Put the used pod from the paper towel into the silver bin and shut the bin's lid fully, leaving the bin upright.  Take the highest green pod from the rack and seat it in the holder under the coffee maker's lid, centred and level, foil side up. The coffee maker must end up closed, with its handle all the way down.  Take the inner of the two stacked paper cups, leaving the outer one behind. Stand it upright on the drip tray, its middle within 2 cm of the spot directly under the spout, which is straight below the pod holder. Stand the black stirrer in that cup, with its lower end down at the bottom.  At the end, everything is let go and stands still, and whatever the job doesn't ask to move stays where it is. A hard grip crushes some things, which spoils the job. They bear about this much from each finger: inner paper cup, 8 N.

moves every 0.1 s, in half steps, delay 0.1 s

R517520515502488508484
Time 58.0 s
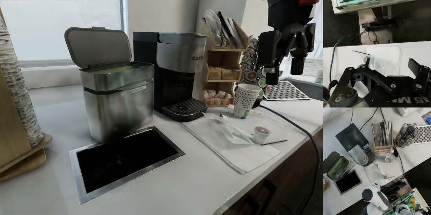C525 R566521335522597494413516453089e638430260

R532540530505474516484
R535540528505476516487
R548544531507470518500
R554546533509464523500
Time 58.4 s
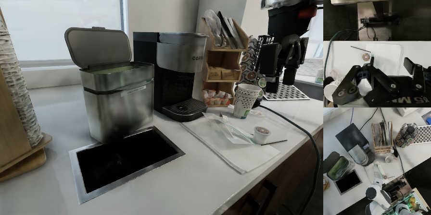C525 R569528339516599496417511445073e640431259

R547532525509470519500
R553538527509468521500
R552542531511464523500
R545536524509468519500
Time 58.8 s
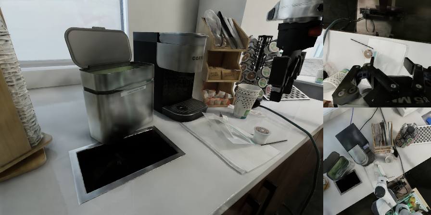C525 R575535345506600501426505433073e643431257

R547544527509470519500
R547548529509470519500
R544550532509470521500
R535536522505478514500
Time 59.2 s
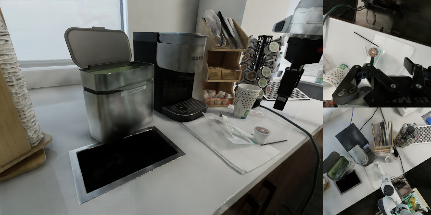C525 R582543350498600505436502423073e646431256

R527532518503484510500
R517528517504490508500
R513530519502492506500
R511532519502494504500
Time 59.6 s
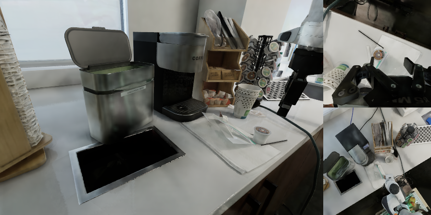C525 R586548352494600506440501420073e647431258

R509528519500494504500
R507524516
R507520516
R507518514
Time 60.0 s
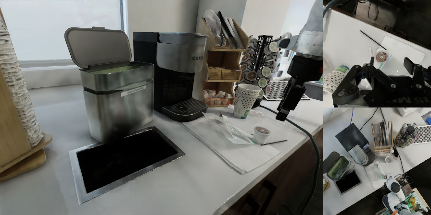C525 R587551354493600506441501419073e646431261

R507518514
R507516514
R505512512
R503508510
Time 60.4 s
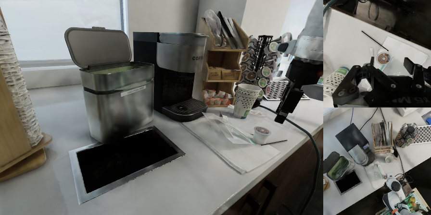C525 R588554355493600506441500419073e645431263

R504504508
R502500506
R502498506
R502498506
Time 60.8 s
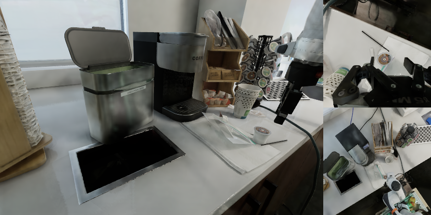C525 R588554356493600506442501419073e644431263

R502498504
hold
hold
hold
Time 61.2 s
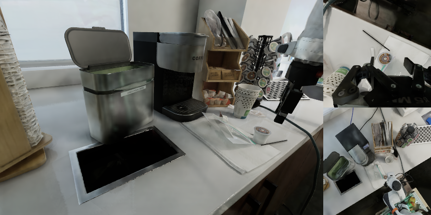C525 R588554356492600506442500418073e644431263

hold
hold
R487524509
R479542517
R473552519
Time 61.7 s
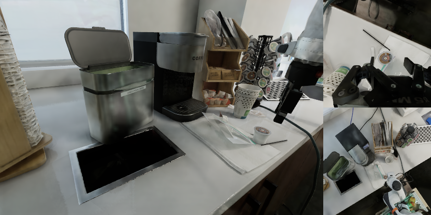C525 R588555357491599507442500418073e643430265

R473558517
R475554513
R477546513
R479534511
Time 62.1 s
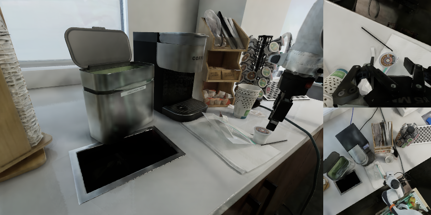C525 R586563359491599506442500419073e639430271

R479526511
R481520509
R481518509
R482518507
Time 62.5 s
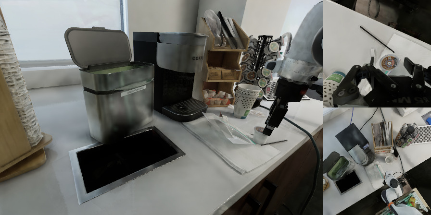C525 R586567359492599506442500419073e636431275

R484520507
R484518507
R484512505
R484506505
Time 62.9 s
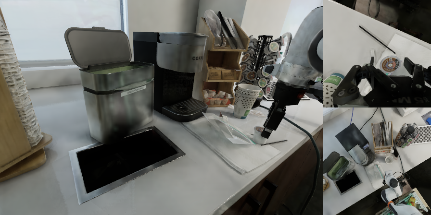C525 R585570360492599506442500419073e635431277

R484502505
R484500505
R486500505
R488500503
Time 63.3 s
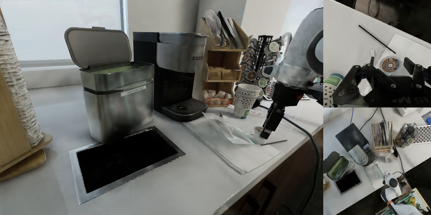C525 R585570360492599506442500418073e634431278

R492502504500498500460
R496502502500500500460
R500500500500500500460
R502500500500500500460
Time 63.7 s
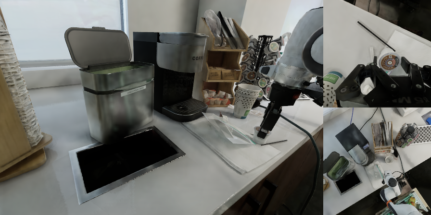C525 R583570360492599506443500418051e633431279

R502498498500500500460
R502498498500500500460
R502498498500500500460
R502498498500500500460
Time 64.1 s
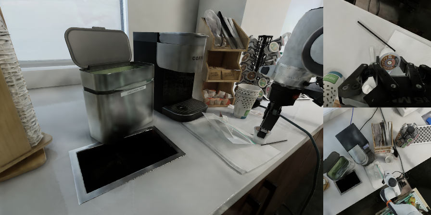C525 R583570360492599506443500418050e633431278

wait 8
R504452496
R506408494
R498364496
R494338498
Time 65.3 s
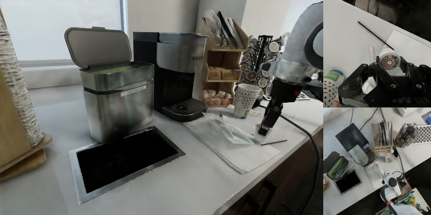C525 R583563360491599505443499418050e637431274

R466342500506502502490
R442358501506502502490
R410386503506502500490
R388406506506504500490
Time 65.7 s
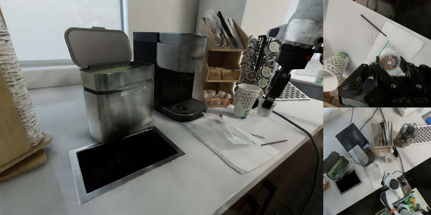C525 R576540360487599507444499417050e643430264

R373420511504504502490
R365426515504504502490
R375440519502504502490
R385452522500506502490
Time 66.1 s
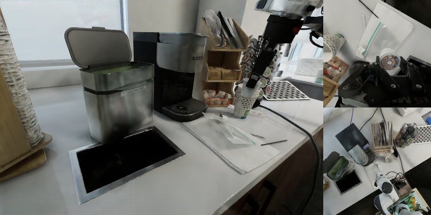C525 R558527361484598512445501416050e642430264

R393462522498506502490
R421480518496506500490
R421482518496506500490
R415480517498506500490
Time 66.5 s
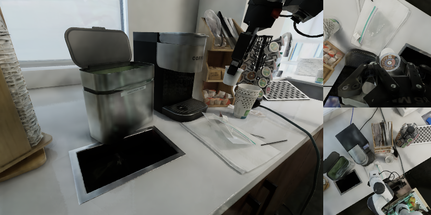C525 R547521363482598513445501416050e637430269

R403474519498506502490
R419482516
R415486517
R411488519498504500490
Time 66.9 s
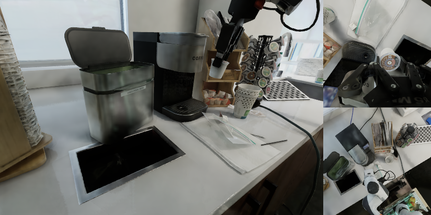C525 R536517364480597514445501417050e632431273

R399484522
R417490517
R415492521498506498490
R410494525498506498490
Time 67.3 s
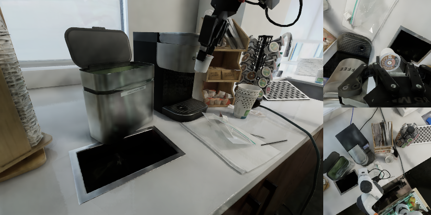C525 R525513365479597514445500416050e626432278

R400492529500506498490
R418498526
R414500529500504496490
R412502531500506496490
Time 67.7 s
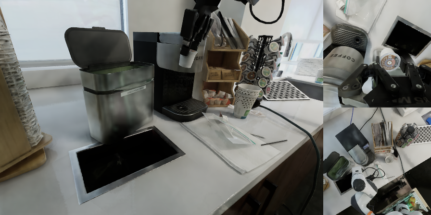C525 R514511367477596513445499416050e620434283

R400500535500506496490
R418504530500506496490
R414506531500504496490
R408508535502506496490
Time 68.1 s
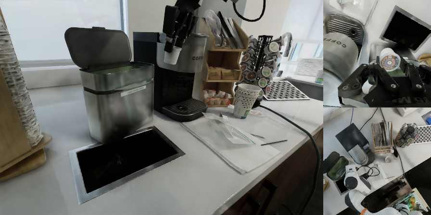C525 R503510370476596513445498416050e613437289

R398506536502506496490
R416508529502506496490
R412508531500506496490
R408508535500506496490
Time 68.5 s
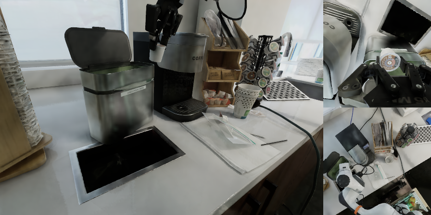C525 R492509372476596514445498416050e605442294

R402504537502506496490
R414508533502506496490
R420510532502506498490
R430512530500506498490
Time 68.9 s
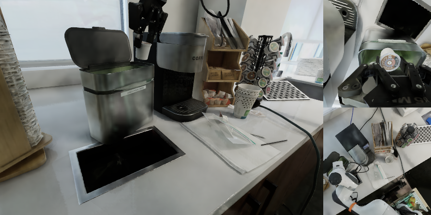C525 R481509375476596514446499416050e597449299

R436510529500506498490
R442510527502506498490
R451510525502508498490
R457510522502508498490
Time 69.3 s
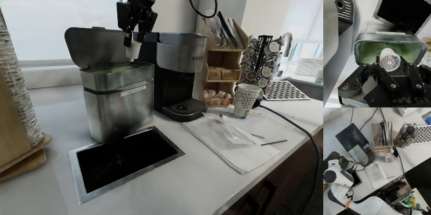C525 R475508377476596514446499416050e591455302

R463510520502508498490
R467510518502506498490
R467512518502506498490
R469512518502508498490
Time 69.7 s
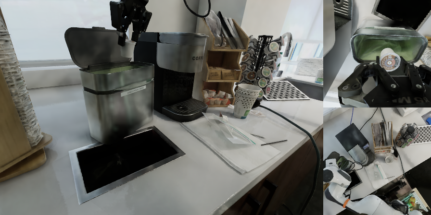C525 R471508378476596514446499416050e587459304

R475514517502508498490
R481514515502508498490
R487514515502508496490
R491514514502508496490
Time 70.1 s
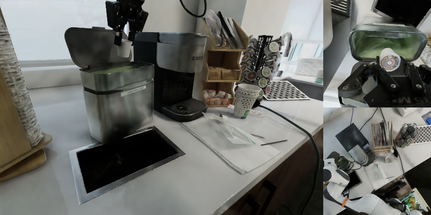C525 R469508378476596514446499416050e584463305

R491514512502508496490
R491512510
R492506506
R496500504
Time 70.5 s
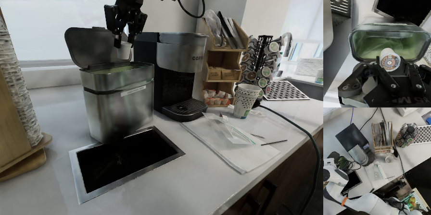C525 R468510380478596516443500418050e583465306

R500496502
R502496500
R502496498
hold
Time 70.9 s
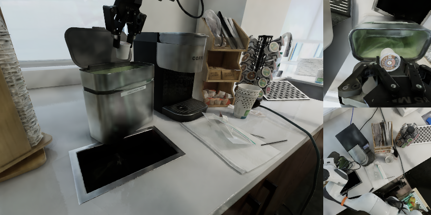C525 R467509380478596516443500418050e582467307

hold
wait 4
R502532500496498498490
R502562502496498496490
R500590504494498494490
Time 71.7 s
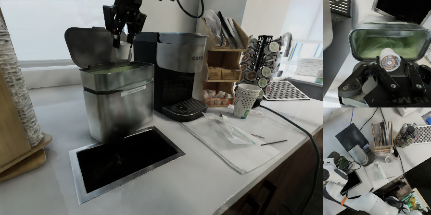C525 R468511380479597515443500418050e581468307

R498576504496498496490
R494578506496498498490
R492578508496498498490
R492588508496498496490
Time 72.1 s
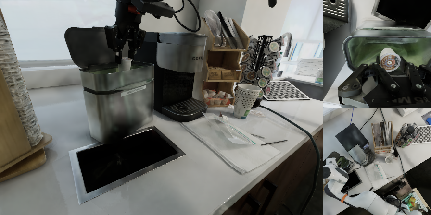C525 R468524380483598512443500418050e580471308

R492568508
R489572509
R487576511500498500490
R489580511498498500490e487534511
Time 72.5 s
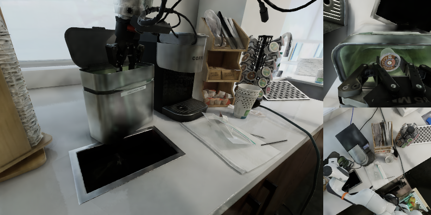C525 R468535380486599510443500418050e578475310

R489592511498498498490
R487592511
R487584513
R487556513
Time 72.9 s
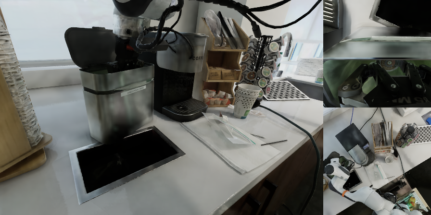C525 R467548380488599507443499418050e576479311

R491544512502498502490
R493536512
R493534512
R491532514
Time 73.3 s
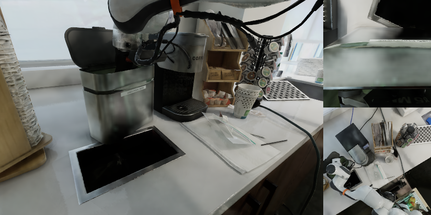C525 R467555380489599507443499418050e575483312

R491530514504498502490
R493526512
R493524514
R491522514
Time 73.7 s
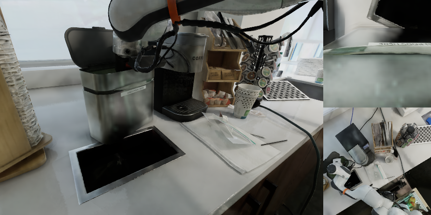C525 R467559380489599506443499418050e575484312

R491522514
R493518514
R493512512
R493506512e496514502
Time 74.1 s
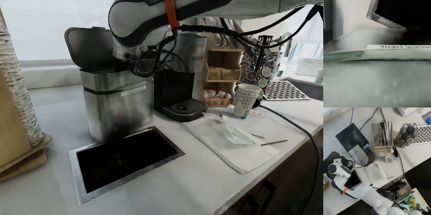C525 R467561381489599506443499418050e575485312

R495504512e496512502
R493504512e496512502
R493504510502500502514e496512502
R496504508502500500512
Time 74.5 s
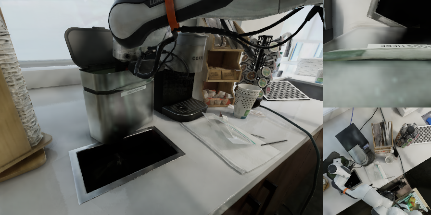C525 R466561381489599507443500418050e575486312

R496502508502500500512
R498502506502500500507
R498502504
hold
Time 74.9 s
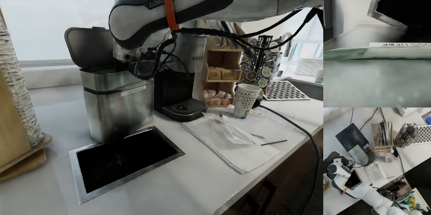C525 R466562382488599508443500418062e574486313

hold
hold
hold
hold
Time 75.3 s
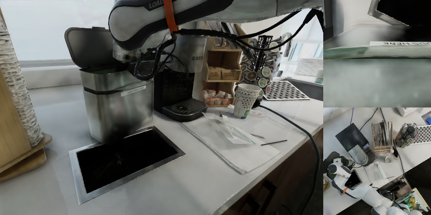C525 R466562382488599508443500418062e574487312

hold
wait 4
R504452498
R506408496500498502500
R510368493502498504460
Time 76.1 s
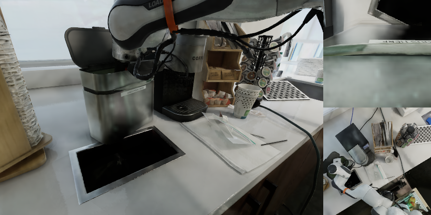C525 R465559383488599509443500418062e575485312

R515344487502498506460
R521336481502498506460
R525338475502498508460
R527344475503496510460
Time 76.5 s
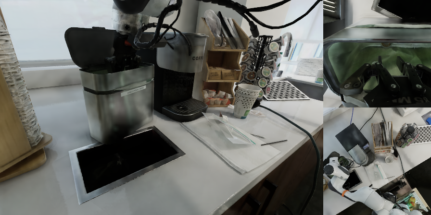C525 R465535384482597514443501418032e577477310

R531352474505496512468
R537364478509488521477
R541372486513482527486
R532392496514478533495
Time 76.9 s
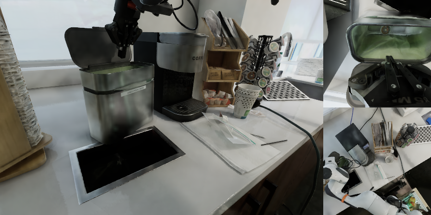C525 R465512385472594521446502416000e584466307

R522408499514478537500
R492428506516478539500
R461442512516480541500
R443456515514482539500
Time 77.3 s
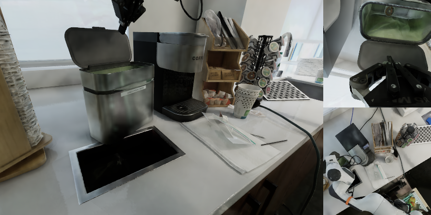C525 R463496391451583527454502411000e591457306

R433464518512486537500
R431470520510488535500
R422480528510488535500
R414488537510488535500
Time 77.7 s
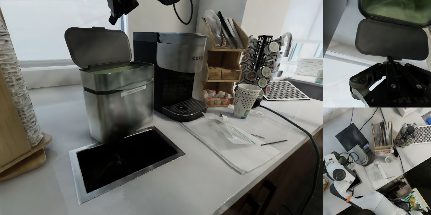C525 R454491394437572530459502409000e590459308

R424494536508490531500
R440526535503492522500
R456552530501494516500
R471546520497496512500
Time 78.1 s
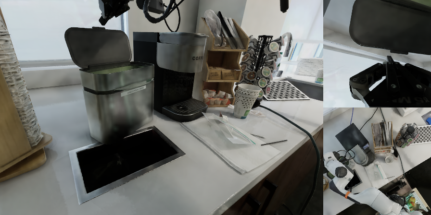C525 R445495399430564531462503408000e586466312

R479526511497496510500
R488506501498496508500
R490496493496496506500
R492494492496498506500
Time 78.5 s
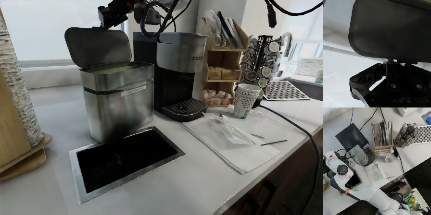C525 R444499402429563531462503407000e584470314

R515492479496498506500
R538494464496498506500
R565498449
R590502435
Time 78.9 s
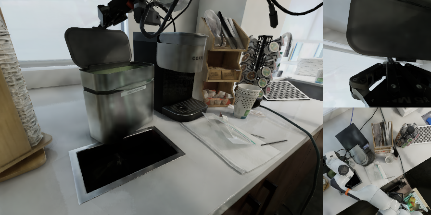C525 R444498401426560530462500407000e587467313

R606512422493498484500
R617526412488498467500
R598530423488498469500
R598544427484500461500
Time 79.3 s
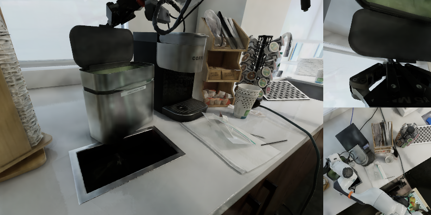C525 R454498393429565527465501406000e594457310

R598552435482504459500
R585546449484506463500
R577544456489506473500
R568540460493506482500
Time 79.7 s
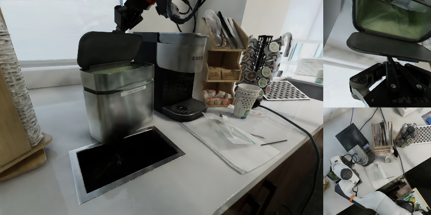C525 R462503387439577522466500406000e598452306

R564542463497506488500
R562538465497508490500
R558530469498508492500
R554522473498508494500
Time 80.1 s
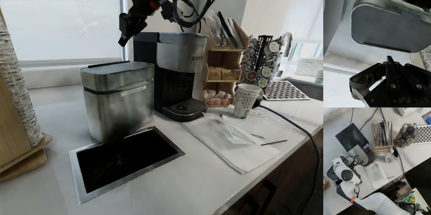C525 R466509384443580521466500406000e600450304

R549518475498506496500
R545516476498506496500
R543516476498506498500
R541516476498506498500
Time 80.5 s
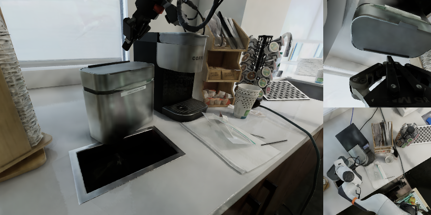C525 R469511383444580521466501406000e601448303

R537512478498506498500
R535508480498506500500
R531504482498506500500
R529502482498506500500
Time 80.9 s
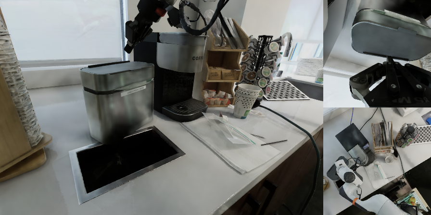C525 R470512382445581521465501406000e602447302

R527500481
R525500483
R525504483
R521510485
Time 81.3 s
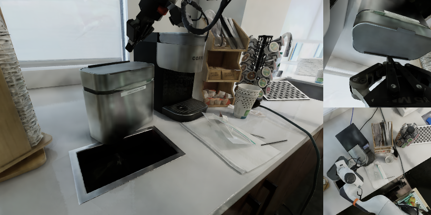C525 R472511382444580522464501407000e603446301

R513516489
R504514492
R498510498
R496504500
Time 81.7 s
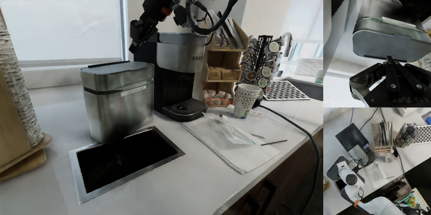C525 R474512380446581522463500407000e605444299

R494500502
R494498504
R494498504
R494498504
R494498504
R494498504
R494498504
R496498504
R496500504
R496502504
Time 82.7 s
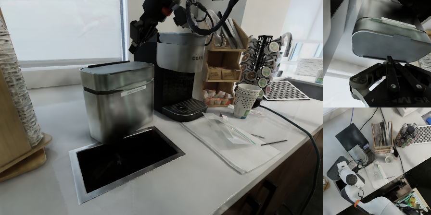C525 R474512380445581522463500407000e605444299

R496502502
R496504502
R498502502
R498502500
hold
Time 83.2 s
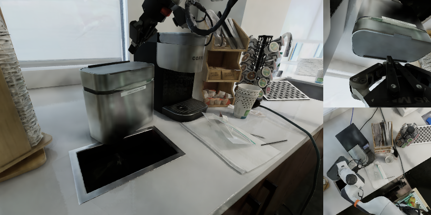C525 R474512380445581522463500407000e605444300

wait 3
R527494485502504502500
R554490471504510504500
R576486458506516506500
R601482443506520506500
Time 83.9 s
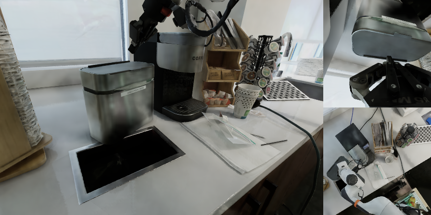C525 R475512379444579524461500408000e607443297

R616480434506522506500
R626480433506522506500
R632482437508524506500
R637484441508524506500
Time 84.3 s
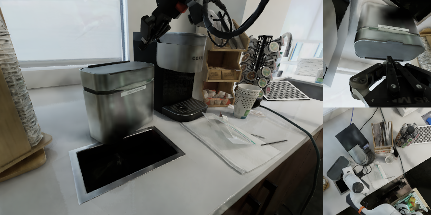C525 R485508372443576530453500411000e614436288

R637486447508526506500
R639486458508526508500
R640486468508526508500
R640486476508526508500
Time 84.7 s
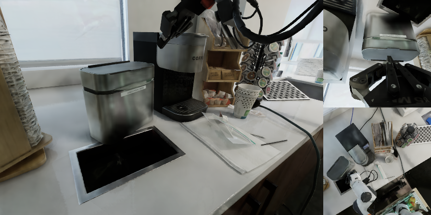C525 R500506367443573539445501417000e624432276

R639488492508524508500
R636488503508524508500
R632488511507522510500
R625490523507522510500
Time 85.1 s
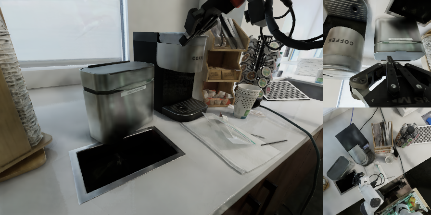C525 R515503369445569547436501423000e632430268

R619492531506520508500
R606494532506516506500
R583496523506512504500
R571496518506508504500
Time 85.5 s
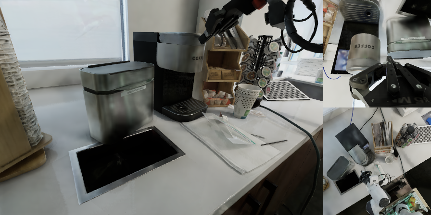C525 R528502376447567553429500429000e636430264

R561498513506506504500
R559498511506506504500
R554498507506504502500
R546500503504504502500
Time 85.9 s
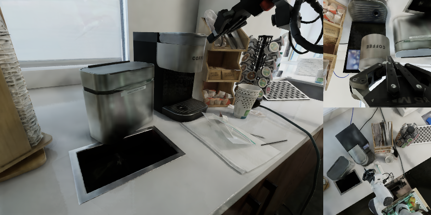C525 R534501380448565556427500432000e638430263

R542498498
R538498498504502502500
R536498496
R536500496504502502500
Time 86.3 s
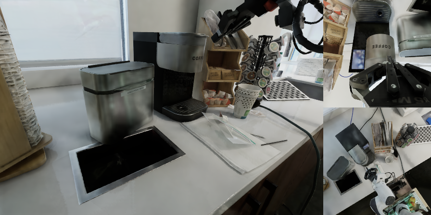C525 R537501382449564557425500434000e639430263

R534500494
R531502492
R527502489
R521502487
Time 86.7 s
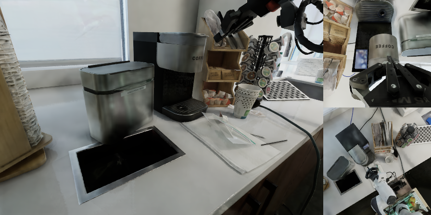C525 R539501383449564558425499434000e639430263

R519502485
R519502485
R519502485
R519502485
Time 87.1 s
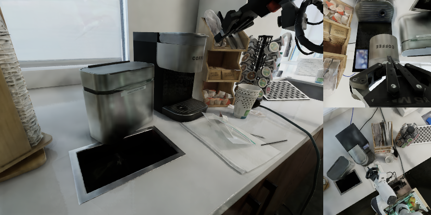C525 R540501383449564558425500434000e640430263

R515500489
R508498492
hold
hold
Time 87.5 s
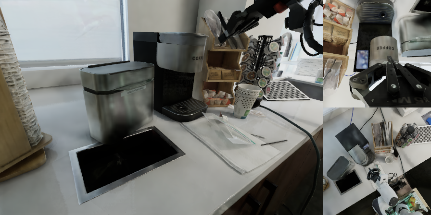C525 R542501381449563558425500434000e642430261

R496500504
R496502504
R496502504
R496502504
R496502504
R496502504
R496502504
R496502504
R477512525
R456520544500498500500
R449520551
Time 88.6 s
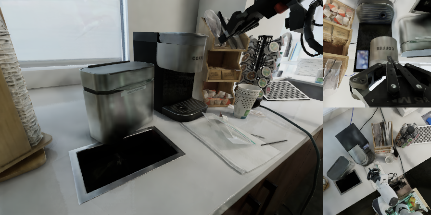C525 R541502382449563558425500434000e640430263

R445518557
R447512561502498500500
R459504548
R472498535
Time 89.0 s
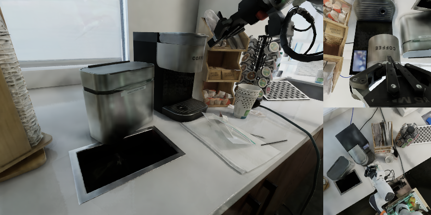C525 R534505388448563558426500433000e635430270

R485494519
R491492512
R493472510
R493456510
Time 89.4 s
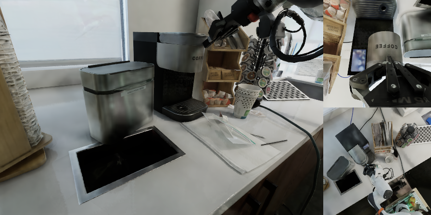C525 R533505390448563558426501433000e633430273

R491438512
R491422514498500500500
R485404519496500498500
R479394527496500496500
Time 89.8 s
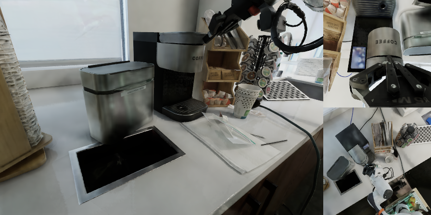C525 R532499391448565556426500432000e634430272

R472394535492500492500
R468402538487502487500
R464416544481504481500
R461426548477506479500
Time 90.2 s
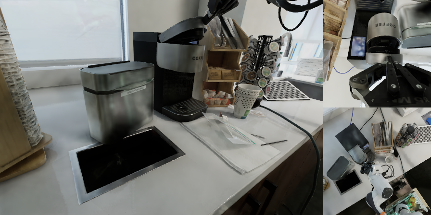C525 R529486393450570551428500430000e633430272

R459434556477506477500
R456440564475506475500
R454446570475508475500
R452450575475508475500
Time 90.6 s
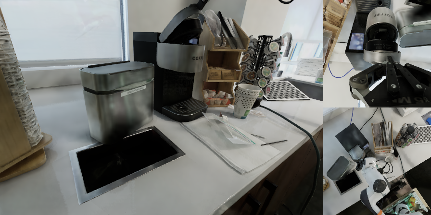C525 R524477397458581541429499430000e627432280

R449454581477510475500
R449458585479510477500
R445462589487510483500
R443466593494510492500
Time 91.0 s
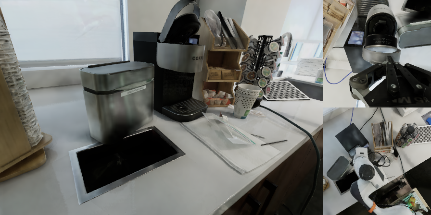C525 R517471404468590530430499429000e616438294

R439474597506512500500
R443484595512512507500
R449496587516512509500
R458504578515512511500
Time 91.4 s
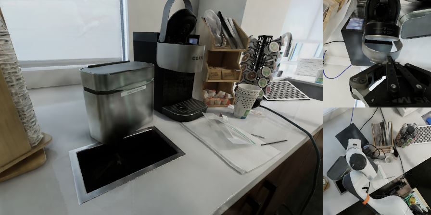C525 R508466414464587534430499429000e607447305

R466508568514512509500
R483510551510512505500
R490512542508512502500
R494512538506512502500
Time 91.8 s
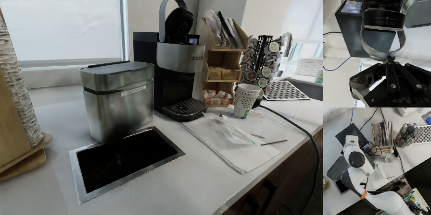C525 R502466420460583539430499429000e604450309

R496512536506512502500
R496512534504512500500
R498512534504512500500
R498512534504512500500
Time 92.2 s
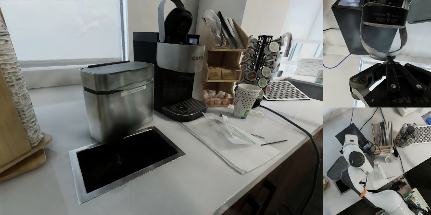C525 R500467423458581541429499429000e603452310

R496512534506510502500
R500510530504510500500
R505508524502510498500
R509506519502510498500
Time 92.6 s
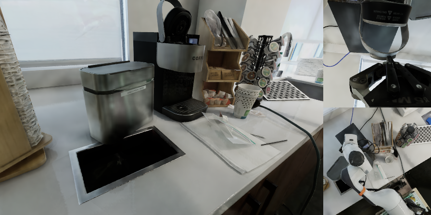C525 R498467425456579542429499429000e602453311

R511506517500510496500
R513506517500510496500
R513506517500510496500
R513506513500510498500
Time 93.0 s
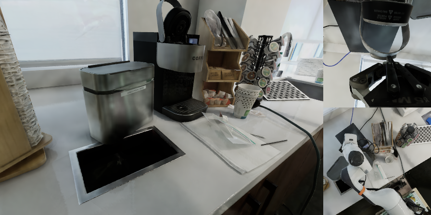C525 R498467426457579543428500430000e601454312

R512506509500508498500
R512504505
R510506503
R508506500
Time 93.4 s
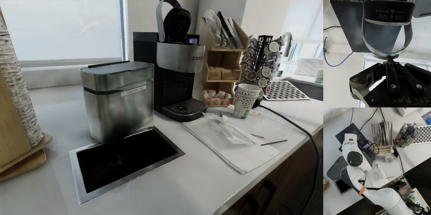C525 R499467427459579545426500433000e601454312

R504506500
R502506498
R502506498
R502506498
R502506496
R502506496
R502506496
R502506496
R502506496
R502506496
R523498477
R544488458
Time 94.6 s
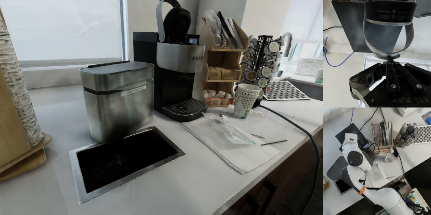C525 R499467427459579546426500433000e602453311

R564480437
R561482439
R577486440498506500540
R587492447498510502540
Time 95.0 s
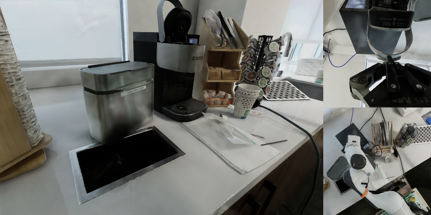C525 R506465423461580546425501434003e607447306

R597494449500516502540
R577496456500512504540
R578490466504516506540
R584484475506518506540
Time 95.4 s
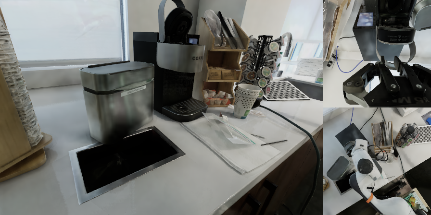C525 R518468419466582546421501439037e615440298

R595484481506522506533
R575480484508518506525
R577478484508518506517
R579480484508520506508
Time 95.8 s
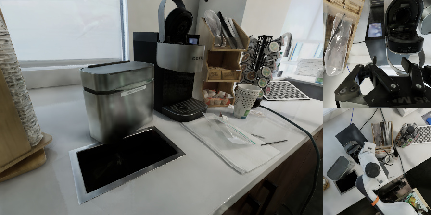C525 R530470418471582549415501447071e621436292

R591480487510524509500
R571476488510518509500
R575478486510518509500
R579478486510520507500
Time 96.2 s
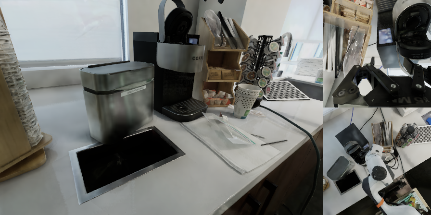C525 R542472417476582552410501456071e625433286

R589480487510522507500
R569476490510518507500
R571476488510518509500
R575478490510518509500
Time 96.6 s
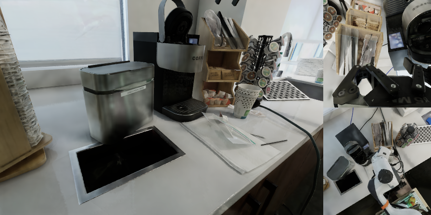C525 R554473416482582554406502465071e630432281

R587480491510520509500
R567478492510516509500
R569478492512516509500
R572480494512516509500
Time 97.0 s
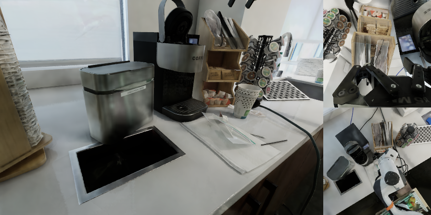C525 R566475416487582556403502474071e633431276

R584484495514518507500
R566480496512514507500
R566482498514514507500
R568484498516514509500
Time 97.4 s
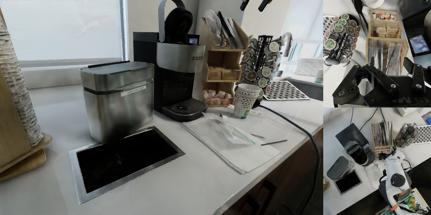C525 R578477416492581558402503482071e636430272

R580488502518514509500
R564484500516510509500
R566486502518510509500
R568488504520508509500
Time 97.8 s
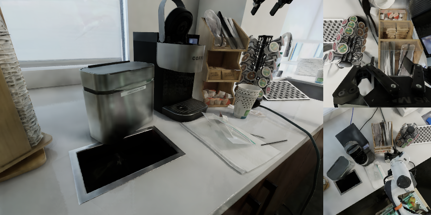C525 R589480417495579561401503489071e639430268

R578492506522510509500
R560488503520506507500
R562492505522504507500
R562494509524502507500
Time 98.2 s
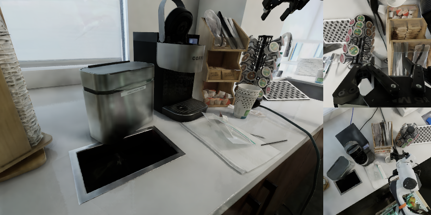C525 R600483419498575566400503494071e640430265

R571500514528502510500
R557494511524502507500
R557498513526498507500
R555498517530496508500
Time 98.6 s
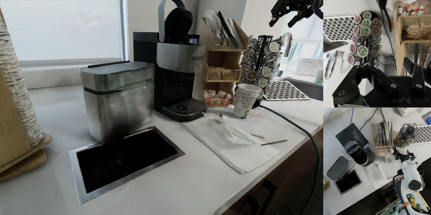C525 R611488421498570572400502495071e642430264

R565504524534494508500
R553498519528494506500
R555504525528492506500
R554504533530490504500
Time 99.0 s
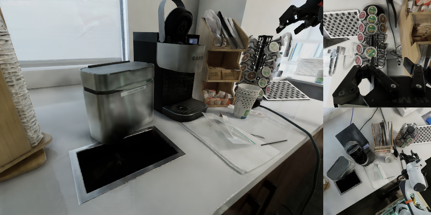C525 R620493423495562579400500494071e642430266

R560506539532490502500
R550504535528492502500
R534500542524492499500
R518494545520494499500
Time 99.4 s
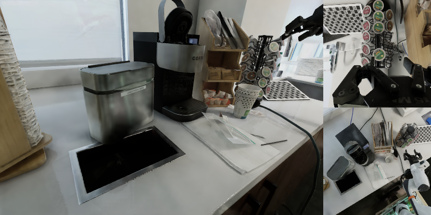C525 R629499427493554584400499492071e643430272

R507488548518494499500
R503484548516494499500
R503476548516494499500
R503470546514496499500
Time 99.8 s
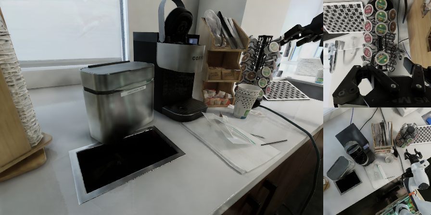C525 R630503430491551585401500490071e642431278

R503468546514498501500
R502466544514498503500
R500468544514498503500
R502468542514500503500
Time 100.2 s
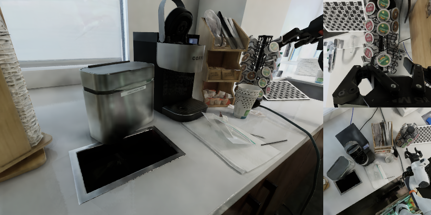C525 R631505433491551586401501489071e642432282

R500464536514500503500
R496460532514500505500
R498458528512500505500
R499456526512500505500
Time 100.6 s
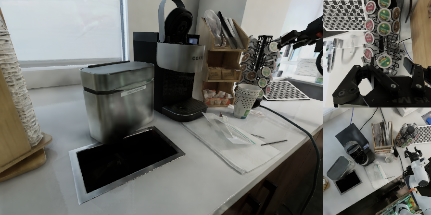C525 R631506434491550586401501489071e641432284

R499456524512500503500
R499456524512500503500
R499464520510500503500
R499478516506500502500
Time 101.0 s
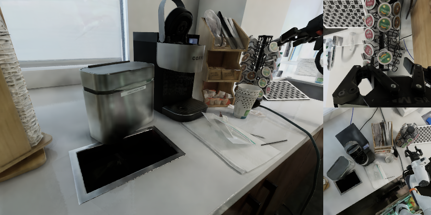C525 R631502436490547588401501488071e641432285

R499490510
R500498504
hold
hold
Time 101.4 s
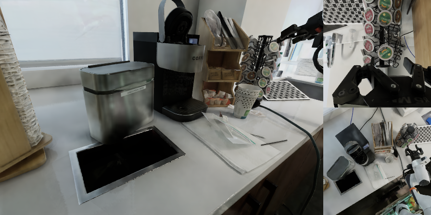C525 R631500438490545589401500489071e641432286

R500502496
R500502496
R500500496
hold
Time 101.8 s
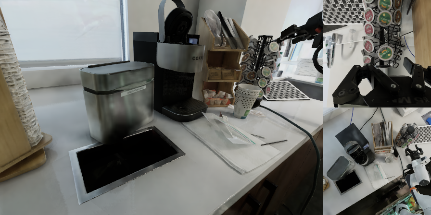C525 R631500437490545589401500489071e641432286

hold
hold
hold
R499508518
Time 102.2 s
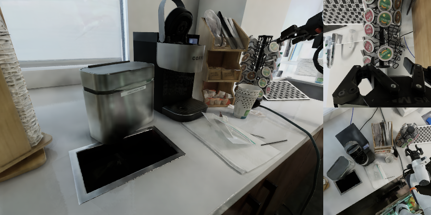C525 R631501437490545588401500488071e641432286

R498516536
R498518540
R497522548
R495522550
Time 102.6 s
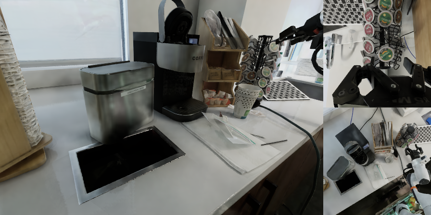C525 R631502440490546588401500488071e640433290

R495520550
R498516542
R500514538
R500512532
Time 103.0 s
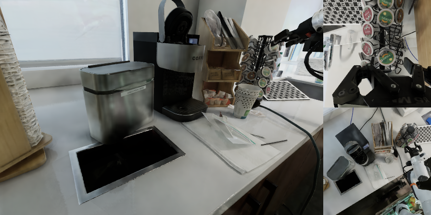C525 R630505445490546588401500488071e637435295

R500512530
R498510528
R498512528
R497510526
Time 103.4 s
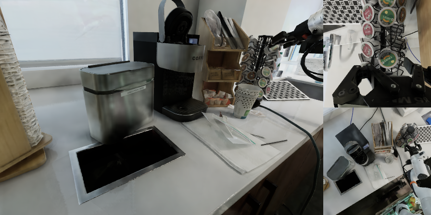C525 R630506448490546588401500489071e636436298

R497508522
R499506516
R499502512
R499502510
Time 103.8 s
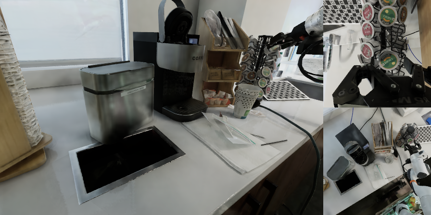C525 R630507450490546588401500489071e635437300

R500500508
R498502508
R500502506
R500502504
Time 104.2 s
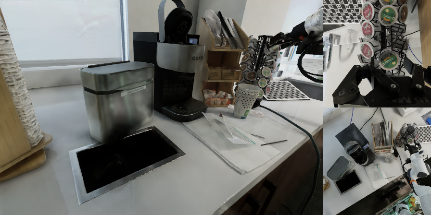C525 R630507450490546588401500488071e635437301

hold
hold
hold
hold
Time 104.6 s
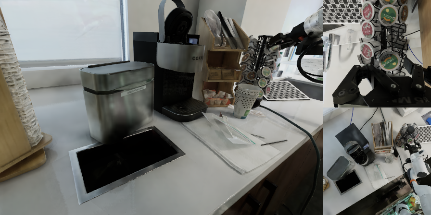C525 R630507451490545588401500488071e635438301

hold
R500500500500502500460
R500500500500502500460
R500500500500502500460
R500500500500502500460
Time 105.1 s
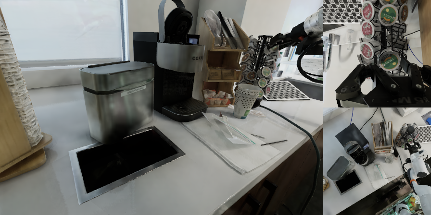C525 R630507451490545589401500488050e635438301

R500500498500502500460
R502502498500502498460
R504502498500500498460
R502504496500500498460
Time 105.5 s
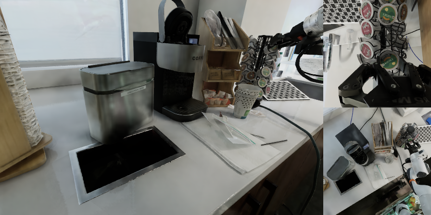C525 R629506451490545589401499489048e635438301

R504504496
R502504496
R500504496
R500502496
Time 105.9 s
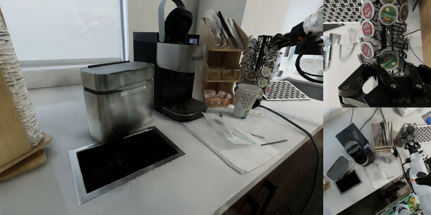C525 R630507451490545589401500489048e635438301

R500502496
hold
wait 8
R501492480
R504482464
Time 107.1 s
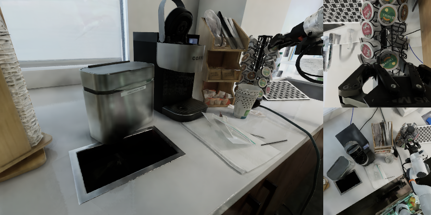C525 R630507451490545589401500489048e635437300

R505472448
R505466438
R498458428496500500490
R492452423492500500490
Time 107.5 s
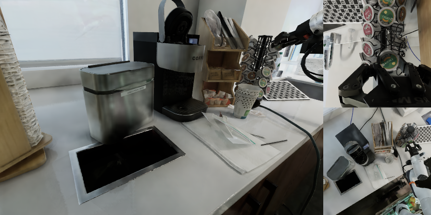C525 R631504444490544589401500489048e637435294

R468446422486498499490
R450442423482498499490
R436438426478498497490
R447446443484498497490
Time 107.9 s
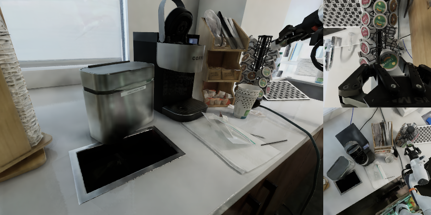C525 R625499435490552585401500488048e643432281

R447446445484496497490
R447448447482496497490
R439446445478496497490
R450448455484498497490
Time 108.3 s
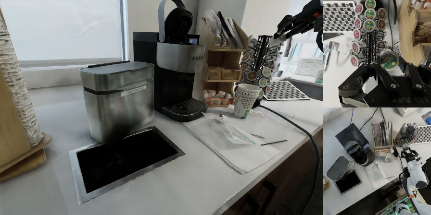C525 R616495426489561579401500486048e648431271

R446448457484496497490
R444450463484494495490
R432450462482492493490
R443450475486494493490
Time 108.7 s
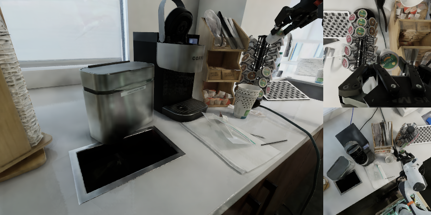C525 R606493418487569571402500482048e651431266

R439450479486494493490
R437454481486492493490
R427456478484488493490
R441456487488492493490
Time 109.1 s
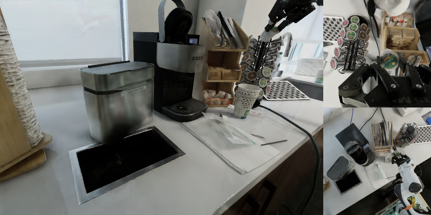C525 R596491412485575564403501476048e653432265

R437458487488490493490
R433462488486488491490
R421464486484486491490
R434466496488488491490
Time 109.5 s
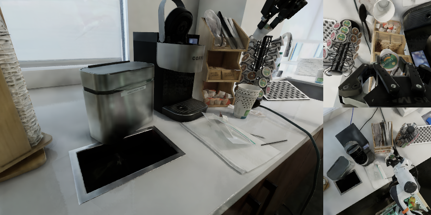C525 R585489406482581556405502468048e652432266

R430468502490488491490
R426474504488486491490
R414476501487484489490
R427474508490488491490
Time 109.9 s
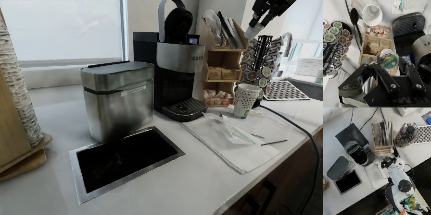C525 R574489401480586548409502458048e650431269

R423474508491488489490
R419478508489486489490
R410478503487484489490
R425476510490488491490
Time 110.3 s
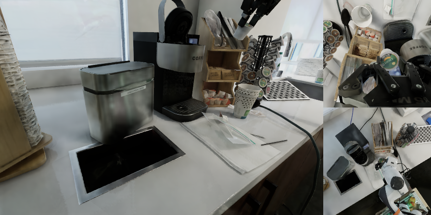C525 R563490397479590539414502450048e644431273

R421478512490486491490
R417478510489486489490
R408480505487482489490
R421478510490488491490
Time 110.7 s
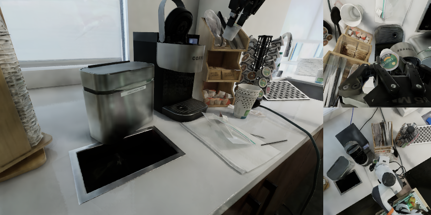C525 R552491393479593530419500441048e638431277

R417482517490488491490
R413484523491490489490
R406486525489488489490
R416486529493492490490
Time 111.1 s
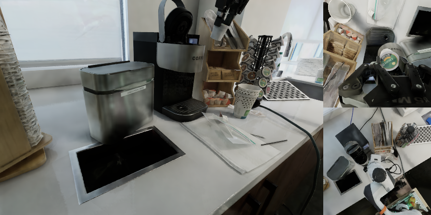C525 R541491391480595522425499434048e629432282

R426488542495496490490
R437490551496500492490
R445488553498502492490
R453488554498504494490
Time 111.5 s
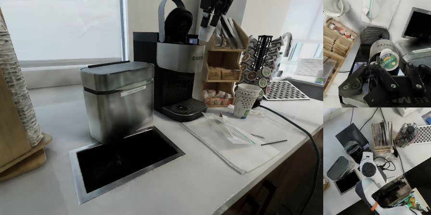C525 R532493392482597517427498431048e619435288

R461488550500504494490
R467486548500504496490
R472486545
R476486541500504496490
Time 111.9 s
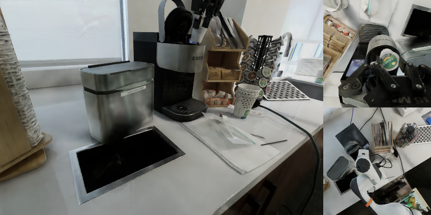C525 R527494395484597515428499431048e613438292

R476486539
R476486539
R480486535
R486486531
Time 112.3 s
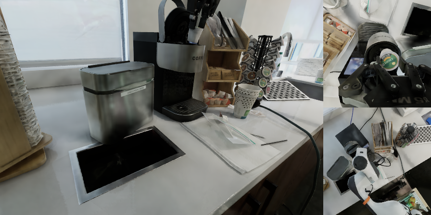C525 R525494397485598515428499431048e610440294

R490484530
R493484526
R495482526
R495484524
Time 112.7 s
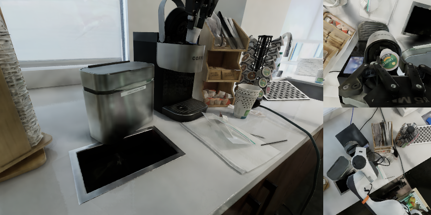C525 R524494398485598515428499431048e608441295

R493484522
R491482518
R491482512
R494484504
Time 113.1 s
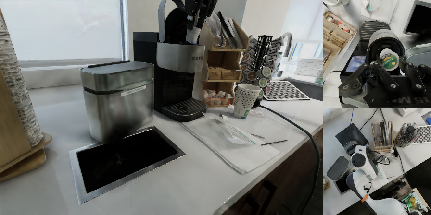C525 R524493401486598515427500432048e607442297

R496490500
R498496498
hold
R502502498
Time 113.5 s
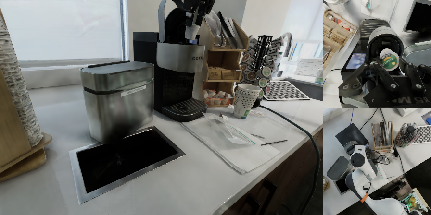C525 R523492401486598516427500432048e607442297

R502502498
R502502498
R502502498
R502502498
R502502498
R502502498
R502502498
R498520502496500496490
R494538508492500494490
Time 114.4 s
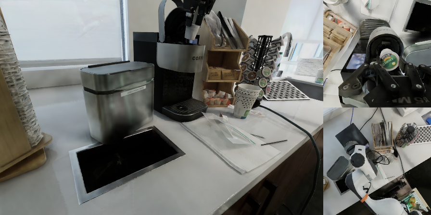C525 R523492401486598516426500433048e606443298

R489550511492500492490
R487552515492500494490
R487534515494500496490
R491534512494498496490
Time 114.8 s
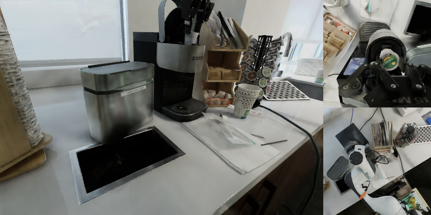C525 R523499401489599512426500433048e604445299

R491530510494498496490
R492524508496498496490
R492514504
R492510504496498498490
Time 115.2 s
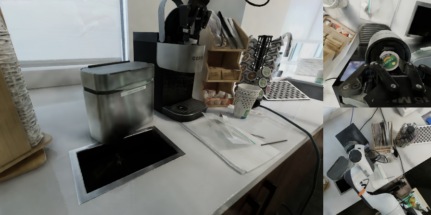C525 R523504402492599510425501433048e602447301

R494510502
R494512502496498498490
R494516502
R494516502496498498490
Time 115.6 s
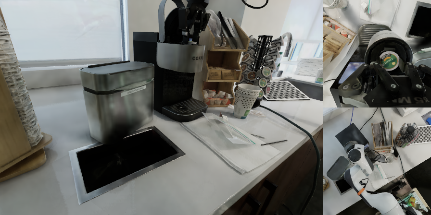C525 R523506402493599509425501433048e601448302

R494512502
R494506500
R494504500
R494504500
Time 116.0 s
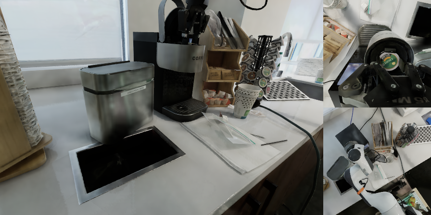C525 R522507403493599509425501433048e600448303

R494504500496498500514
R494504500496498500514
R494504500498496500514
R494502502500496500509
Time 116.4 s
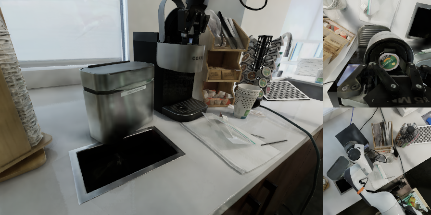C525 R522507402493600507425500433061e600449303

R498500506
R500500506
R502498504
R502498504
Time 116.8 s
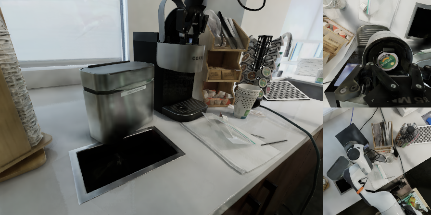C525 R521508402493600507426500433062e599449304

hold
hold
hold
hold
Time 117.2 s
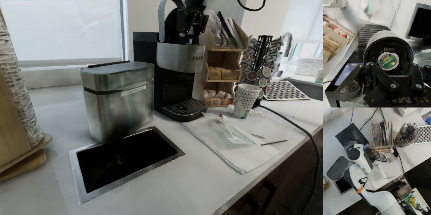C525 R522508403493600507426500432062e600449303

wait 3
R509456490506500504500
R517412481511500511500
R519370479521500519460
R523344477529502526460
R513344489534502530460
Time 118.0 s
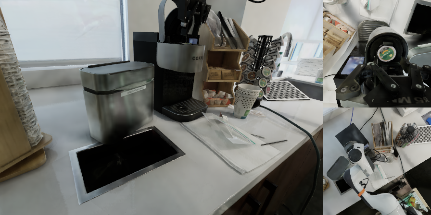C525 R521493403485598515427499432050e604445300

R500356500536502530460
R477382525536502530460
R455404546535504528469
R447434557531504524478
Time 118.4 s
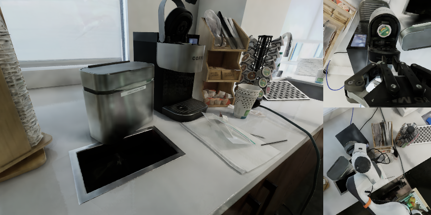C525 R518470407468589532427499432013e610440295

R441454561525504519487
R434460565523502519500
R447472551515502513500
R445474557515502513500
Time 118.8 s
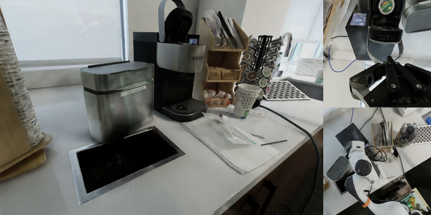C525 R510463415461582542427500432000e608442297

R442472563515502515500
R438468567517502517500
R434482571517500517500
R432494574517500515500
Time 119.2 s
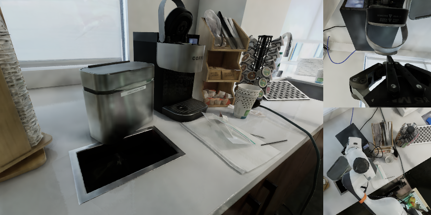C525 R503460423456576548426500433000e603447302

R434510571515500513500
R436522569513500511500
R453542550506498502500
R468558530498498496500
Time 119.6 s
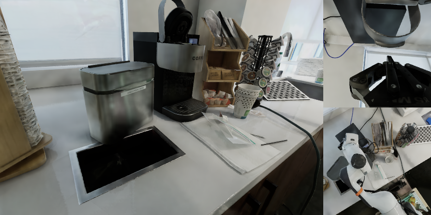C525 R496464432453571552426500433000e597454308

R481540517
R488520505
R492500500
R496492496
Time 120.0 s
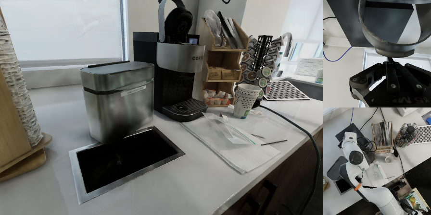C525 R494470435454573551426501433000e594458311

R518490471496498498500
R537492450
R541494446494498498500
R558494427494498496500
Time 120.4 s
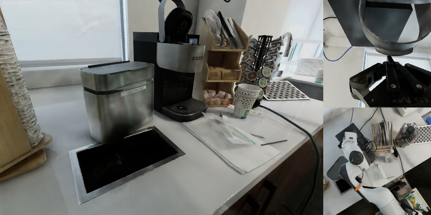C525 R495469433454573550426500433000e596456310

R571494416494500494500
R564500423496500494500
R573506416496500492500
R579514412495500490500
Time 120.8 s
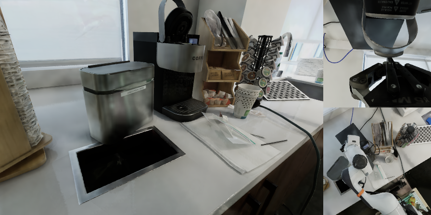C525 R501466425454575548426499432000e602447303

R572522422495500490500
R579530416491502489500
R583538412487502487500
R572538422489504487500
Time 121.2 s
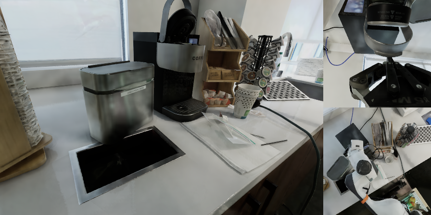C525 R508466417456577546427500431000e609441296

R577548418485504485500
R579556414483504483500
R568552424485504485500
R568562426485504485500
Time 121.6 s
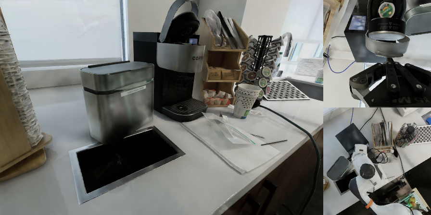C525 R516470409461583541428500431000e615437291

R566572426483504483500
R558566435487504485500
R556574437487504485500
R551574441489504487500
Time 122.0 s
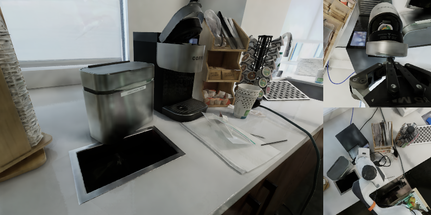C525 R522478403466587535428500431000e619435288

R545570446491504489500
R541566450492504492500
R536558456496504494500
R530550462498504496500
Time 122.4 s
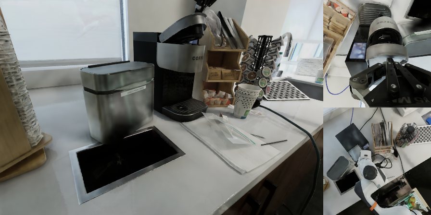C525 R525487399470590530428499431000e621434287

R526544465
R522538469
R522534471
R520528473
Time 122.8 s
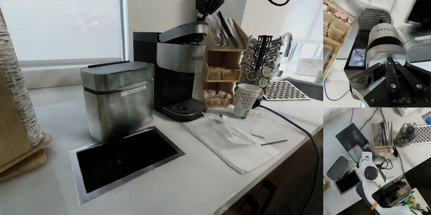C525 R527492398471591529428499431000e622434286

R517526475
R515526477
R515528477
R515526477
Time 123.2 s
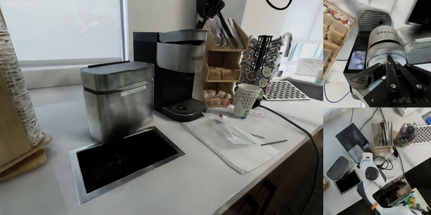C525 R528494397470591529428499431000e622434286

R513520477
R513514479
R513510479
R513510479
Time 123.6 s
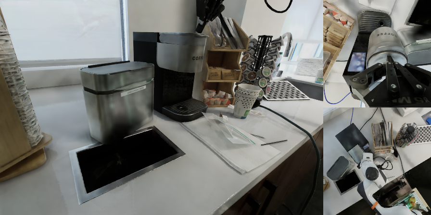C525 R528496397471591529428499431000e623433285

R513510479
R511510479
R511512483
R509512488
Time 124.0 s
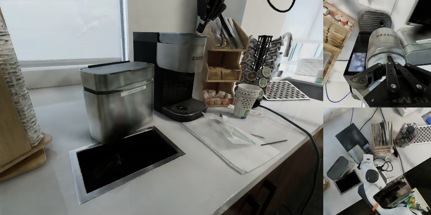C525 R529496395471590531427500432000e625433284

R506510496
R504510500
R502510502
R500510504
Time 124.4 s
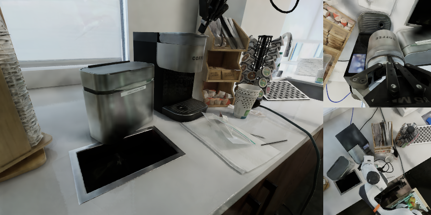C525 R529496394470590532427500432000e626432283

R500510504
R500510504
R500510504
R500510504
R500510504
R500510504
R521498485498506498528
R542486466496510496528
R559478447494512496526
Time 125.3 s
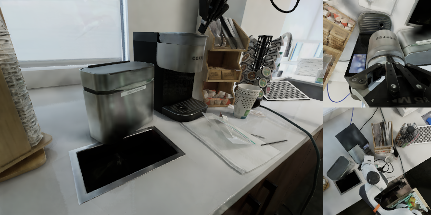C525 R531496394472590532425501434012e627432282

R567486440490524497517
R571490446490536497508
R571502452488546497500
R568512460488550497500
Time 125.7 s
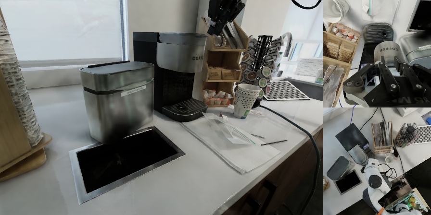C525 R541498387480593531416500446029e633431278

R568516464488552497500
R570518468488552497500
R574516468488554497500
R576514466488554499500
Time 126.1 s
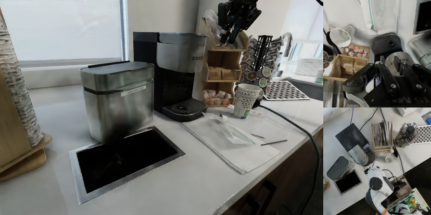C525 R551504383491596528404499471029e636431276

R580514464488554501500
R582514462488554503500
R584514459488552503500
R586512457490552505500
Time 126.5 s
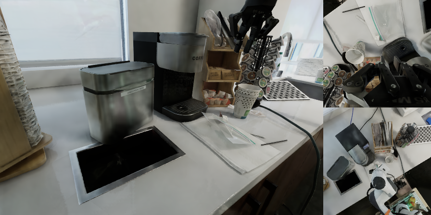C525 R563510379498598522400498498029e640430273

R562500467494538506500
R564500465494538506500
R568504464492540508500
R554500469494534506500
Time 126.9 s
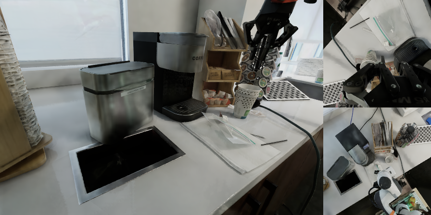C525 R573514375501599517402498519029e644430269

R560502467494536508500
R564504463491540510500
R552500467492534508500
R558502465491536510500
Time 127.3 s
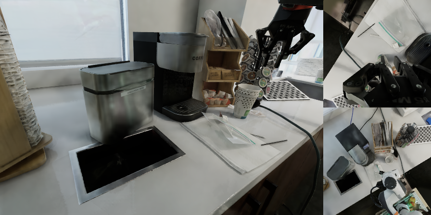C525 R583518371503599513407498537029e648431265

R562504461489540511500
R550500469491534512500
R554502465491538514500
R558504463489542513500
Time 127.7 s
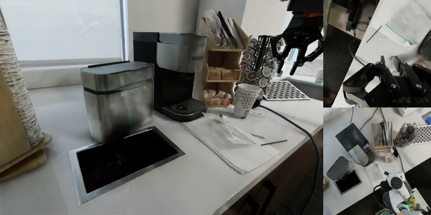C525 R592522367503600509415498552029e651432261

R546500466491534512500
R552504467491538514500
R556508465491542514500
R546502470491536514500
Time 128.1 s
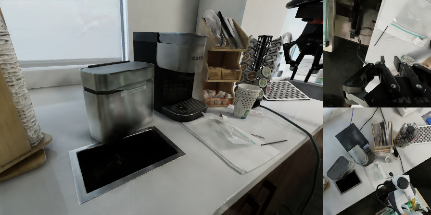C525 R601526363502600504426499568029e654433257

R548512473491538514500
R547522475491542514500
R535518480493536512500
R527534489495534512500
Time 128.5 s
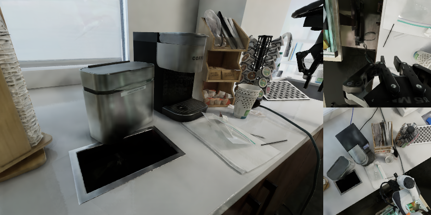C525 R611532359500600498440502580029e655433254

R516548501499534512500
R514560507499536512500
R505572516499532510500
R497578526500528508500
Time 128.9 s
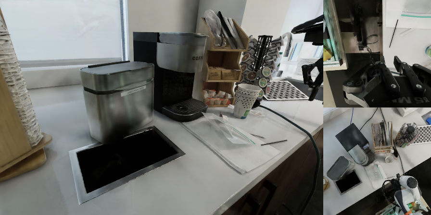C525 R614542357497600496453502588029e654433254

R490578534502524506500
R488562533502520504500
R488552535502518504500
R488542535502516504500
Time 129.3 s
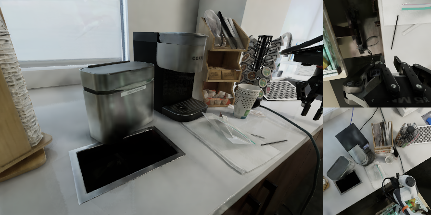C525 R613554358496600496460502592029e650431261

R490536536502514506500
R490530534502512506500
R490524532502512506500
R490516530504510504500
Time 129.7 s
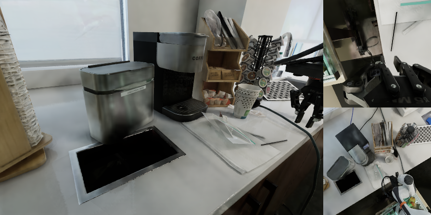C525 R613561360496600496464502593029e647431267

R490512530504510504500
R488508527504508504500
R488508527504508506500
R486508527504508506500
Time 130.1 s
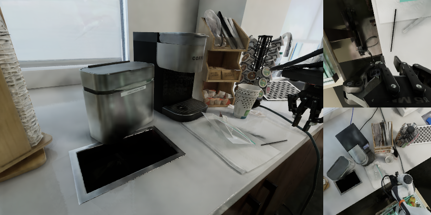C525 R613564361496600496466502594029e645431270

R487504525502508506500
R489498525502506504500
R489492523504504504500
R489488525504504506500
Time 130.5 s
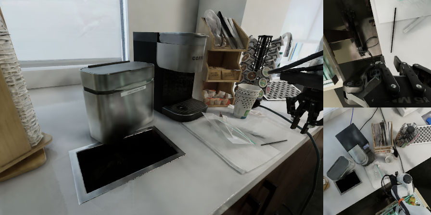C525 R613566361496600496467502594029e643430272

R489486525504504506500
R489486525504504506500
R491488524
R493490518
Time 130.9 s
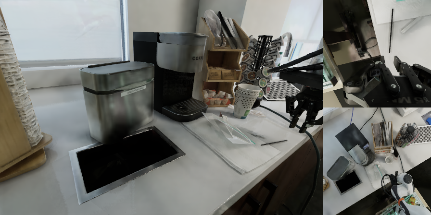C525 R612565362494600498470501595029e643430272

R497494512
R500500506
hold
hold
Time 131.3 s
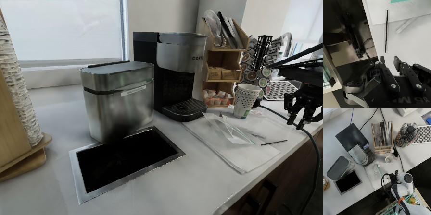C525 R611564364493600498470500595029e643430272

hold
hold
hold
hold
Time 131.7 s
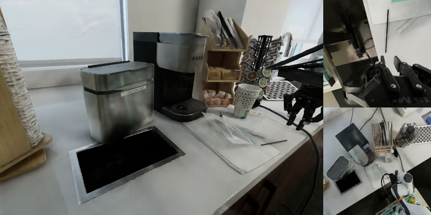C525 R611565364493600498469500595029e642431273

hold
R490518495500500500494
R482532493500500500494
R476544493
R480540491
R486540491
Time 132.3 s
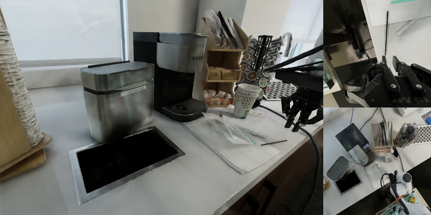C525 R609568364493600497469500595022e641431276

R490536491
R492534492
R494530492
R495528490
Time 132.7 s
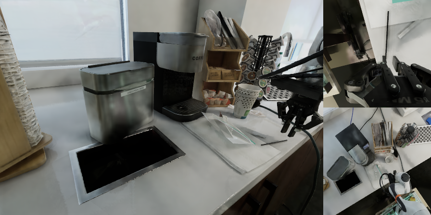C525 R608573364493600497469501595022e638431280

R495526490
R495520490
R497514490
R497510490
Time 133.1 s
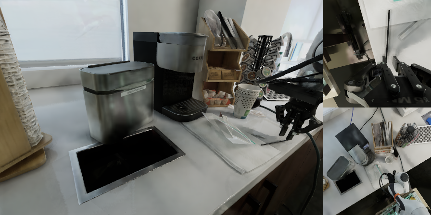C525 R608575364494600497469501595022e636431282

R496508492
R496508492
R496508492
R498508492
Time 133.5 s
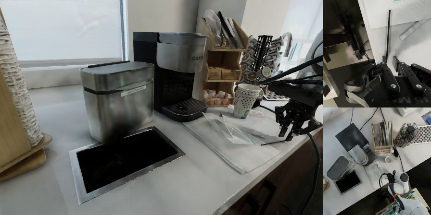C525 R608576363494600497469500595022e636432283

R498508492
R498508492
R498508494
R498506494
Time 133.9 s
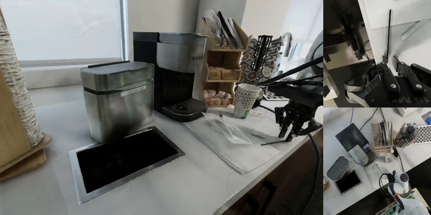C525 R608577363494600497469500595022e636432283

R498504494
R498504494
R498502494
R498502494
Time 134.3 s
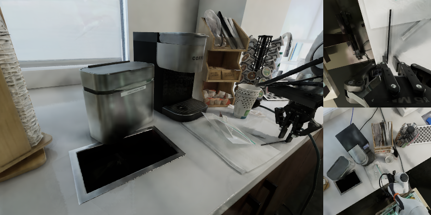C525 R608577363494600498469500595022e635432283

R498502494
hold
hold
hold
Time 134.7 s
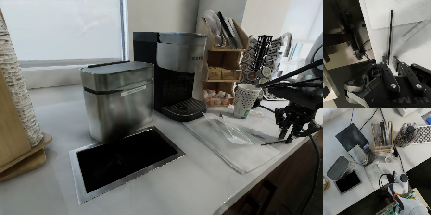C525 R608578363494600498469500595022e635432283

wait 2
R500498498
R500498498
R500498498
R500498498500502500482
R500498498500502500482
R500498498500502500485
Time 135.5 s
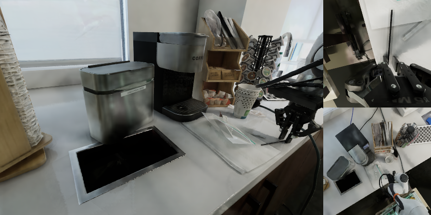C525 R607578363493600498469500595010e635432283

R500498498500502500494
hold
hold
hold
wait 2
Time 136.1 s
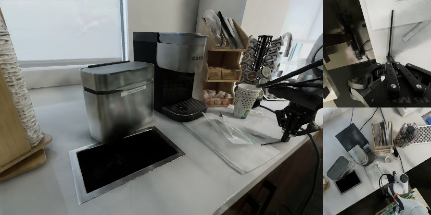C525 R607578362493600498469500595004e635432283

hold
hold
R500498502500500500490
hold
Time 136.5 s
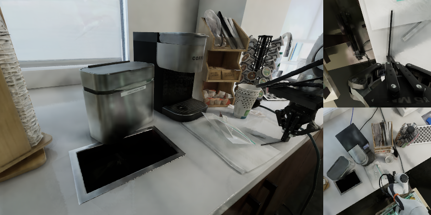C525 R607578362493600498470500595003e636432283

hold
hold
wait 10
R502454500500496498498
R504406500500494496498
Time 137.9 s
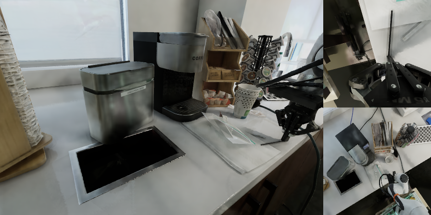C525 R607577362493600498469500595002e637431280

R512364503505486490498
R520336503509478484498
R526330499513470479498
R528334498517466475498
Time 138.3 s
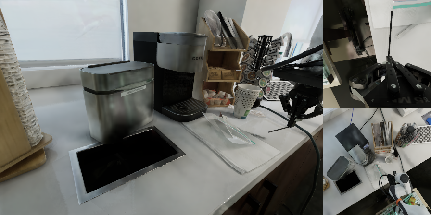C525 R609557363500600500459500591002e644431268

R522354507522466471498
R515372519524466467498
R502396534526468465498
R493414546528470465498
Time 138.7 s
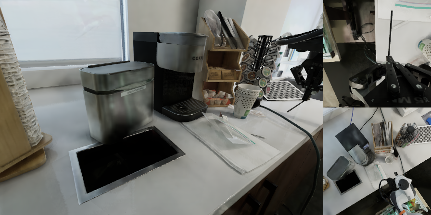C525 R611536365513598513444497583002e649432254

R485434557530472466498
R478446565532474464498
R472456571534476464498
R464462578536476466498
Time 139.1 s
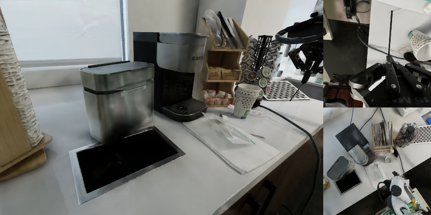C525 R609525372527591531433495574002e647432251

R455472586538476468498
R451480591536476468498
R447486593536476470498
R443488593536476470498
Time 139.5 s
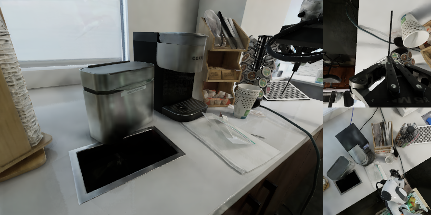C525 R605518382538576552424494565002e643432253

R441490593536476470498
R439492593536474470498
R448502571523480481498
R448506565519480483498
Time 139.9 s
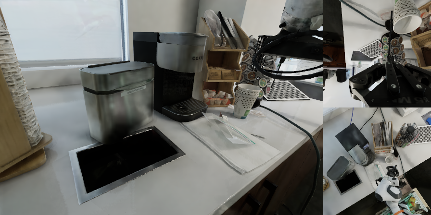C525 R601514393544557569417495556002e637431258

R451504561517482485498
R453502560519482483498
R459510546513486489498
R464514540509488488498
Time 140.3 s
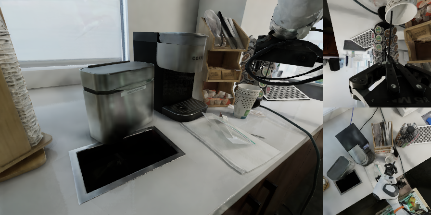C525 R597511400543546578414496550002e634430263

R466514536509488490498
R466512534509490490498
R468514532507490490498
R468516530507490490498
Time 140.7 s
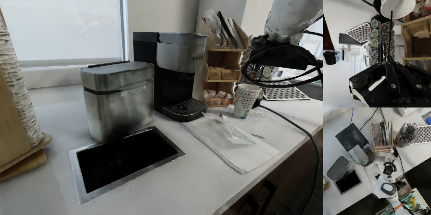C525 R595510403542540581412497547002e632430266

R468516530504490492498
R470518530504490492498
R473518527502492492498
R475522521500492494498
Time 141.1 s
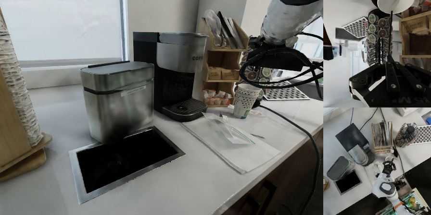C525 R594508406542534584411499545002e631430268

R475524515498494498498
R477524513498494498498
R479524511
R479524511
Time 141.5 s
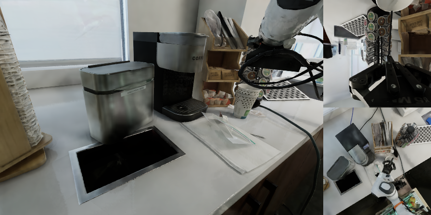C525 R593509407541533585410499544002e631430270

R481524509
R488518507
R492510506
R496502502
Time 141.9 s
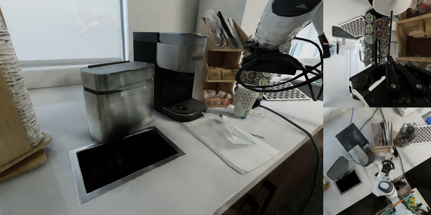C525 R591512408540534585410501543002e630431272

hold
R500496498
R502496496
R502498496
R502498496
R502498496
R502498496
R502498496
R502498496
R506526504
R509556511
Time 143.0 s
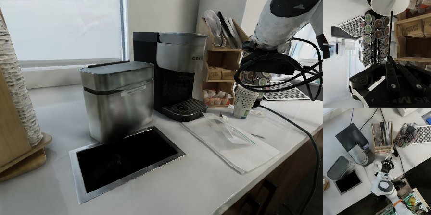C525 R590512408540534585409500542002e629431273

R511568515
R509590515
R505596514
R503576510
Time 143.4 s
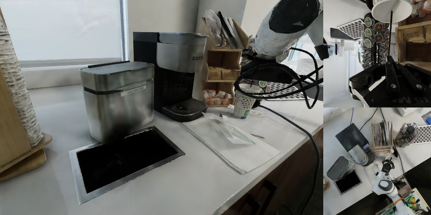C525 R591521409539534586409500541002e628431277

R504570508
R504560506
R504556506
R506544506
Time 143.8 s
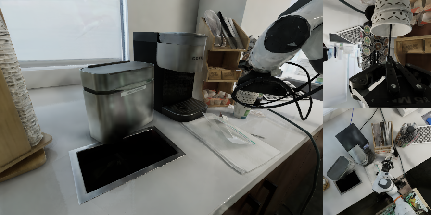C525 R591530410538535585409500541002e626432283

R504540504
R504534504
R502532504
R502530504
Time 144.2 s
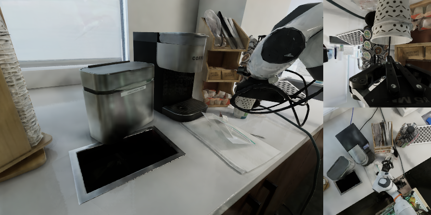C525 R592534410538535585409500541002e625433286

R502530504
R502528504
R500528504
R500524504
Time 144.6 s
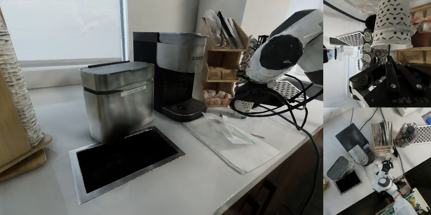C525 R592537410538536585409500541002e625434288

R500518504
R498512504
R498508504
R498506504
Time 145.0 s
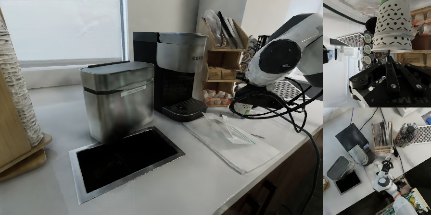C525 R592539410539535585409500541002e624434289

R498506504502502498525
R496504504502502500525
R498502506500502500522
R500500504500500500514
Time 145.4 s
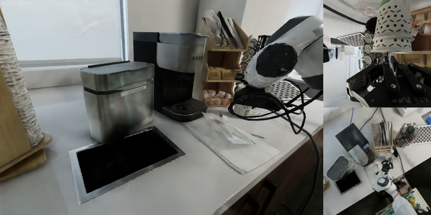C525 R592539410540534585409500542022e624435290

R500500502500500500505
hold
hold
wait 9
R489492473494500504540
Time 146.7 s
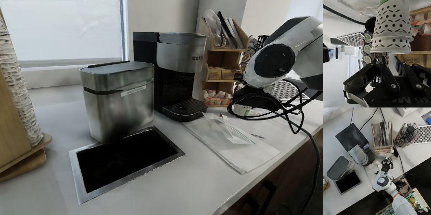C525 R592540411540534585409500542027e623435290

R477484447488500505540
R475482441486500505540
R474484426475500509540
R480492423469500512540
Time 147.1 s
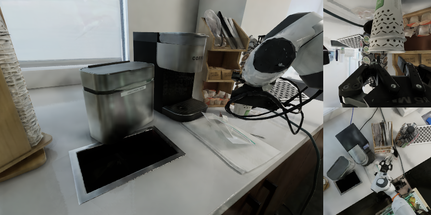C525 R587539406539539584409499542056e624434287

R490496435471500510533
R497506448480500507524
R500520458484500503516
R502530464486500501507
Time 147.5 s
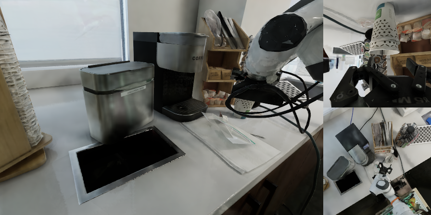C525 R585539400537548579410498543089e625432283

R500532468488500501500
R499530474488500501500
R497530476490500501500
R495530478490500503500
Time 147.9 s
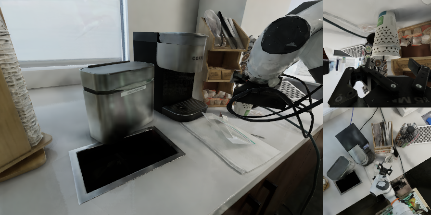C525 R585542398537550578409500542089e625432282

R495530478490500503500
R495530480490500503500
R495524482492502504500
R497518484494502504500
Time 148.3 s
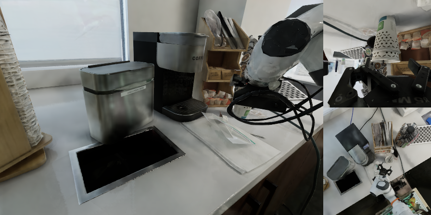C525 R585544397536552578409501542089e625433283

R497514484494502504500
R497512486494502504500
R497512486494502504500
R499512486494502504500
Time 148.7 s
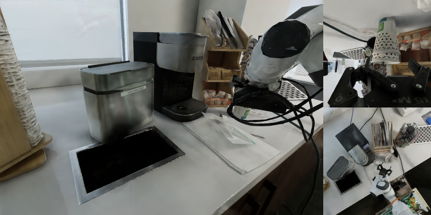C525 R585545396536552577409500542089e625433283

R499510488
R500506492
R502502496
hold
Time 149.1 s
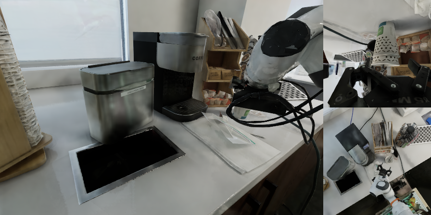C525 R584546395536554576410500543089e625433283

R504498500
R504498500
R502496500
hold
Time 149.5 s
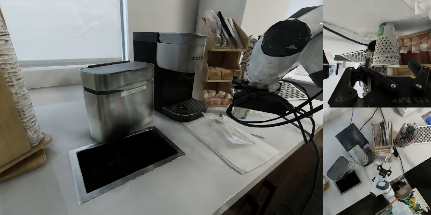C525 R584547395536555576410500543089e625433283

hold
R500496500
R500496500
R500496500
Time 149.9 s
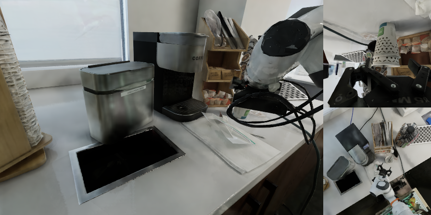C525 R585547395536555576409500542089e625433283

R509506519
R516516535
R514516533
R514518545
R509518551
R503518548
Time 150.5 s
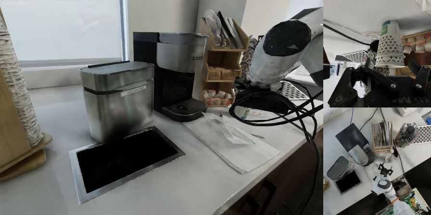C525 R588547397537555575410500544089e625433285

R503516550
R501514548
R499512546
R498512540
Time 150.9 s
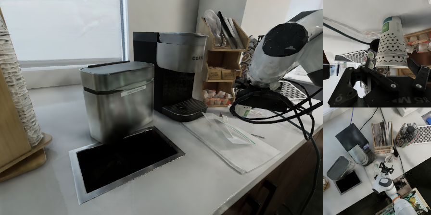C525 R590548401537555575410500544089e625433287

R496512538
R498512538
R498512540
R500512542
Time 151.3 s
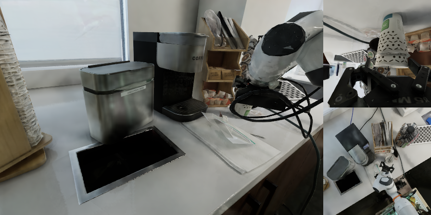C525 R591548404537555575410500544089e625434288

R498512538
R496514532
R494514528
R493512524
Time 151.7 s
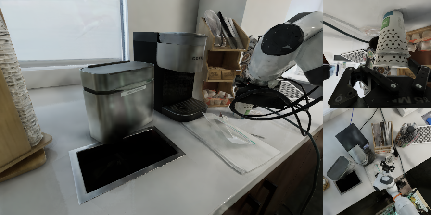C525 R592548405537555575410500544089e625434289

R493512524
R493512524
R493512520
R493510514
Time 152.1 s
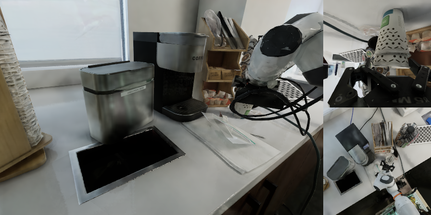C525 R592549407536555575409501542089e625435291

R494506506
R494500502
R496496498
R498496496
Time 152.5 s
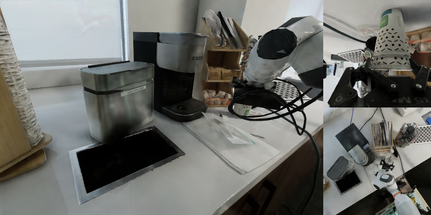C525 R591550409536555576409501542089e624435293

R500496496
R502496496
R504496496
R504496496
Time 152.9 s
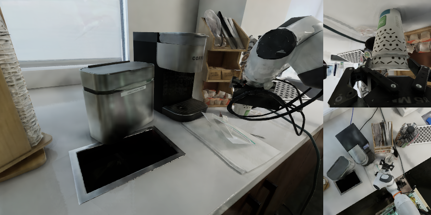C525 R590550409535555576409500542089e624435293

R504498496
R504496496
R504498496
R504498496502500500494
R504498496502500500494
R504498494
R504498494
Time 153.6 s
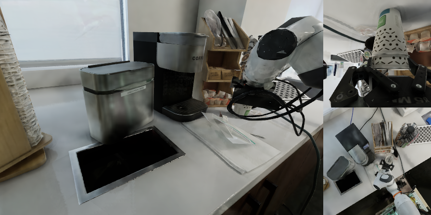C525 R590550409535554576409500542083e624435293

R502498494
R502498496
hold
hold
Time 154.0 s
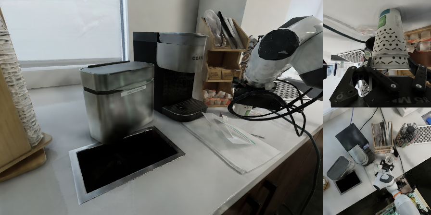C525 R591549408535554576409500542083e624435292

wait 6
R500488502
R500476502
R500442500
R500410500
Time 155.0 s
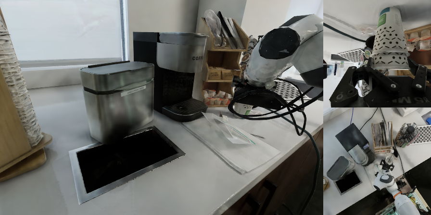C525 R591547409535553577409499542083e625434290

R500388496
R500376494
R492376492494496498500
R486382491492492498500
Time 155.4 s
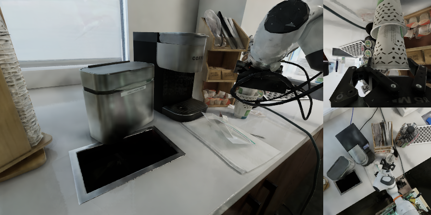C525 R591530409536552577410498543083e628432281

R457422486492482500500
R431460480492470500500
R427492482492470500500
R421514478492466500500
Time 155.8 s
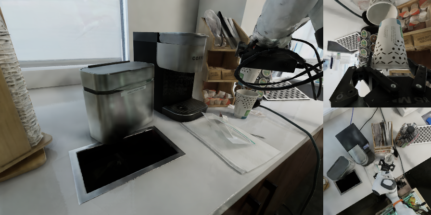C525 R583519406529552580406498534083e631431274

R417520477494464498500
R425518482494466498500
R427530482496466496500
R423544484496464496500
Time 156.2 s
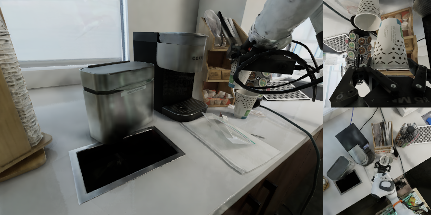C525 R573521403516553583402499520083e630431273

R437544489496470498500
R442558491496474500500
R448562495496478502500
R450564497496478502500
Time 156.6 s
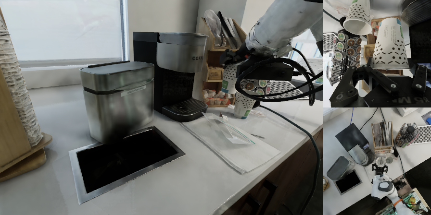C525 R565526400506552585400501506083e629431275

R460552500496484502500
R464546500496486502500
R466538502496488502500
R466536502496488504500
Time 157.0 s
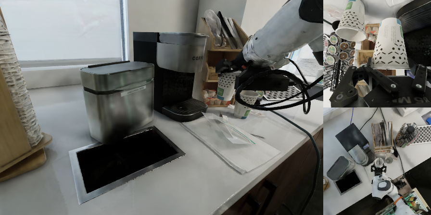C525 R562532399500553585400502499083e628431279

R468534504496490504500
R468532504496490504500
R470530506496490502500
R468528506496490502500
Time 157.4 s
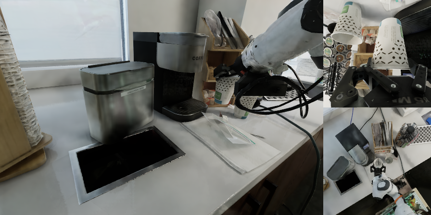C525 R560535398497553585400501496083e627432280

R468528508496490504500
R469524508496492504500
R473518511496494504500
R475514511496496504500
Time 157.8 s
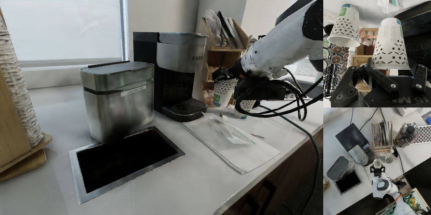C525 R559538397495553585400502493083e626432282

R477510511496496504500
R477510511496496502500
R481510511
R487510509
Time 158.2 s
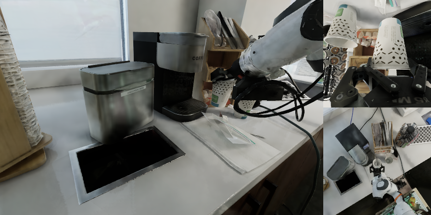C525 R557538398494553584400500492083e626433283

R496506506
R500502504
R504498502
R504496500
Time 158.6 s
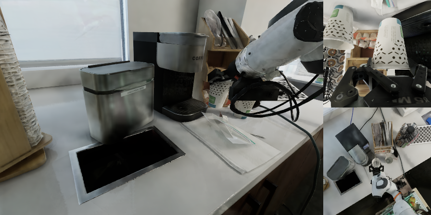C525 R556540399493554584400500492083e625433285

R504496498
R504496496
R504496496
R504496496
R504496496
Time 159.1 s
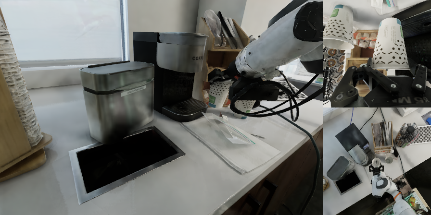C525 R556539399493554584400500492083e625433285

R504496496
R504496496
R479504513
R454512530
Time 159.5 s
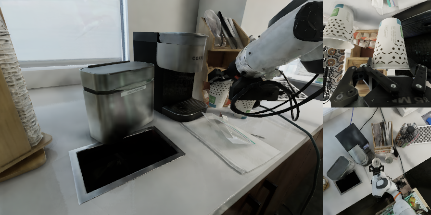C525 R556539399493554584400501491083e625433286

R454514530
R438524539
R428532542
R416534537
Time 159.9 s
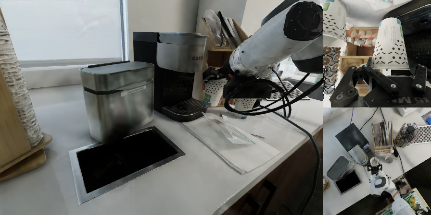C525 R549539402491554584401500489083e622435290

R408534531
R409532519
R413528511
R437524509498506500500
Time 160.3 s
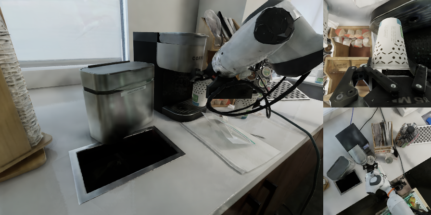C525 R537541405491554584401500489083e618438296

R446522507498506500500
R452520505498506498500
R454518505498506498500
R462516506498506498500
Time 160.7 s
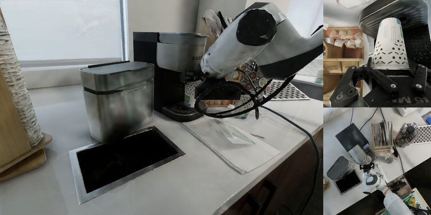C525 R531542404490554584401500489083e615440299

R466518506498506498500
R470520506500506498500
R472520504500506498500
R472522502498506498500
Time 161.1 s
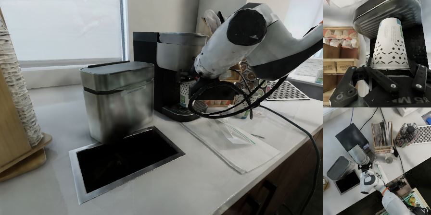C525 R527542404490554584401500489083e613441300

R476522503498506498500
R478524503498508498500
R480526503498508498500
R484526503498506498500
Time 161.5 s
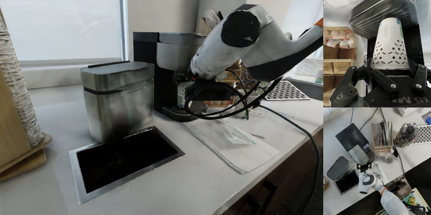C525 R524543404490554584401499489083e612442301

R488522503498506498500
R492520504498506498500
R494516504500506498500
R494516504500506498500
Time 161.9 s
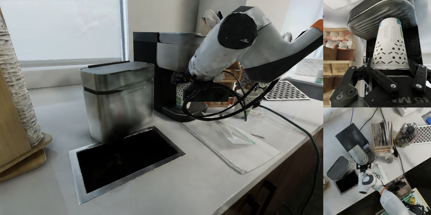C525 R524544404490554584401499489083e611443302

R494516504500506498500
R494516502498506498500
R494512502
R498506502
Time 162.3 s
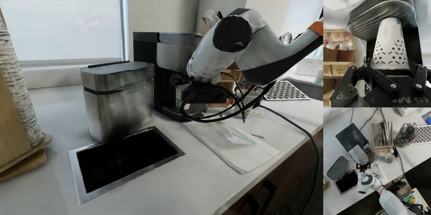C525 R523546404493554584400500491083e610443303

hold
R504498502
R504498502
hold
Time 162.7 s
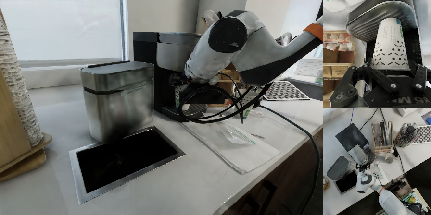C525 R523546405493555584400501492083e610444303

hold
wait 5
R502498498500500502506
R500498498500500502506
R500498498500500502505
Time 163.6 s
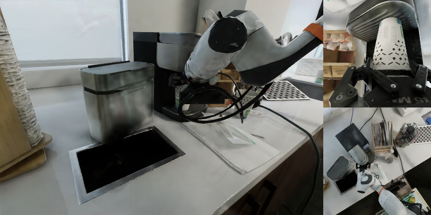C525 R523546405494555584400501492089e609444303

hold
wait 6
R505498478
R506500458
R509500438
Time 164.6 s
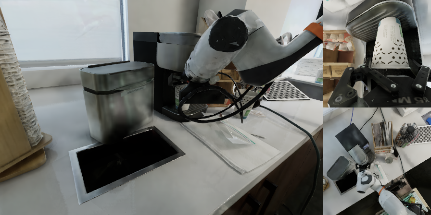C525 R522546404493555583400500492089e610443302

R512500425
R521496417
R527490413
R545478414
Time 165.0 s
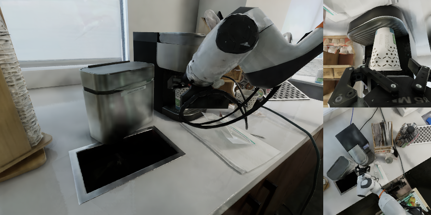C525 R522547393491556583401498490089e611440297

R557468417504504496500
R564462423504504496500
R555468443504504496500
R551472451504504496500
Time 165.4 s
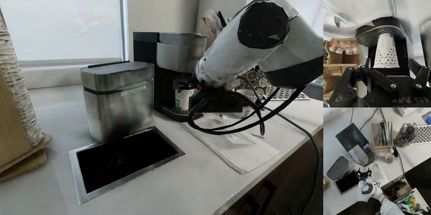C525 R527543383491556583400499490089e615436289

R544478456
R538482460
R534484464
R528486467
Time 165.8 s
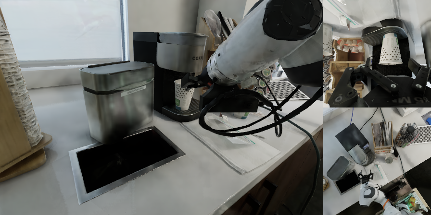C525 R532540378492555583400499491089e619434283

R524488471
R521490475
R519490477
R519492477
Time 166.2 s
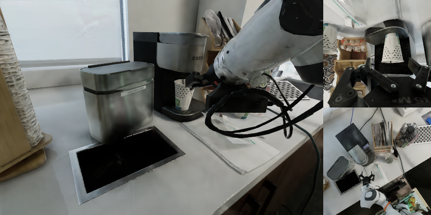C525 R534538376493555583400499492089e622432279

R517492479
R513494483
R509496486
R507500490
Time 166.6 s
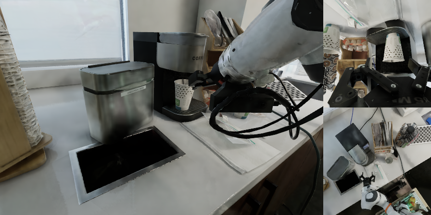C525 R536537374493554584400499492089e623432277

R505502490
R504502494
R504500498
R504498502
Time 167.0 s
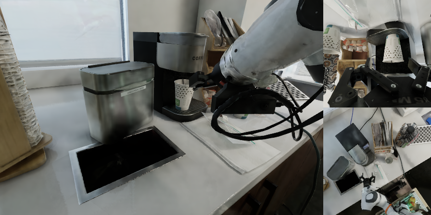C525 R536538372493555583400499491089e623432276

R504498504
R504498504
R504498504
hold
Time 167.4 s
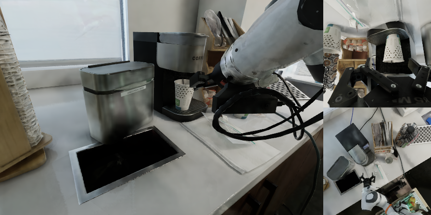C525 R536537373493555583400500491089e624432276

hold
hold
hold
hold
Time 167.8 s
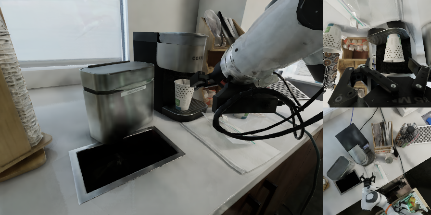C525 R536537373493555584400501492089e624432276

hold
hold
hold
hold
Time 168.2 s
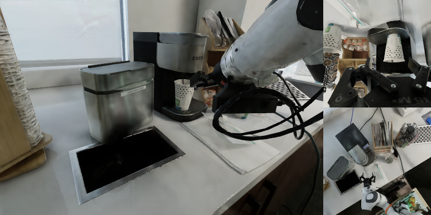C525 R536537373493555584400501492089e624432276

hold
hold
hold
hold
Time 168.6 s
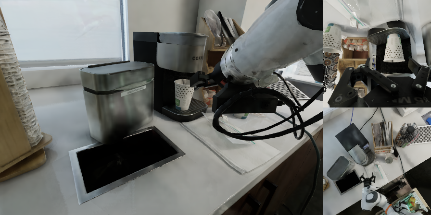C525 R536537373493555584400501492089e624432276

hold
hold
hold
hold
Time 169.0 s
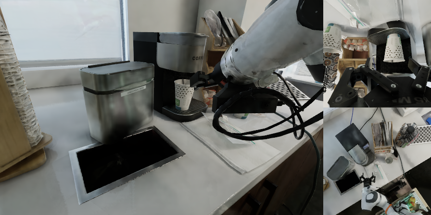C525 R536537373493555584400501492089e624432276

done
